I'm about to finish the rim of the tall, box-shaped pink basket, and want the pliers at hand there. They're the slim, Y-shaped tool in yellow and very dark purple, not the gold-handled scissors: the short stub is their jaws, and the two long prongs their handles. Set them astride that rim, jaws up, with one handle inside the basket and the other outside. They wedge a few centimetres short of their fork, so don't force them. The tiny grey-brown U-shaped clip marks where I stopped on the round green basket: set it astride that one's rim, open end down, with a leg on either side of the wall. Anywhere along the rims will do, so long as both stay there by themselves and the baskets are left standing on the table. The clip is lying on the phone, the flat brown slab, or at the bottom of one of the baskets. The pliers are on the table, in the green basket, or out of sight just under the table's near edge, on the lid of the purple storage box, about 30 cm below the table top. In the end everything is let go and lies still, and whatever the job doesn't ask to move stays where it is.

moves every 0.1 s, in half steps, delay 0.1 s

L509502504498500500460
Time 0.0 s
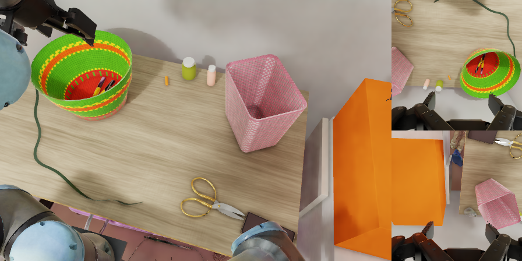C558 R597594322511588545403500524087 L437595361508589545402498521087

L518506508496498499460
L543512518492496500460
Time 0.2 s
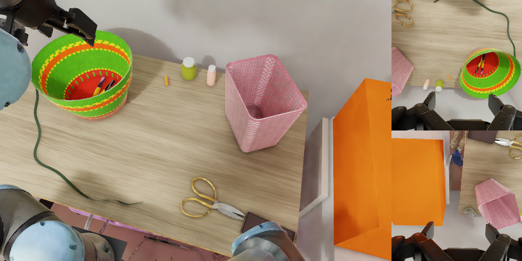C558 R597594322511588545403500524087 L438596362508590544402498521071

L560518524489496498467
L591526534484494499482
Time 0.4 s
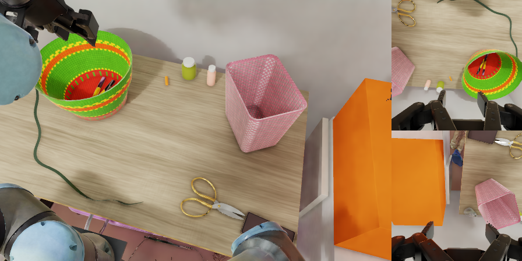C558 R597594322511588545403500524087 L444597364507591541402499519047

L608532538481492498491
L627536540479488498500
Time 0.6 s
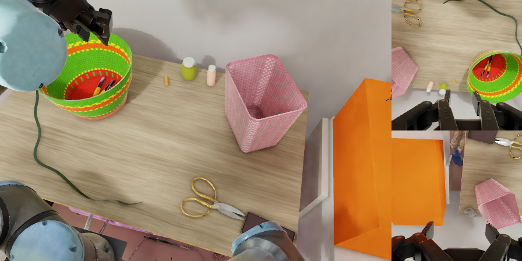C558 R597594322511588545403500524087 L453600367507593536401501517038

L629538540480488500500
L633540537480488500500
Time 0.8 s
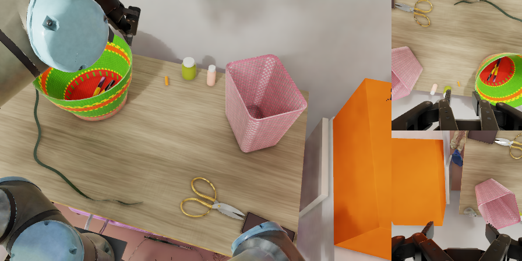C558 R597594322511588545403500524087 L465604371506595530401502513038

L635542537482488502500
L634542533484486501500
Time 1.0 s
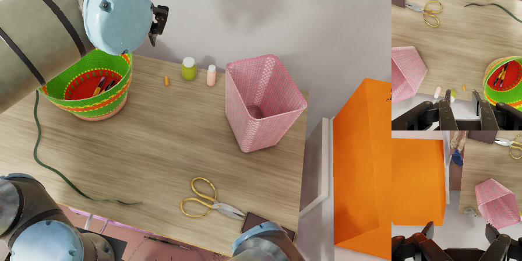C558 R597594322511588545403500524087 L477607374505597524400503509038

L633540531484486501500
L635542529484486501500
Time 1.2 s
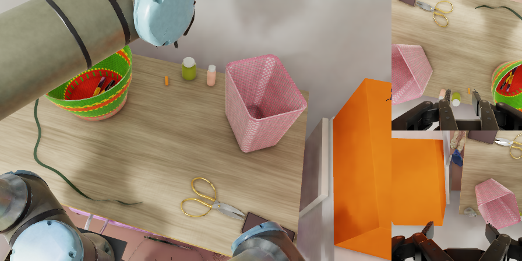C558 R597594322511588545403500524087 L489611377503598520400502504038

L635544529484486501500
L634548527486486501500
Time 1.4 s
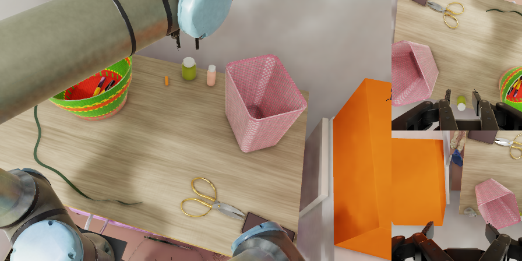C558 R597594322511588545403500524087 L501615380502599515400502500038

L632550525486486501500
L634552523488484501500
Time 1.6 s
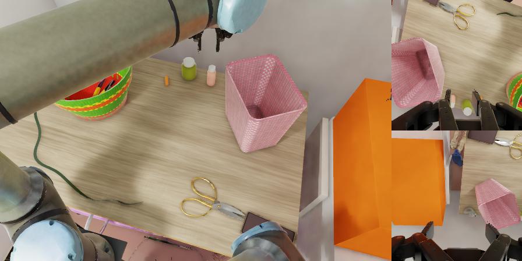C558 R597594322511588545403500524087 L513620382501599510400502495038

L634552523488484502500
L633552521490484500500
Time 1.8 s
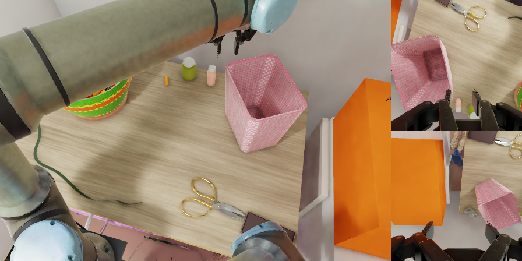C558 R597594322511588545403500524087 L526624384500600507401501490038

L633550519490486500500
L614552515492486500500
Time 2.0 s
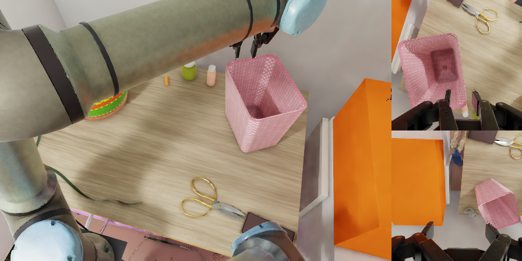C558 R597594322511588545403500524087 L538629386500600504401501485038

L594552511492488500500
L559556506494492501500
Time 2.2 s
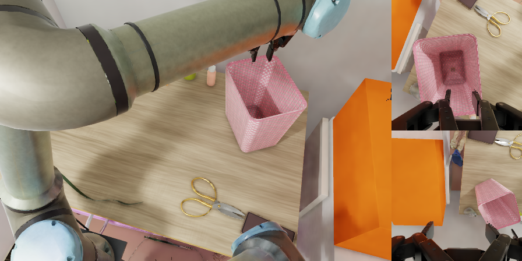C558 R597594322511588545403500524087 L547634387500600501402500481038

L540558504
L515550503
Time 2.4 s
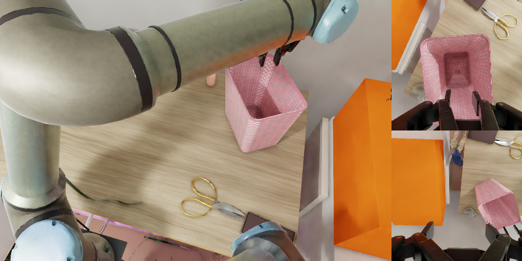C558 R597594322511588545403500524087 L551638387500600500402500480038

L504540501
L500520500
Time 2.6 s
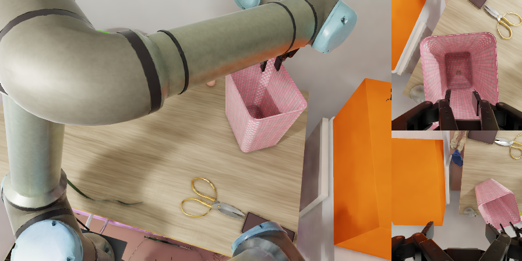C558 R597594322511588545403500524087 L552642387500600500402500480038

L500510500
hold
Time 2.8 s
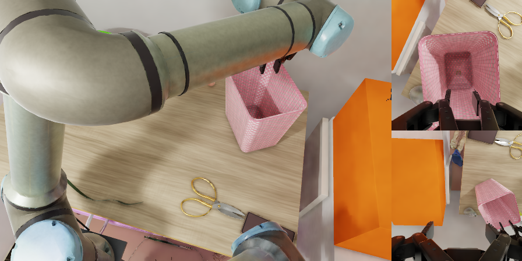C558 R597594322511588545403500524087 L551643387499600500402499480038

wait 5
L500510500500498498500
L498520502498498498500
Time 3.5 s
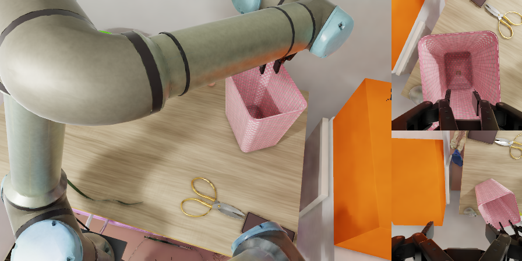C558 R597594322511588545403500524087 L552644387500600500402500479038

L494548501493496497500
L491568504489496498500
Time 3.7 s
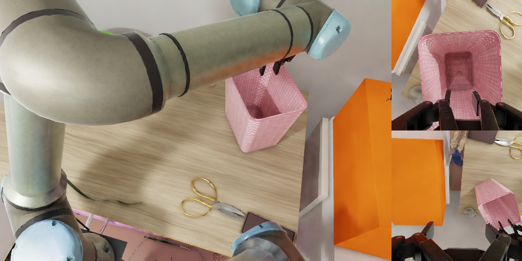C558 R597594322511588545403500524087 L552647388500600498402500479038

L490594502489496498500
L493602504492496500500
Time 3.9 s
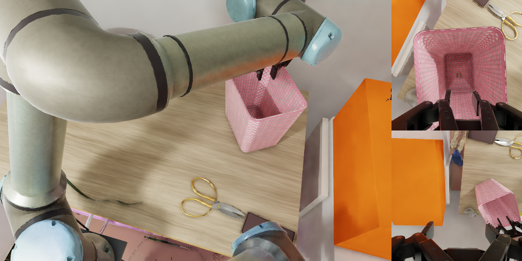C558 R597594322511588545403500524087 L551655388501600495403500477038

L496606501
L498602500
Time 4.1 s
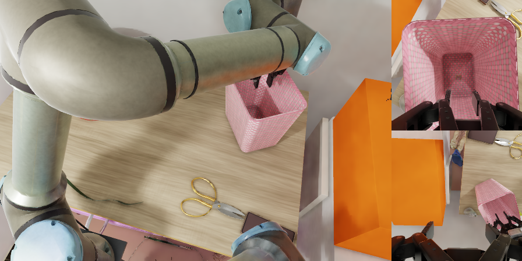C558 R597594322511588545403500524087 L550664388501600493403500476038

L498600498
L498600498
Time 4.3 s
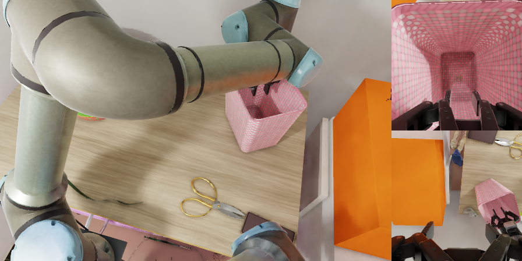C558 R597594322511588545403500524087 L550673388501600493403500476038

L498600498
L498600498
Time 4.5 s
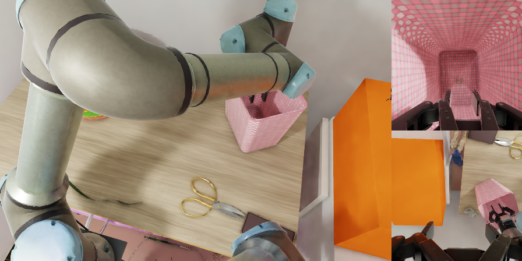C558 R597594322511588545403500524087 L550682388501600493403500476038

L498592498
L498586498
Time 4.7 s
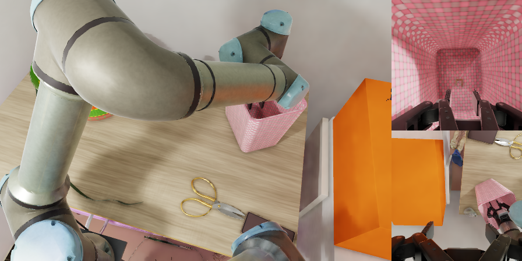C558 R597594322511588545403500524087 L550691388501600493403500476038

L500564500
L500544498
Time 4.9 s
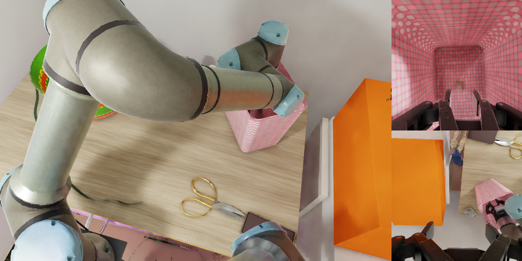C558 R597594322511588545403500524087 L550698388501600493403500476038

L500518498
L498508498
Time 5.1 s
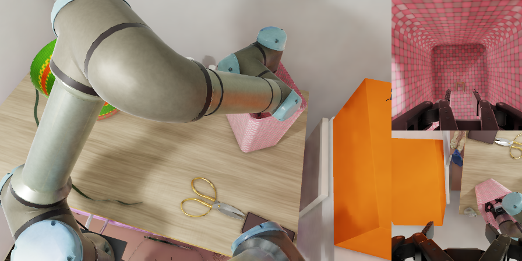C558 R597594322511588545403500524087 L550700388501600493403500476038

hold
hold
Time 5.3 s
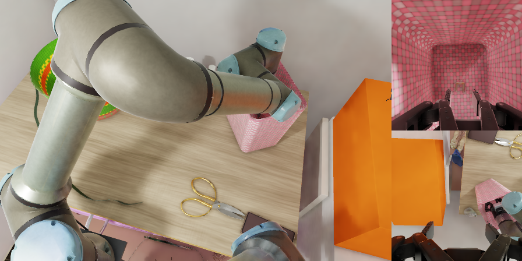C558 R597594322511588545403500524087 L550700388501600493403500476038

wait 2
L500512498
L500524498
L502540498500502500500
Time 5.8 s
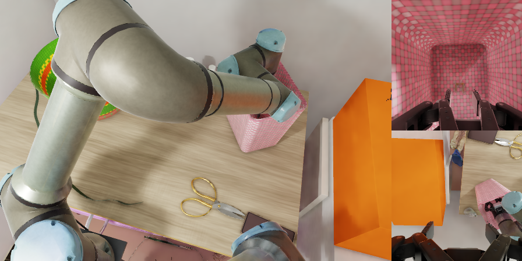C558 R597594322511588545403500524087 L550702388501600493403499476038

L503546495
L503544495
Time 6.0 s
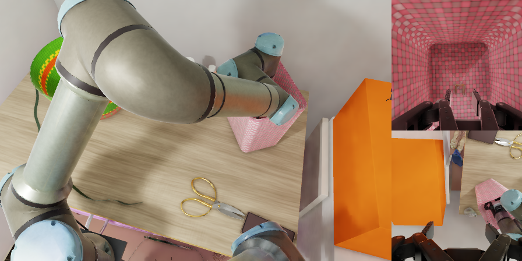C558 R597594322511588545403500524087 L550706388501600493403499477038

L503536495
L502524498
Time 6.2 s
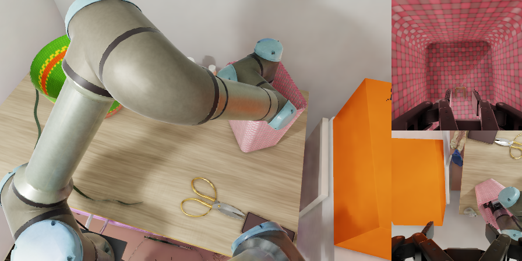C558 R597594322511588545403500524087 L550710388501600493403499477038

L502520498
L502514498
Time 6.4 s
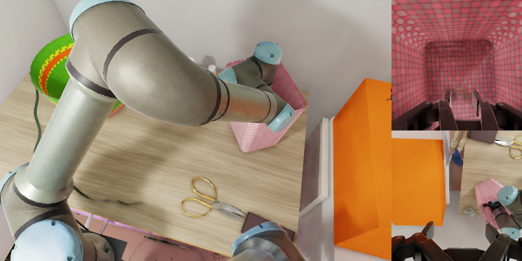C558 R597594322511588545403500524087 L550711387501600493403499477038

L502512498
L502508498
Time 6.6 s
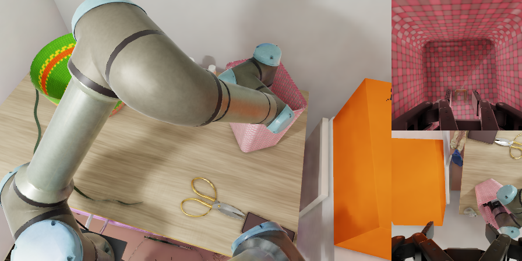C558 R597594322511588545403500524087 L550713387501600493403499477038

L502508498
L502508498
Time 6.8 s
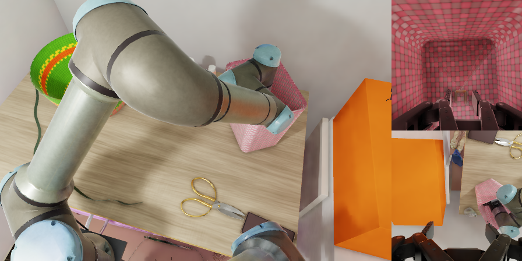C558 R597594322511588545403500524087 L550713387501600493403499477038

L502506498
L502504500
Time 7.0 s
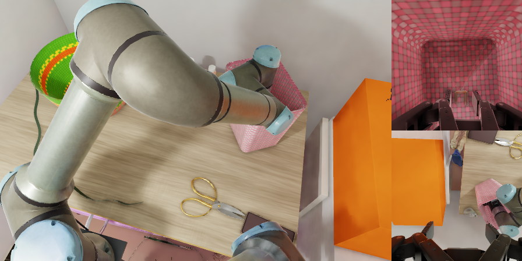C558 R597594322511588545403500524087 L550714387501600493403499477038

hold
hold
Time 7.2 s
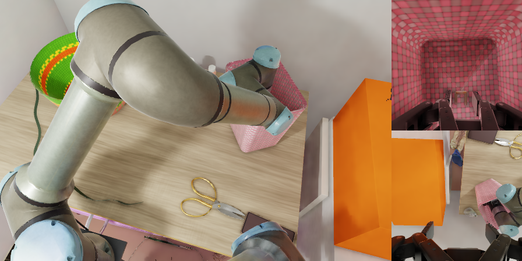C558 R597594322511588545403500524087 L550714387501600493403499477038

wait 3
L502500500500502500462
L500500500500502500462
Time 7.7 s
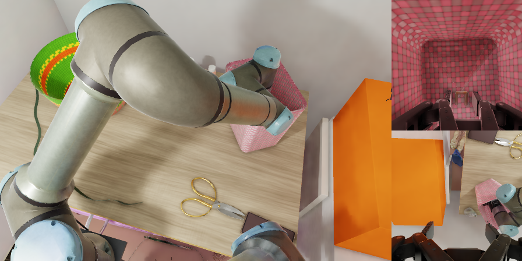C558 R597594322511588545403500524087 L551714387501600493403499477037

L500500498500502500463
L498502498500500500478
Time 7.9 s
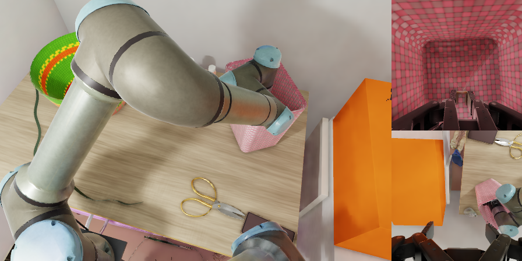C558 R597594322511588545403500524087 L551714387501600493403500478021

L496502499500500500480
L496502499500500500480
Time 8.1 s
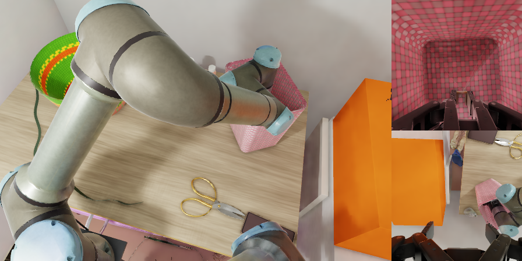C558 R597594322511588545403500524087 L551714387502600493403500478021

L496502499498500500480
L496502499
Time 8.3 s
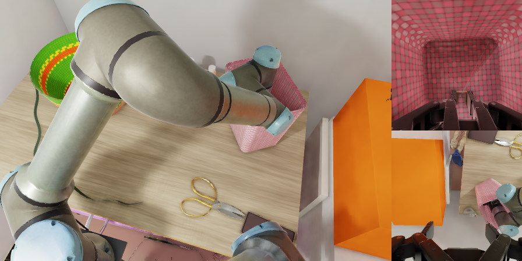C558 R597594322511588545403500524087 L551714387502600493403500478021

L498502498
hold
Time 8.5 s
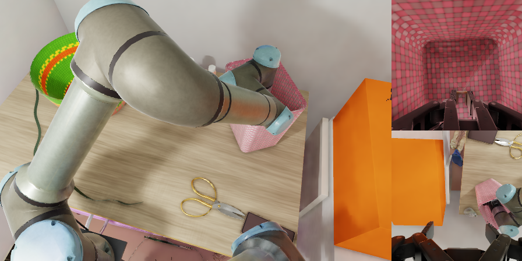C558 R597594322511588545403500524087 L551714387502600493403500478021

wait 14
L496490501
L496480501
L497454503
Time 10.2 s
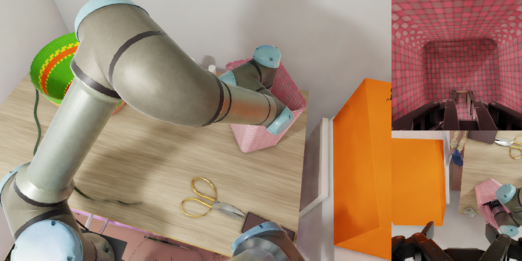C558 R597594322511588545403500524087 L550713387501600492403499478021

L499432506
L500416508
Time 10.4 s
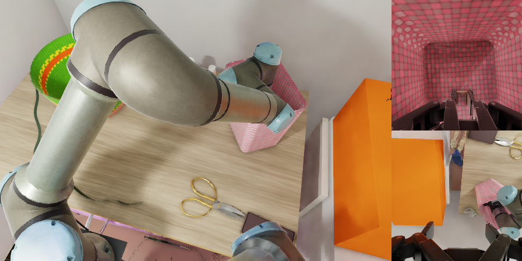C558 R597594322511588545403500524087 L550708387501600492403499478021

L500416508
L500412508
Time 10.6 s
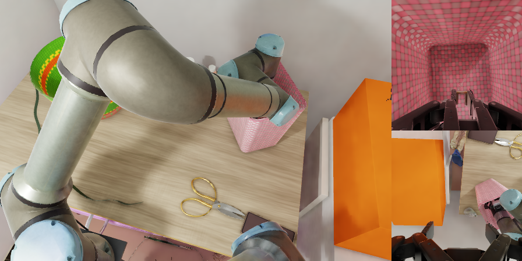C558 R597594322511588545403500524087 L550701388501600492403499478021

L498408509
L498402509
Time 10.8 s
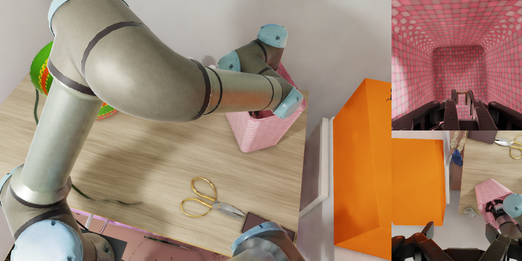C558 R597594322511588545403500524087 L550693388501600492403499478021

L498400509
L498392509
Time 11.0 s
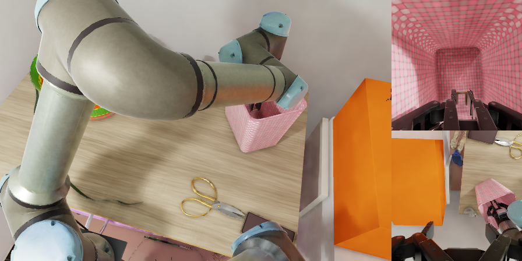C558 R597594322511588545403500524087 L550685389501600492403499478021

L496388509
L480376510500508500490
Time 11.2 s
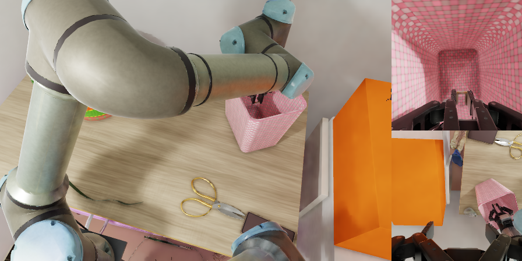C558 R597594322511588545403500524087 L550675389501600492403499478021

L463370510498514502490
L438378507495522505490
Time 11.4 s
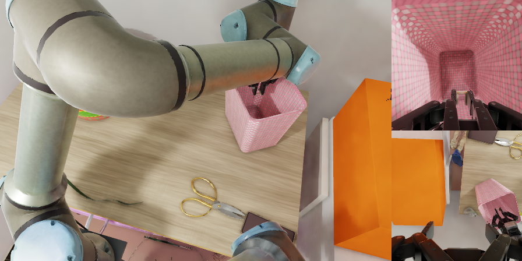C558 R597594322511588545403500524087 L547664390500600491402499482021

L427394505493522506490
L406424502491526508490
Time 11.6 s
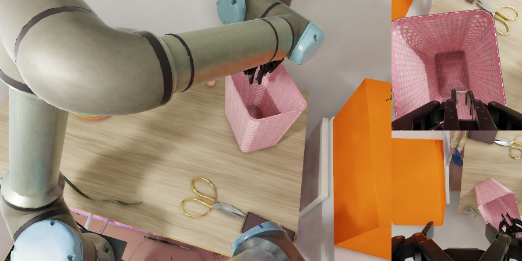C558 R597594322511588545403500524087 L541654391497599489401496489021

L398444501490524508490
L373472500484528514490
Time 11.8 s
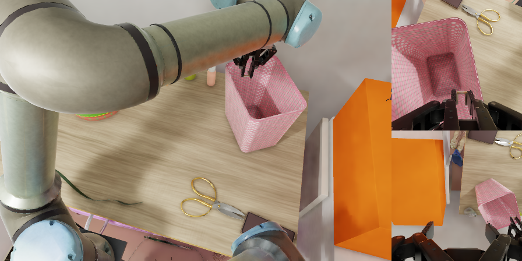C558 R597594322511588545403500524087 L532649391493599486400493497021

L359490499481528516490
L346504498479530517490
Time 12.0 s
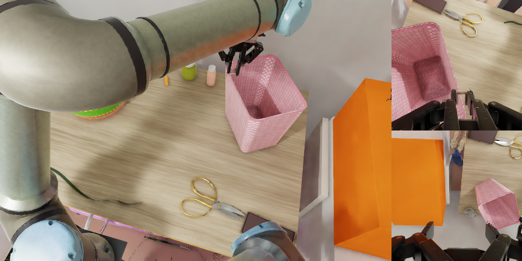C558 R597594322511588545403500524087 L520648391487597481401488507021

L344512498477530517490
L342516499475530516490
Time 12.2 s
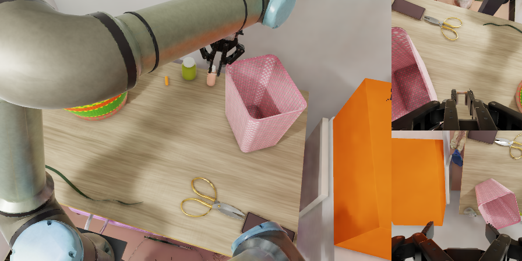C558 R597594322511588545403500524087 L506649390480595476403484517021

L342516499475530518490
L342520497473530516490
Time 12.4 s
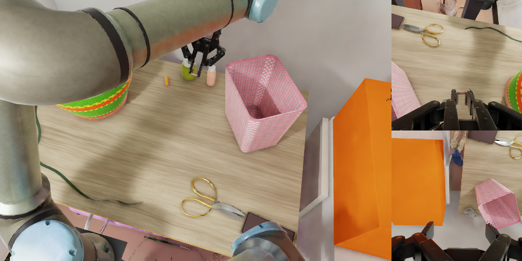C558 R597594322511588545403500524087 L491651390472591470406481528021

L344518498473530516490
L344520498471530516490
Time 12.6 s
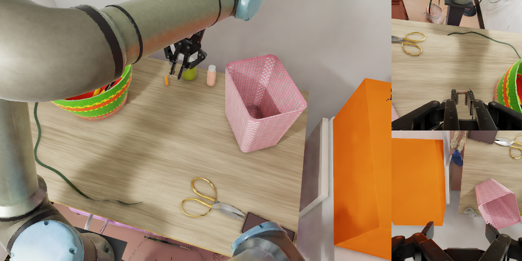C558 R597594322511588545403500524087 L477652390465587466410479538021

L344520498471530516490
L346520498471530516490
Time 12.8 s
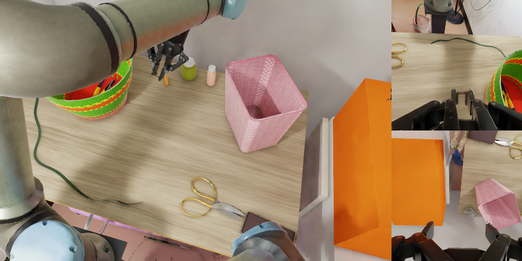C558 R597594322511588545403500524087 L463654390457582462416478549021

L348522498470528514490
L373524498472524514490
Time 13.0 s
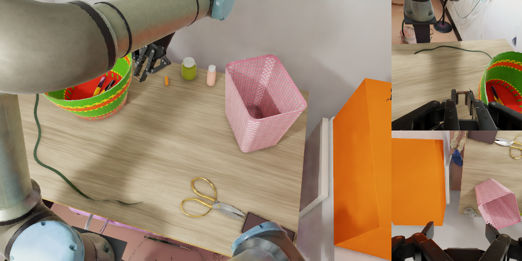C558 R597594322511588545403500524087 L450656390449576459422479558021

L394524500476520511490
L431518500483512508490
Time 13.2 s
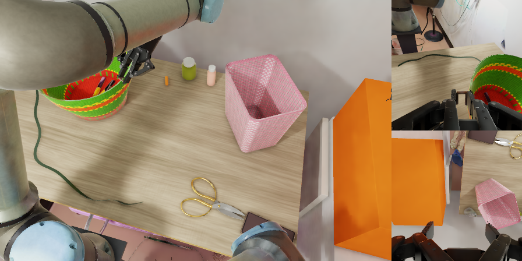C558 R597594322511588545403500524087 L440658390444570456426481565021

L451514498489508504490
L479506498
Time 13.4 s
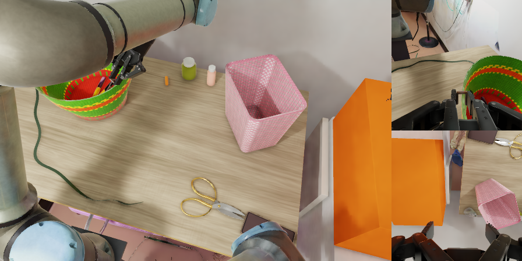C558 R597594322511588545403500524087 L435660390441568455428483568021

L490504500
hold
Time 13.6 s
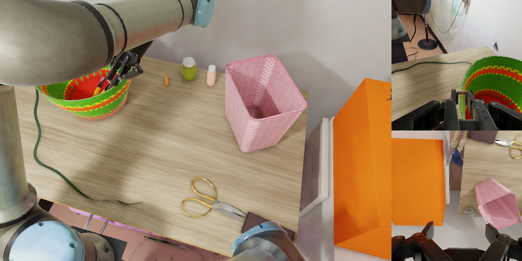C558 R597594322511588545403500524087 L434660390441567455429483569021

hold
hold
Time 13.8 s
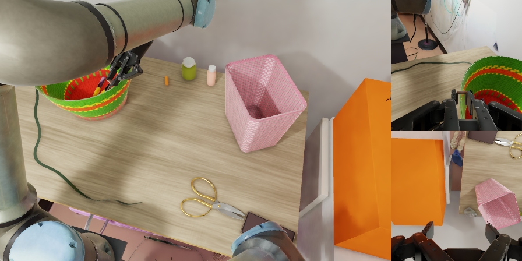C558 R597594322511588545403500524087 L434660390441567455429483569021

hold
L498502500500500502490
L500506500499500506490
L500510502498498509490
L500512502497498507490
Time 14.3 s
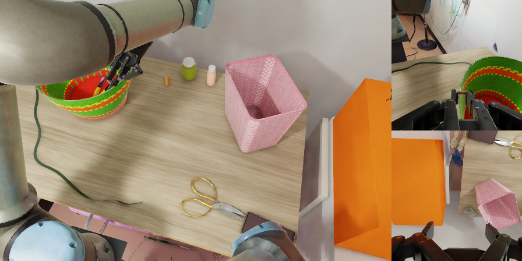C558 R597594322511588545403500524087 L434661390439565454429481568021

L500512502497498505490
L498512500497500505490
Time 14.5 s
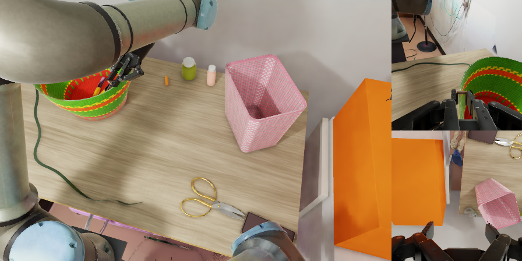C558 R597594322511588545403500524087 L434662390438564454429481568021

L500512500497500507490
L500510502
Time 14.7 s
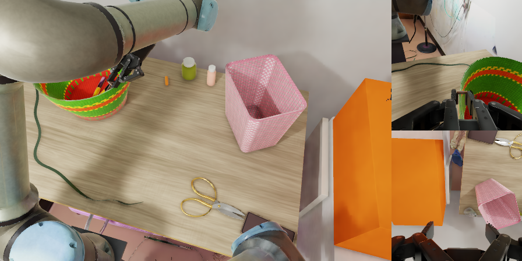C558 R597594322511588545403500524087 L433663390437562453430480568021

L500508502497498503490
L498506502
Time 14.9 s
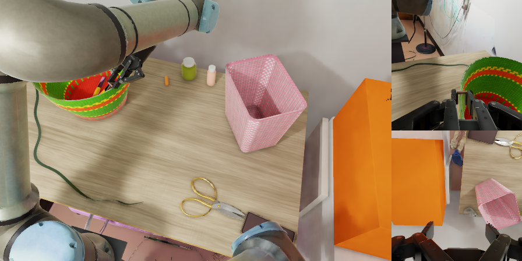C558 R597594322511588545403500524087 L434664391437561453430480568021

L498506500497498503490
L500506498
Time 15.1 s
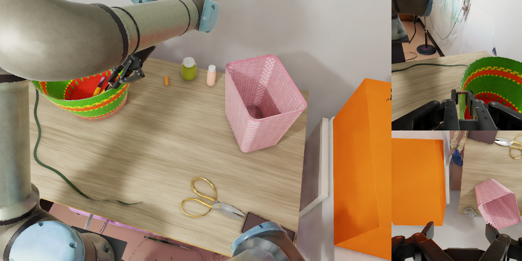C558 R597594322511588545403500524087 L433665391437560452429480568021

L500506500
L500506500498500502490
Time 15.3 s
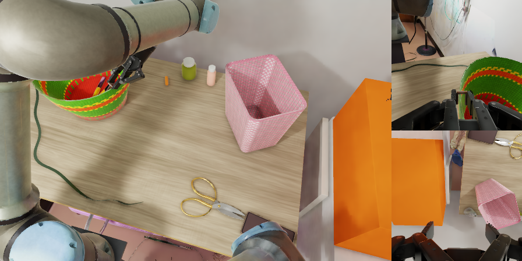C558 R597594322511588545403500524087 L433665391436560451429480568021

L500506500
L500504500
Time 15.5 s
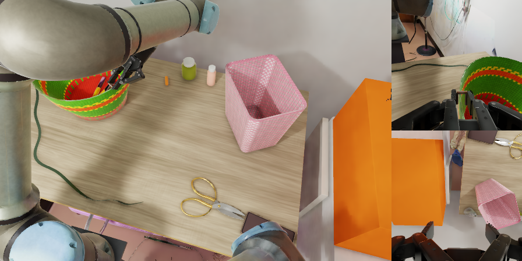C558 R597594322511588545403500524087 L433666391436559451429480568021

L502504500
L500506500498500500490
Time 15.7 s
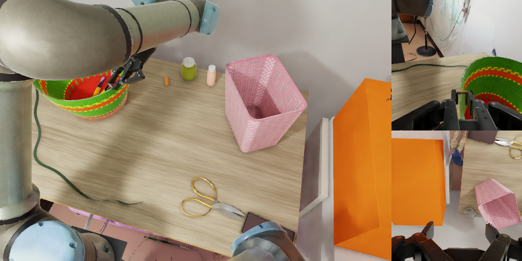C558 R597594322511588545403500524087 L433666391436559451429480568021

L500506500
L500506500497500503490
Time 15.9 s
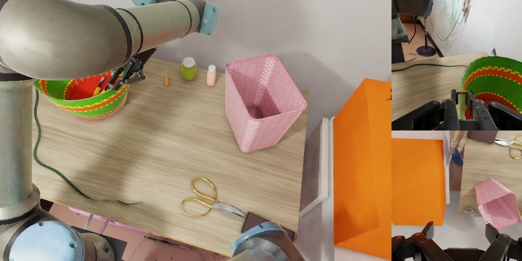C558 R597594322511588545403500524087 L433667391436558450430480568021

L500504500
L498506500
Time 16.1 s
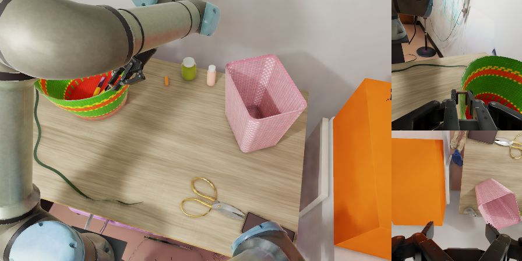C558 R597594322511588545403500524087 L433667391435557450430480568021

hold
hold
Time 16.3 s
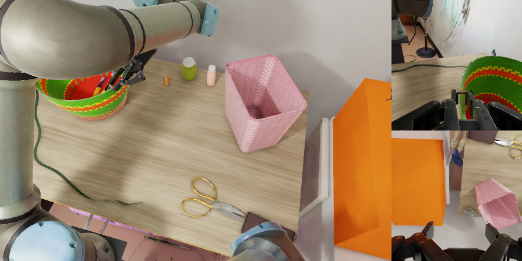C558 R597594322511588545403500524087 L433667391435557450430480568021

hold
hold
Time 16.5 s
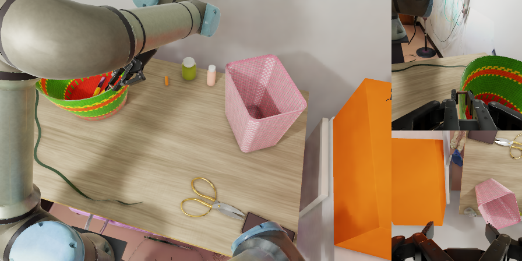C558 R597594322511588545403500524087 L433667391435557450430480568021

L500500500498500500520
L500500500498500500520
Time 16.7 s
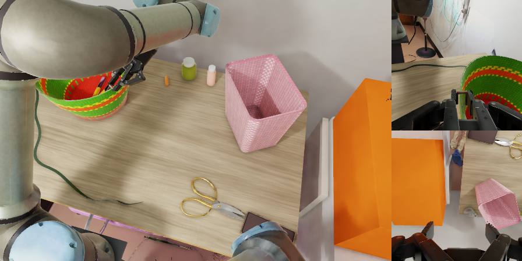C558 R597594322511588545403500524087 L433668391435557450430480568021

L500498500500500500520
L500498500500500500513
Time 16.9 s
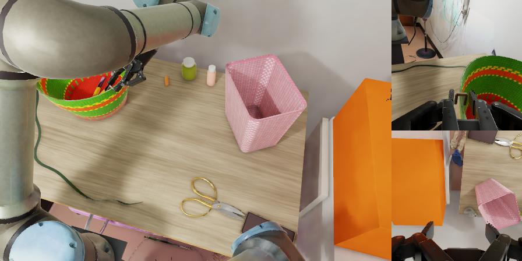C558 R597594322511588545403500524087 L433668391435557449430480568040

hold
hold
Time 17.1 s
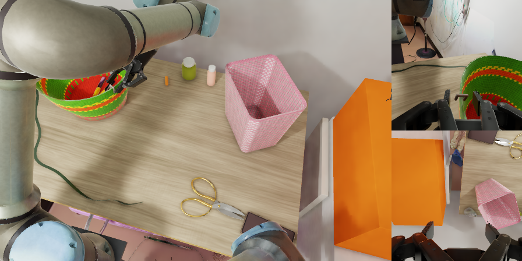C558 R597594322511588545403500524087 L433667391435557450430480568041

hold
hold
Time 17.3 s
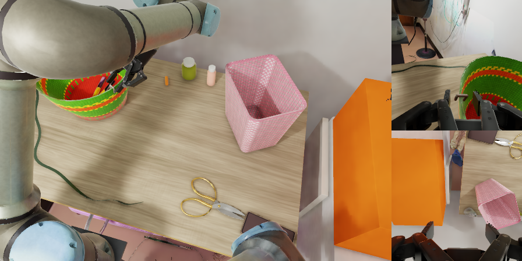C558 R597594322511588545403500524087 L433667391435557449430480568041

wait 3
L504494501
L507486505
L517468513
L524454517
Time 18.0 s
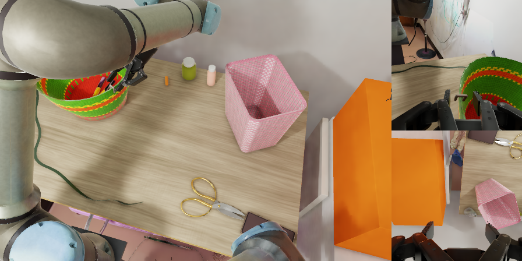C558 R597594322511588545403500524087 L434665392435557449430480568041

L538436527
L544428534
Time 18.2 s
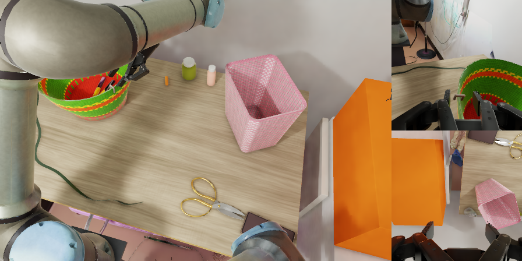C558 R597594322511588545403500524087 L437659394435557449430480568041

L546432535
L539444530
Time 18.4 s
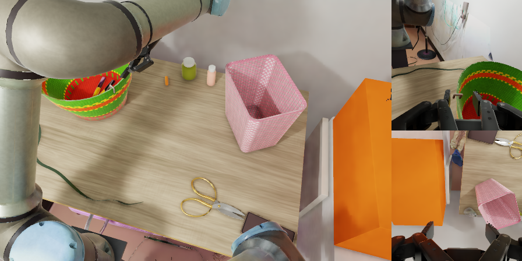C558 R597594322511588545403500524087 L441652398435557449430480568041

L528464518
L519476512
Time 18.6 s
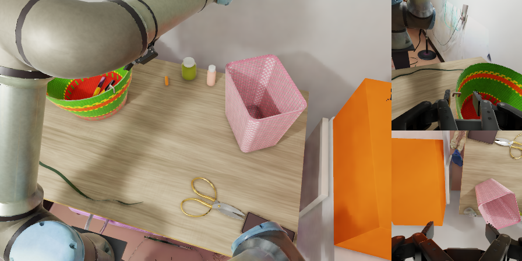C558 R597594322511588545403500524087 L444648400435557450430480568041

L509490504
L505496503
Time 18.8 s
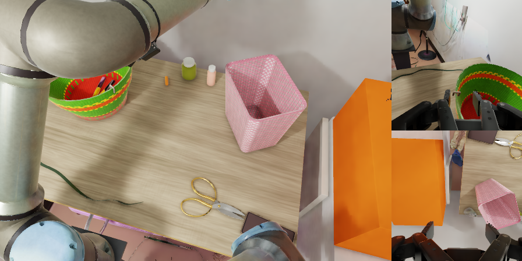C558 R597594322511588545403500524087 L445647400435557449430480568041

hold
hold
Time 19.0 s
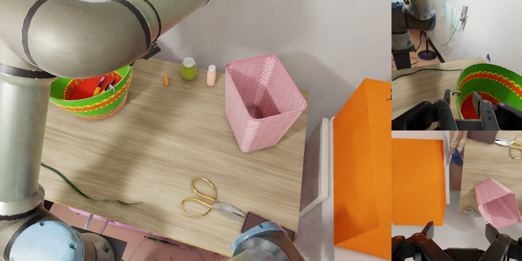C558 R597594322511588545403500524087 L445647401435557449430480568041

L498502500500502498505
L496502501499506496505
L489506506494514489505
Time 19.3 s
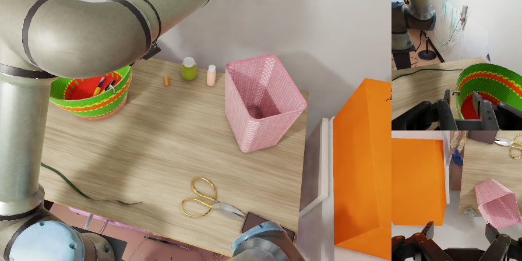C558 R597594322511588545403500524087 L445648401435557450430481569045

L482504510491522486500
L472508514487532478500
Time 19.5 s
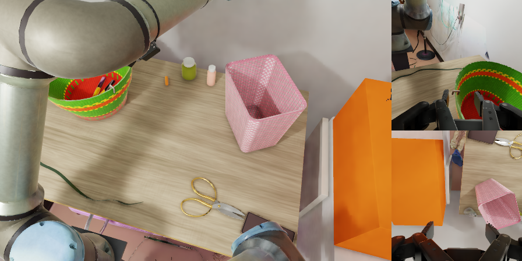C558 R597594322511588545403500524087 L444649402434558452434487574046

L466510515484538475500
L463512518481542469500
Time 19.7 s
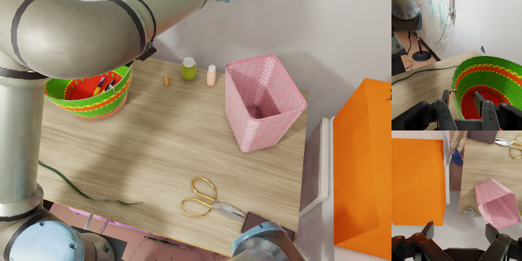C558 R597594322511588545403500524087 L441650403434561457443495582046

L463514518481544469500
L461512519481544469500
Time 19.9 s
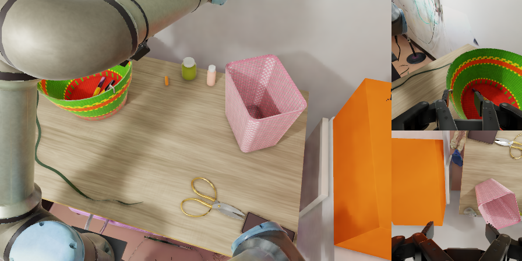C558 R597594322511588545403500524087 L438651405434565462454506589046

L461512519482546471500
L461510519482546473500
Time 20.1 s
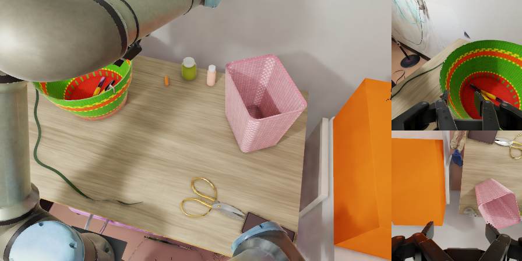C558 R597594322511588545403500524087 L434653406436569467469515594046

L461510517482546473500
L461510517482546473500
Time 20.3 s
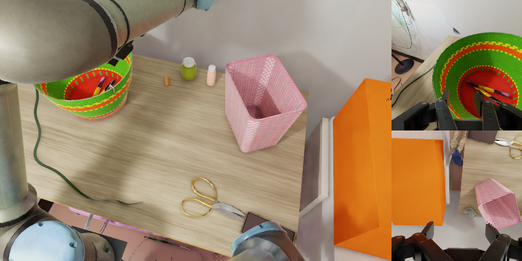C558 R597594322511588545403500524087 L431654408437573473484522596046

L461512517482548473500
L463512516484548473500
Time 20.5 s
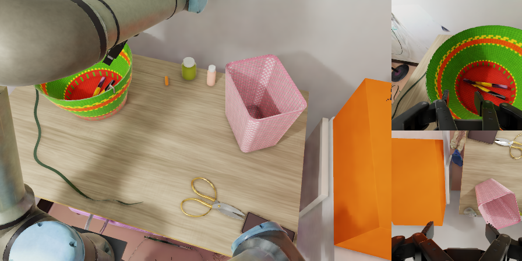C558 R597594322511588545403500524087 L428656410440577477501529596046

L462512514484548475500
L464512512484548475500
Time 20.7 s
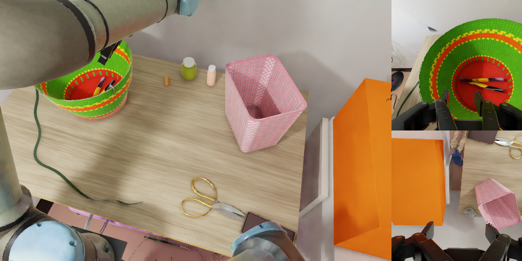C558 R597594322511588545403500524087 L424657411444581482518533593046

L465514509484550475500
L467514509484550475500
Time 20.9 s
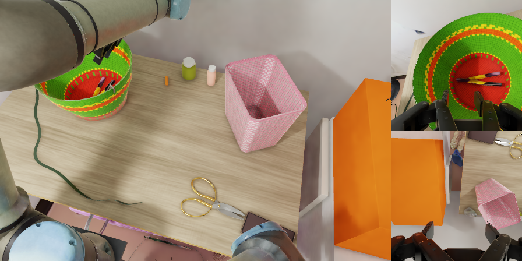C558 R597594322511588545403500524087 L421658412448584487535536587046

L469516509487550476500
L469518509487550476500
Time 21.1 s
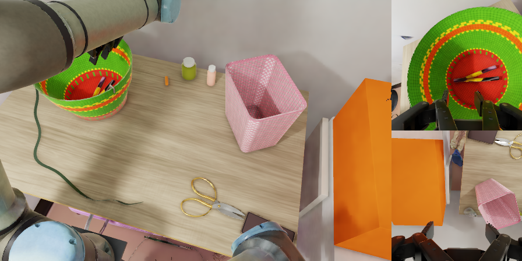C558 R597594322511588545403500524087 L418660413453588490551536578046

L469520507489550476500
L468520505489550478500
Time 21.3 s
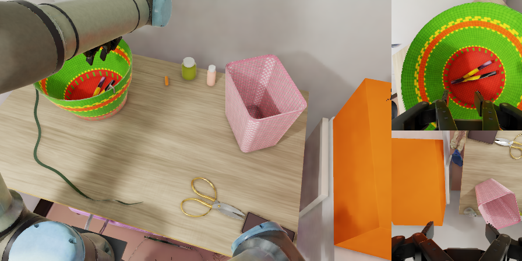C558 R597594322511588545403500524087 L416662414458591494566535567046

L470520502492552479500
L472522502492552479500
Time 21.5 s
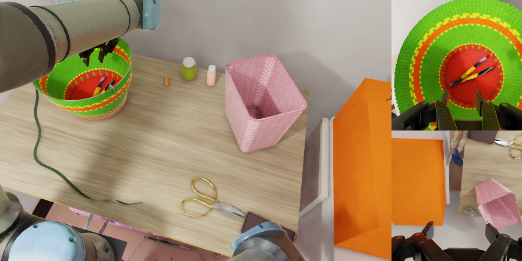C558 R597594322511588545403500524087 L413664414464593497578532554046

L469522500492552479500
L469524498493552479500
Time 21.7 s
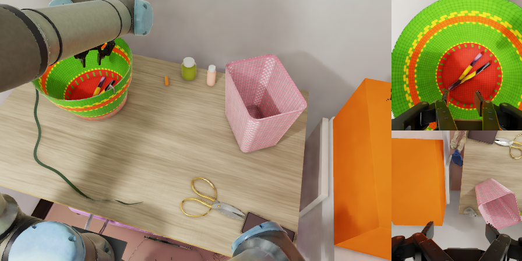C558 R597594322511588545403500524087 L411667414470595500588527539046

L469524496495554478500
L471526496495554478500
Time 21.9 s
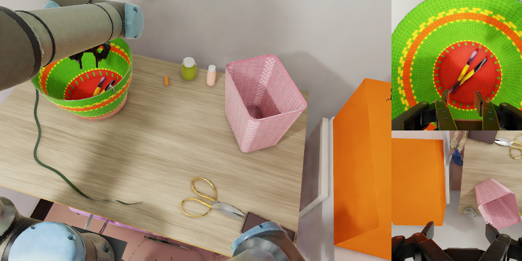C558 R597594322511588545403500524087 L408669414477597503595522523046

L470524494496554480500
L472528492498554482500
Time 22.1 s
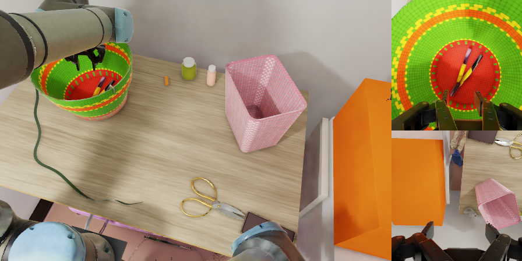C558 R597594322511588545403500524087 L405671414484599505599516506046

L471532490498554482500
L473534489500552482500
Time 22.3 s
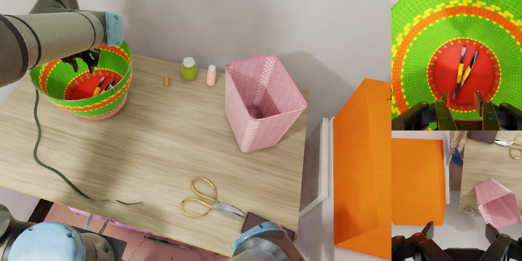C558 R597594322511588545403500524087 L403674413491599507599510489046

L473536487502550481500
L476544485503542485500
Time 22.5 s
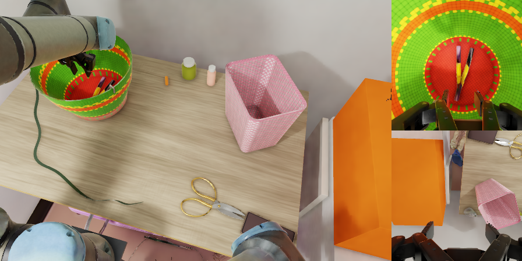C558 R597594322511588545403500524087 L401677412498600508596504473046

L478550484502534489500
L487544488501518496500
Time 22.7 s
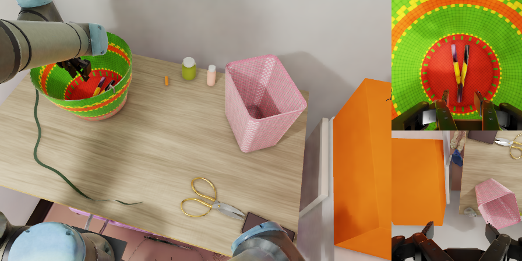C558 R597594322511588545403500524087 L399682410503600509592501462046

L492536491502506498500
L497518497
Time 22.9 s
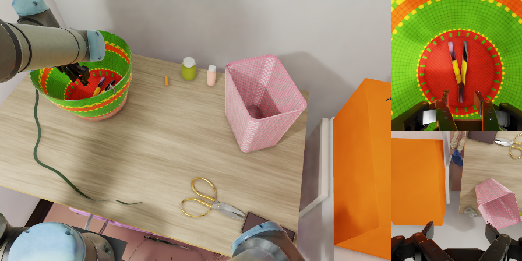C558 R597594322511588545403500524087 L398685410504599509591500459046

L498510498
L500500498
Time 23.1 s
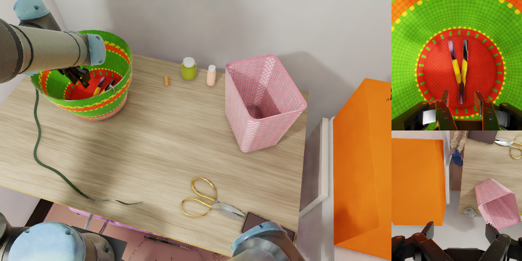C558 R597594322511588545403500524087 L398686409504599509591500459046

hold
hold
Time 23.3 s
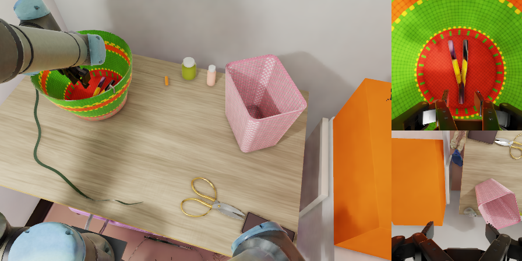C558 R597594322511588545403500524087 L398686409504600509591500459046

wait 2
L499508496
L496520493
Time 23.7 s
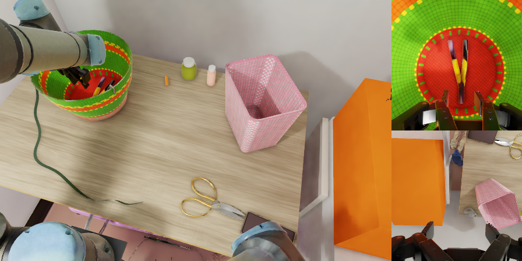C558 R597594322511588545403500524087 L398686409504599509591500460046

L494548481
L491572469
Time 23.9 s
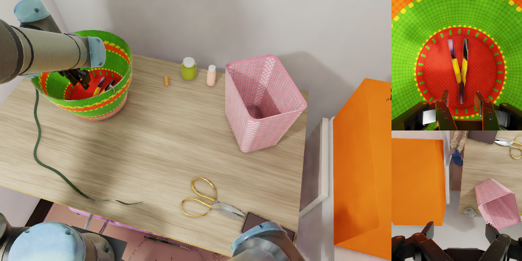C558 R597594322511588545403500524087 L397689408504599510592500460046

L493584465
L493580467
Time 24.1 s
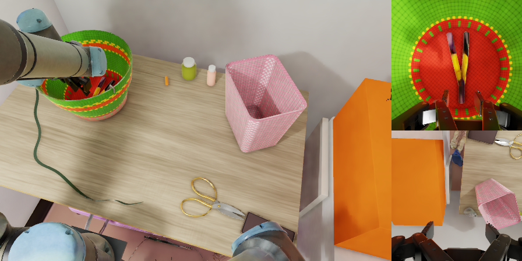C558 R597594322511588545403500524087 L397697405504599510592500460046

L495568478
L497558484
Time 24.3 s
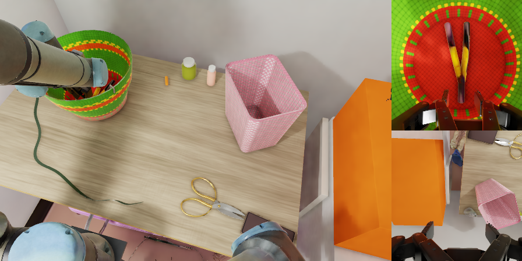C558 R597594322511588545403500524087 L396703402504599510592500460046

L499544496
L500536498
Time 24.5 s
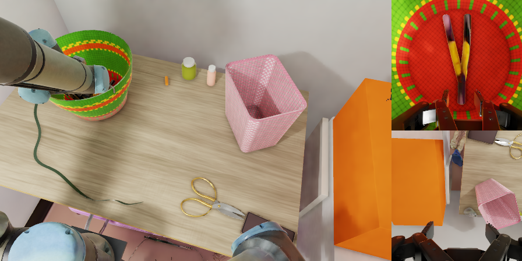C558 R597594322511588545403500524087 L396707402504599510592500460046

L500526500
L500520500
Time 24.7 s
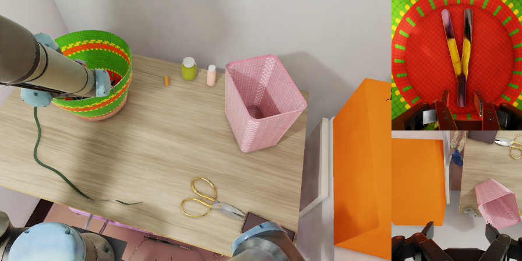C558 R597594322511588545403500524087 L396710402504599510592500460046

L500516500
L500514500
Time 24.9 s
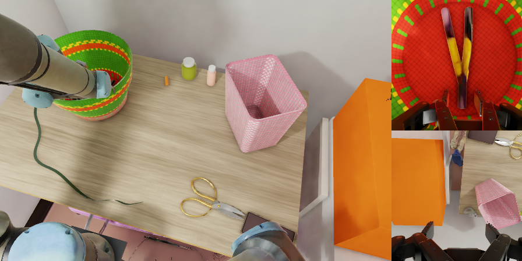C558 R597594322511588545403500524087 L396711402504599510592500460046

L500512500
L500510500
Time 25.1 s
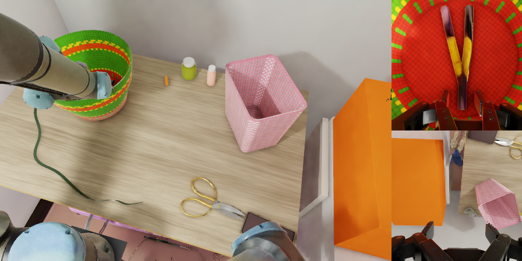C558 R597594322511588545403500524087 L396712402504599509592500460046

L500508500
L502508500
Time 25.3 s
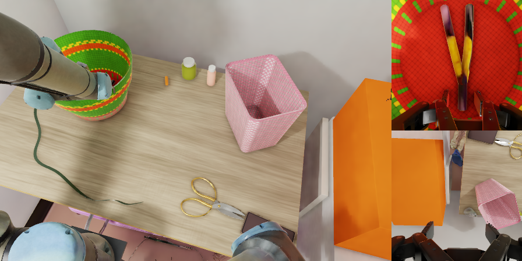C558 R597594322511588545403500524087 L396712402504599510592500460046

L502506500
L502506498
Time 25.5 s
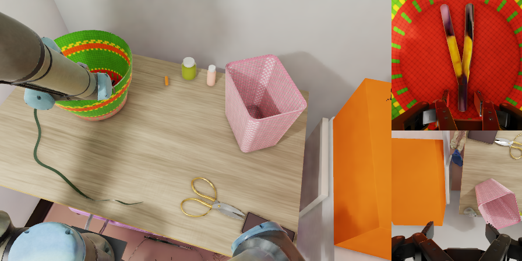C558 R597594322511588545403500524087 L396713402504599510592500460046

L500504498
hold
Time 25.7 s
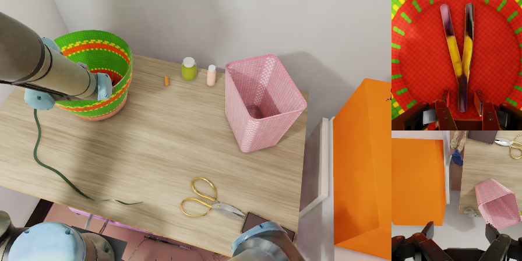C558 R597594322511588545403500524087 L396713402504599509591500460046

hold
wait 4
L500500500500500500460
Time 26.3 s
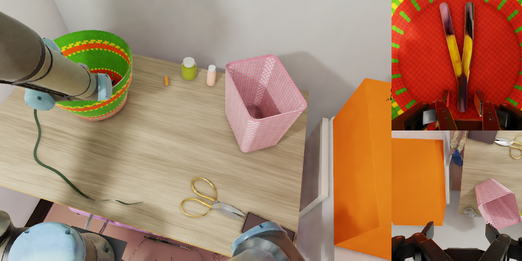C558 R597594322511588545403500524087 L396713402504599509591500460046

L500500500500500500460
L500500500500500500460
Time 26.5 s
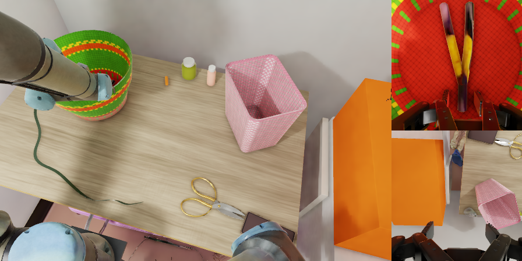C558 R597594322511588545403500524087 L396713402504599509591500460029

L500500500500500500471
L500500500500500500485
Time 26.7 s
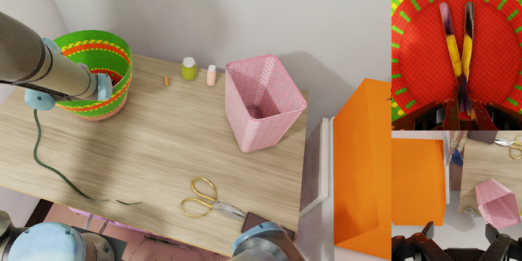C558 R597594322511588545403500524087 L396713402504599509591500460016

L500500500500500500485
L500500500500500500485
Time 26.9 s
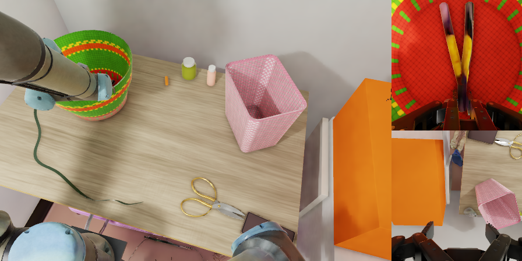C558 R597594322511588545403500524087 L396713402504599509591500460016

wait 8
L500488500
L500478500
L502446502
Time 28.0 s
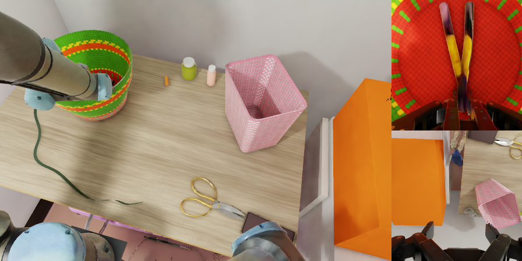C558 R597594322511588545403500524087 L396712402504600509591500460016

L503424503
L516388501503484493490
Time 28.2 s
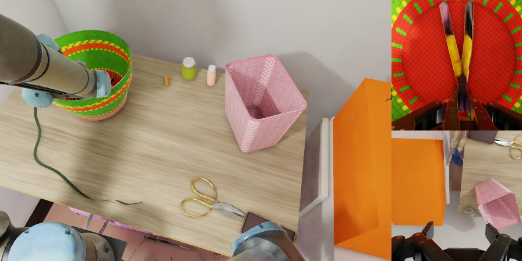C558 R597594322511588545403500524087 L396706402504600509591500460016

L530370498503470487490
L551358499504454479490
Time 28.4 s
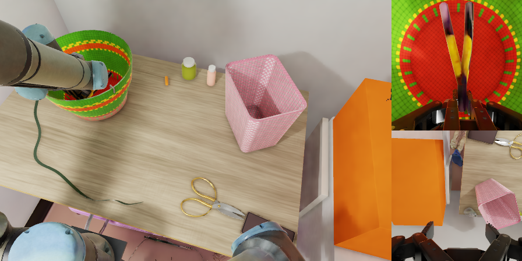C558 R597594322511588545403500524087 L398695401507599510595497468016

L564362503501450477490
L581370514501446475490
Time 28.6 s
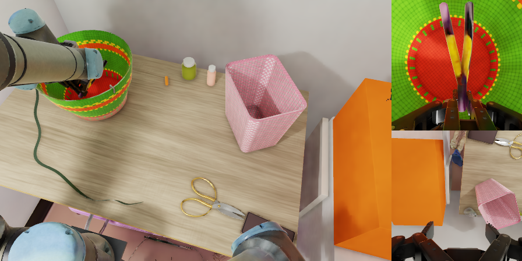C558 R597594322511588545403500524087 L404683401512599512598490483016

L590376522498448474490
L605390533497450474490
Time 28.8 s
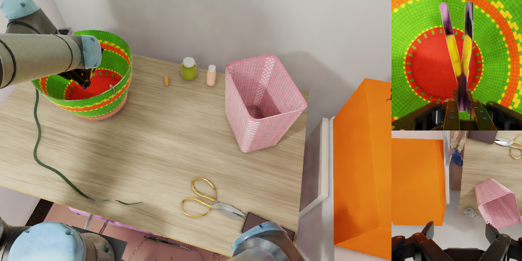C558 R597594322511588545403500524087 L412671403518597514598482500016

L613398539495452475490
L624410545493456477490
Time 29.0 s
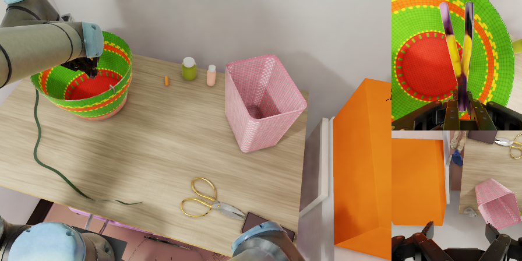C558 R597594322511588545403500524087 L422662406523596515595474515016

L628416546493458477490
L635426541489460478490
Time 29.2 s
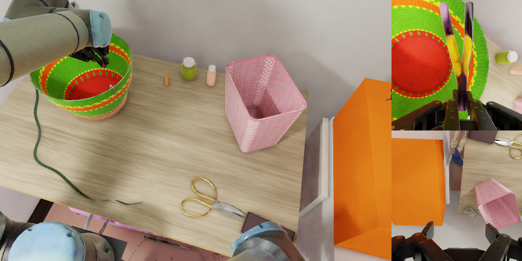C558 R597594322511588545403500524087 L433655411528595516590468529016

L638432534487460476490
L642438525484460475490
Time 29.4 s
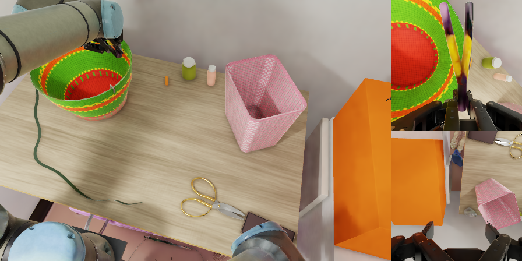C558 R597594322511588545403500524087 L445648414533593517583463541016

L645444520482460475490
L646444514480462476490
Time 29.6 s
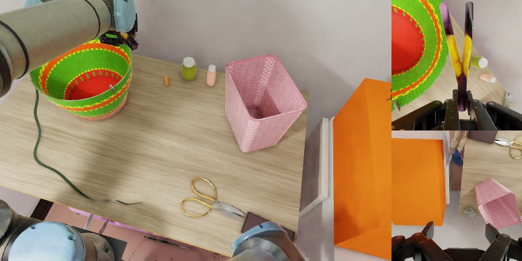C558 R597594322511588545403500524087 L458643416538591516574459554016

L648444511480462476490
L647446508478462474490
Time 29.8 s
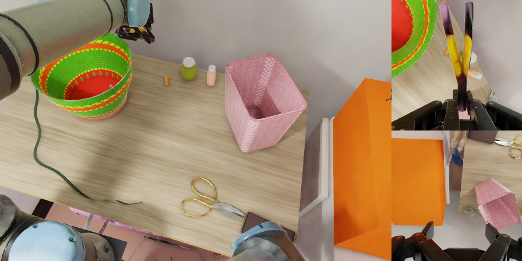C558 R597594322511588545403500524087 L472638417543589515564458565016

L647444510478462474490
L646440512479464476490
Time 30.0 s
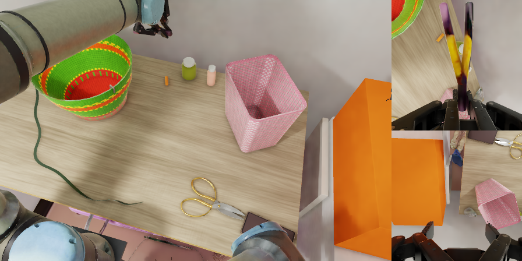C558 R597594322511588545403500524087 L485633418549586515551458575016

L644440512479464476490
L644440512479464476490
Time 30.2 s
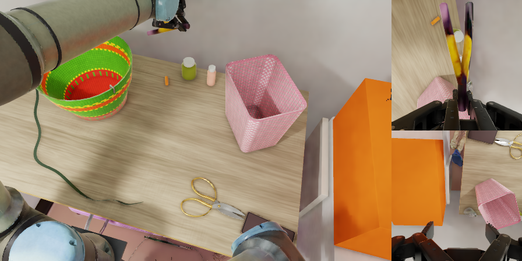C558 R597594322511588545403500524087 L498628419553583515539460583016

L644442512478464474490
L648444511476464474490
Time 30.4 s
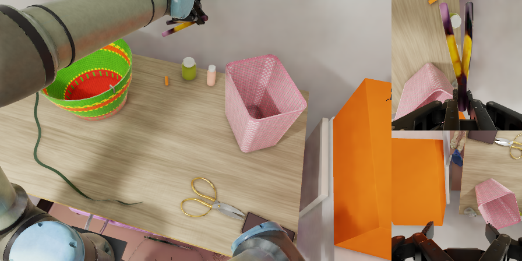C558 R597594322511588545403500524087 L511623420558580515526464589016

L650448511474466475490
L651458509472466475490
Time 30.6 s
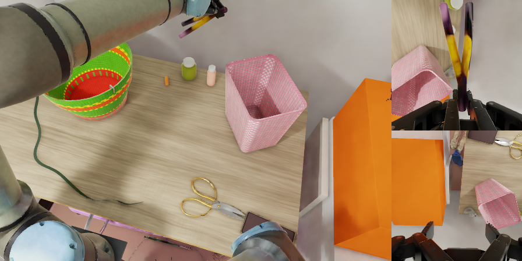C558 R597594322511588545403500524087 L525618421562576516513470595016

L653466508472466473490
L651482507472466473490
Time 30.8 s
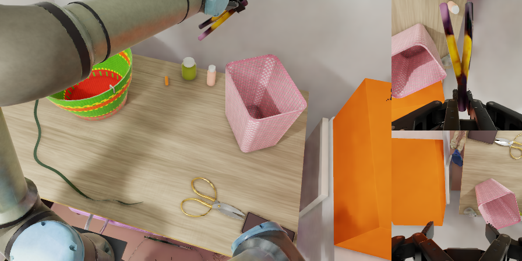C558 R597594322511588545403500524087 L538615422567573516500478598016

L651494507470466474490
L628508505475472477490
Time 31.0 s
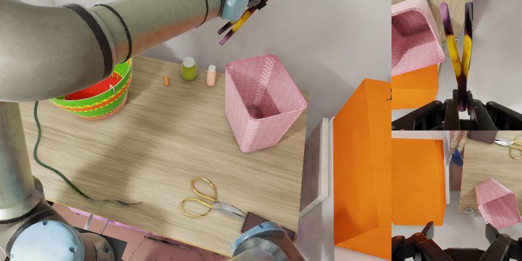C558 R597594322511588545403500524087 L552614423571568517488487599016

L608516506477478480490
L568516504485486487490
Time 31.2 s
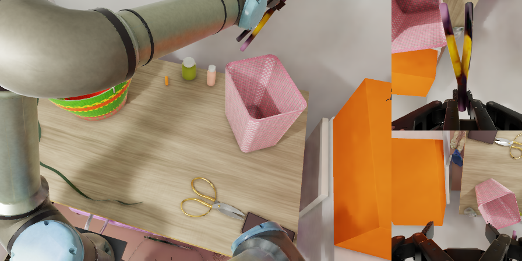C558 R597594322511588545403500524087 L562615424574565518480496598016

L547512502490492492490
L520506500495496497490
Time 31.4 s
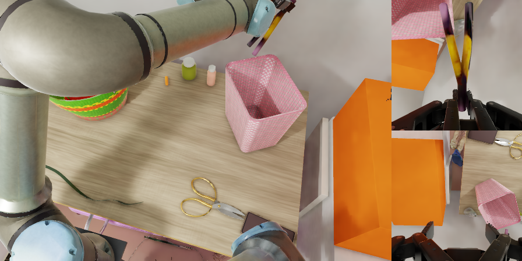C558 R597594322511588545403500524087 L567617424575564518477501597016

L510502500
hold
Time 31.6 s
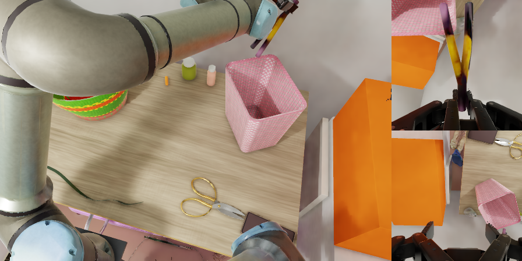C558 R597594322511588545403500524087 L568617424575563518476501597016

hold
hold
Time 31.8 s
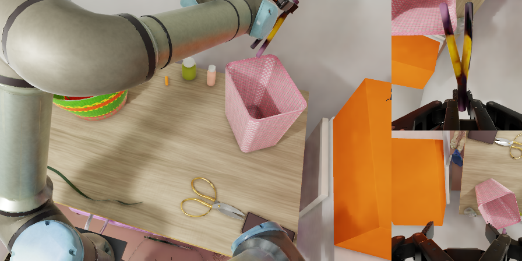C558 R597594322511588545403500524087 L568617424575563518476501597016

hold
L495500495503500495490
L487500495504500491490
L468506486506500482490
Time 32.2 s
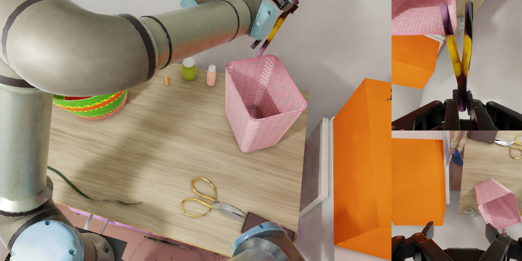C558 R597594322511588545403500524087 L567618423577561519476501597016

L456504485507498476490
L447510481508498472490
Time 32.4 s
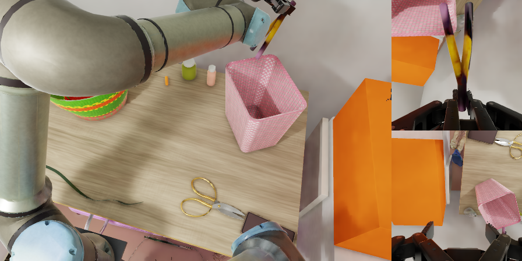C558 R597594322511588545403500524087 L564619422581555520476500597016

L447510483508498472490
L447516483508498472490
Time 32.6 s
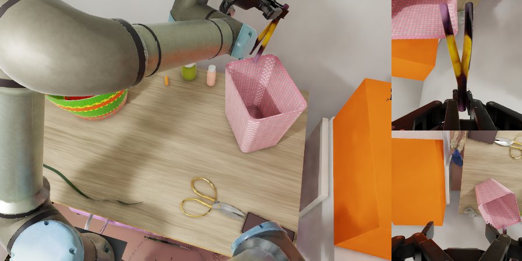C558 R597594322511588545403500524087 L559619421585547522475500597016

L452522484508498470490
L454530485508498470490
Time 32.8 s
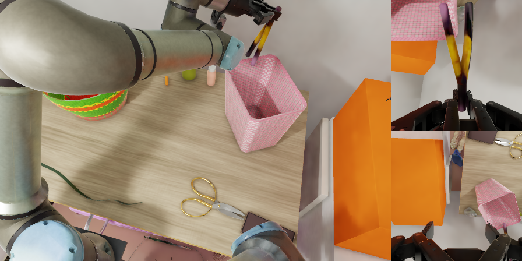C558 R597594322511588545403500524087 L555621419589538524474499597016

L456532485510498469490
L460536484508498472490
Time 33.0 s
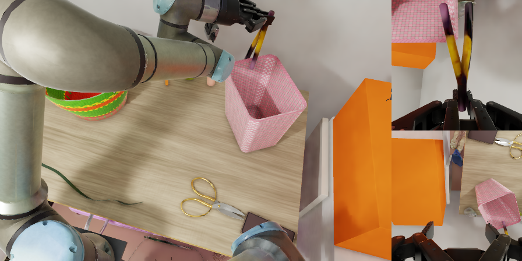C558 R597594322511588545403500524087 L551624418592528525474499596016

L462538486508498472490
L469534488507498476490
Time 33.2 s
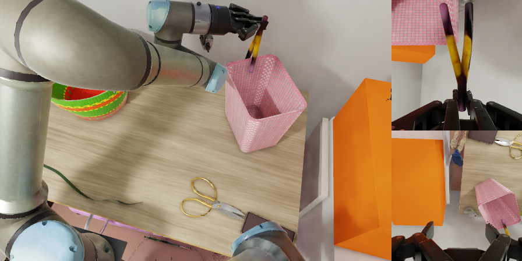C558 R597594322511588545403500524087 L547627416594519527473499596016

L474530491506498478490
L487526495503498487490
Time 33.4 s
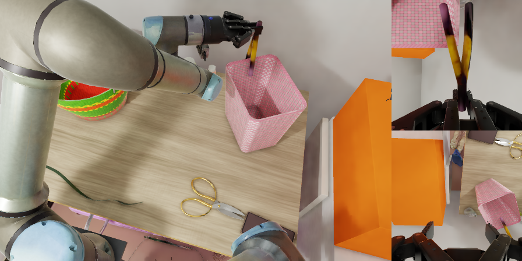C558 R597594322511588545403500524087 L545629415595512528472498596016

L493528497
L500522498
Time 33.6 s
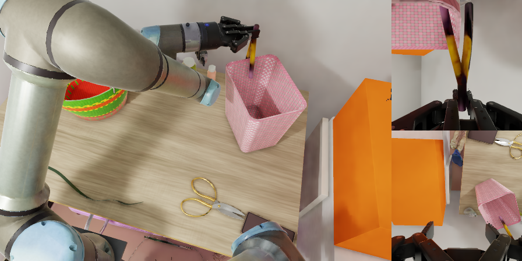C558 R597594322511588545403500524087 L544631415596509528472498596016

L500520498
L500514498
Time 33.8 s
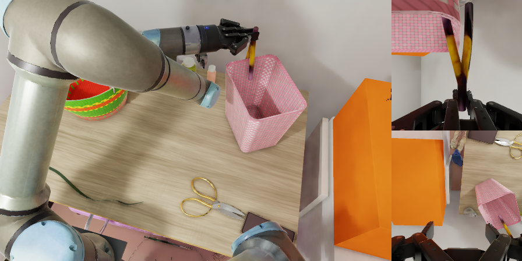C558 R597594322511588545403500524087 L544633415596509528472498596016

L500512500
L500510500
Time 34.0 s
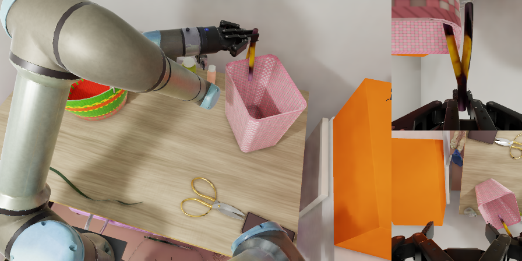C558 R597594322511588545403500524087 L544634415596509528472498596016

L500510500
L500506498
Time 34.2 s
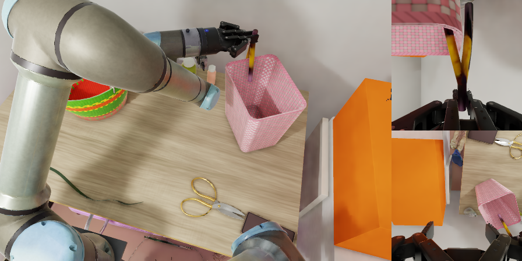C558 R597594322511588545403500524087 L544635415595509528472499596016

L500506498
L500504500
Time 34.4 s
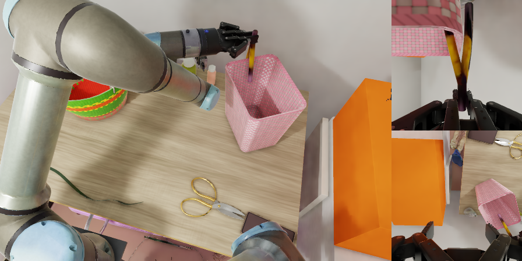C558 R597594322511588545403500524087 L544635415596509528472498596016

hold
hold
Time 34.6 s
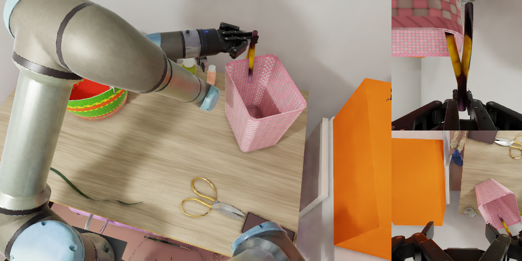C558 R597594322511588545403500524087 L544636415596509528472499596016

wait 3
L500502500498500500530
L500500500500500500530
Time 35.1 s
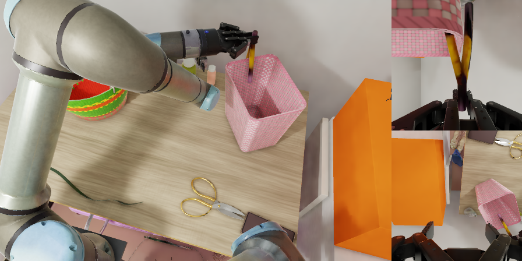C558 R597594322511588545403500524087 L544636415595509528472499596016

L500500500500500500530
L500498498500500500520
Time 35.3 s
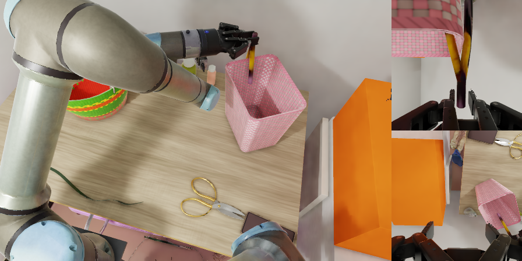C558 R597594322511588545403500524087 L544636415595509528472499596038

L500500500500500500507
hold
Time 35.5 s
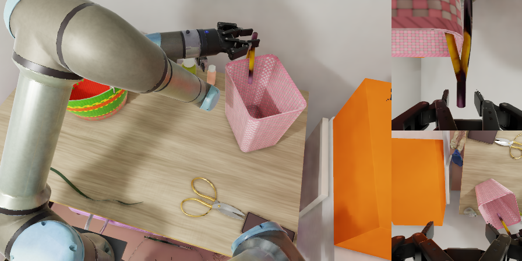C558 R597594322511588545403500524087 L544636415595509528472499596046

hold
hold
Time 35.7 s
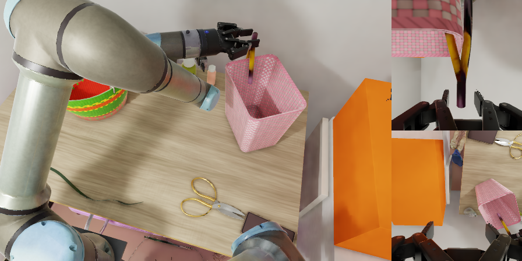C558 R597594322511588545403500524087 L544636415595509528472499596045

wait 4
L491496496
L480492494
L454476485
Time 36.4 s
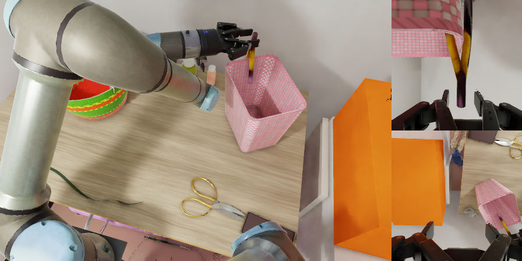C558 R597594322511588545403500524087 L543635414595509528472499596045

L437464481
L426452477
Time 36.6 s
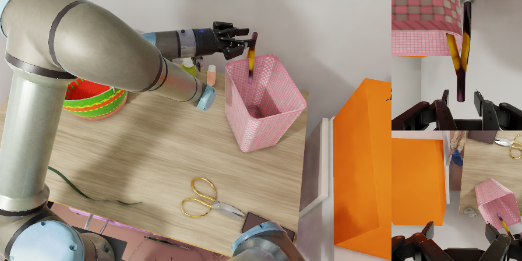C558 R597594322511588545403500524087 L537632413595509528472499596045

L428450479
L446458485
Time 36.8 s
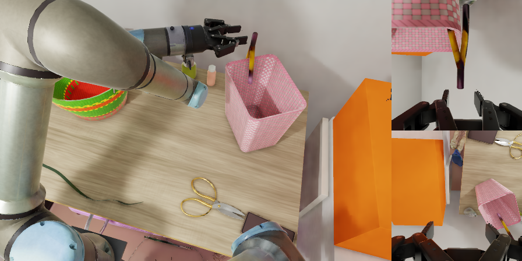C558 R597594322511588545403500524087 L531628411595509528472499596045

L463470489
L485488495
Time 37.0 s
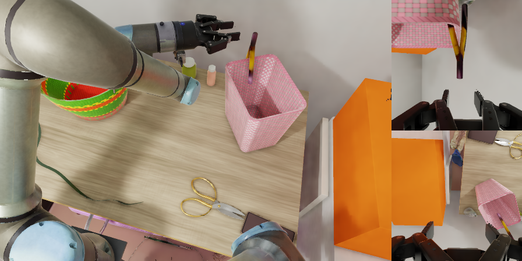C558 R597594322511588545403500524087 L527625410595509528472499596045

L493494497
hold
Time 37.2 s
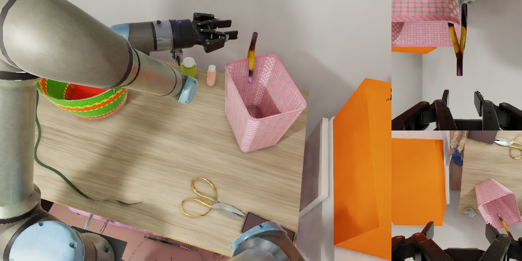C558 R597594322511588545403500524087 L526625409595509528472499596045

hold
hold
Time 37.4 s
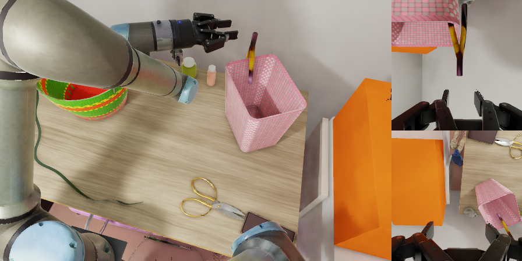C558 R597594322511588545403500524087 L526625409595509528472499596045

hold
hold
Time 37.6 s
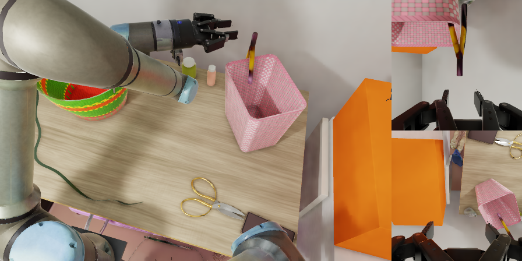C558 R597594322511588545403500524087 L526625409595509528472499596045

hold
hold
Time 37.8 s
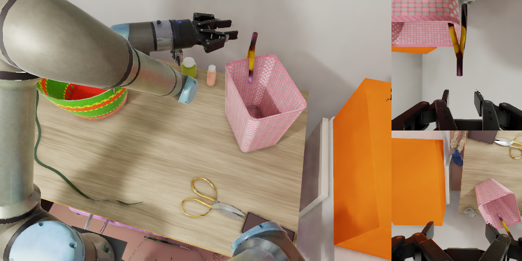C558 R597594322511588545403500524087 L526625409595509528472499596045

hold
hold
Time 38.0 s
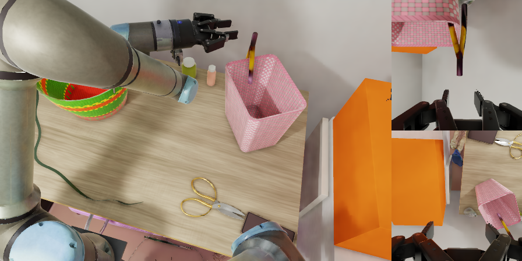C558 R597594322511588545403500524087 L526624409595509528472499596045

hold
hold
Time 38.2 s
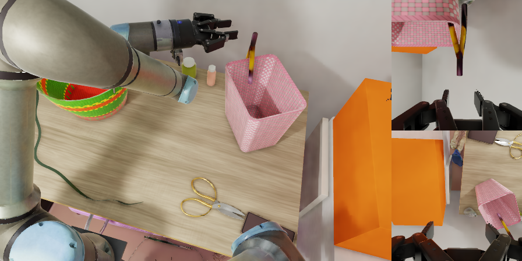C558 R597594322511588545403500524087 L526624409595509528472499596045

hold
hold
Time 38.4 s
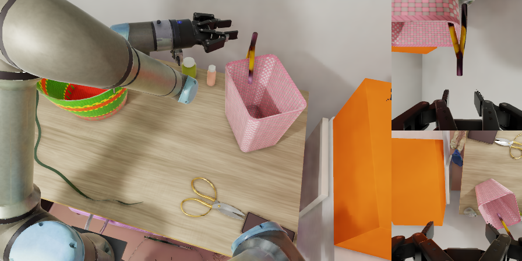C558 R597594322511588545403500524087 L526624409595509528472499596045

done
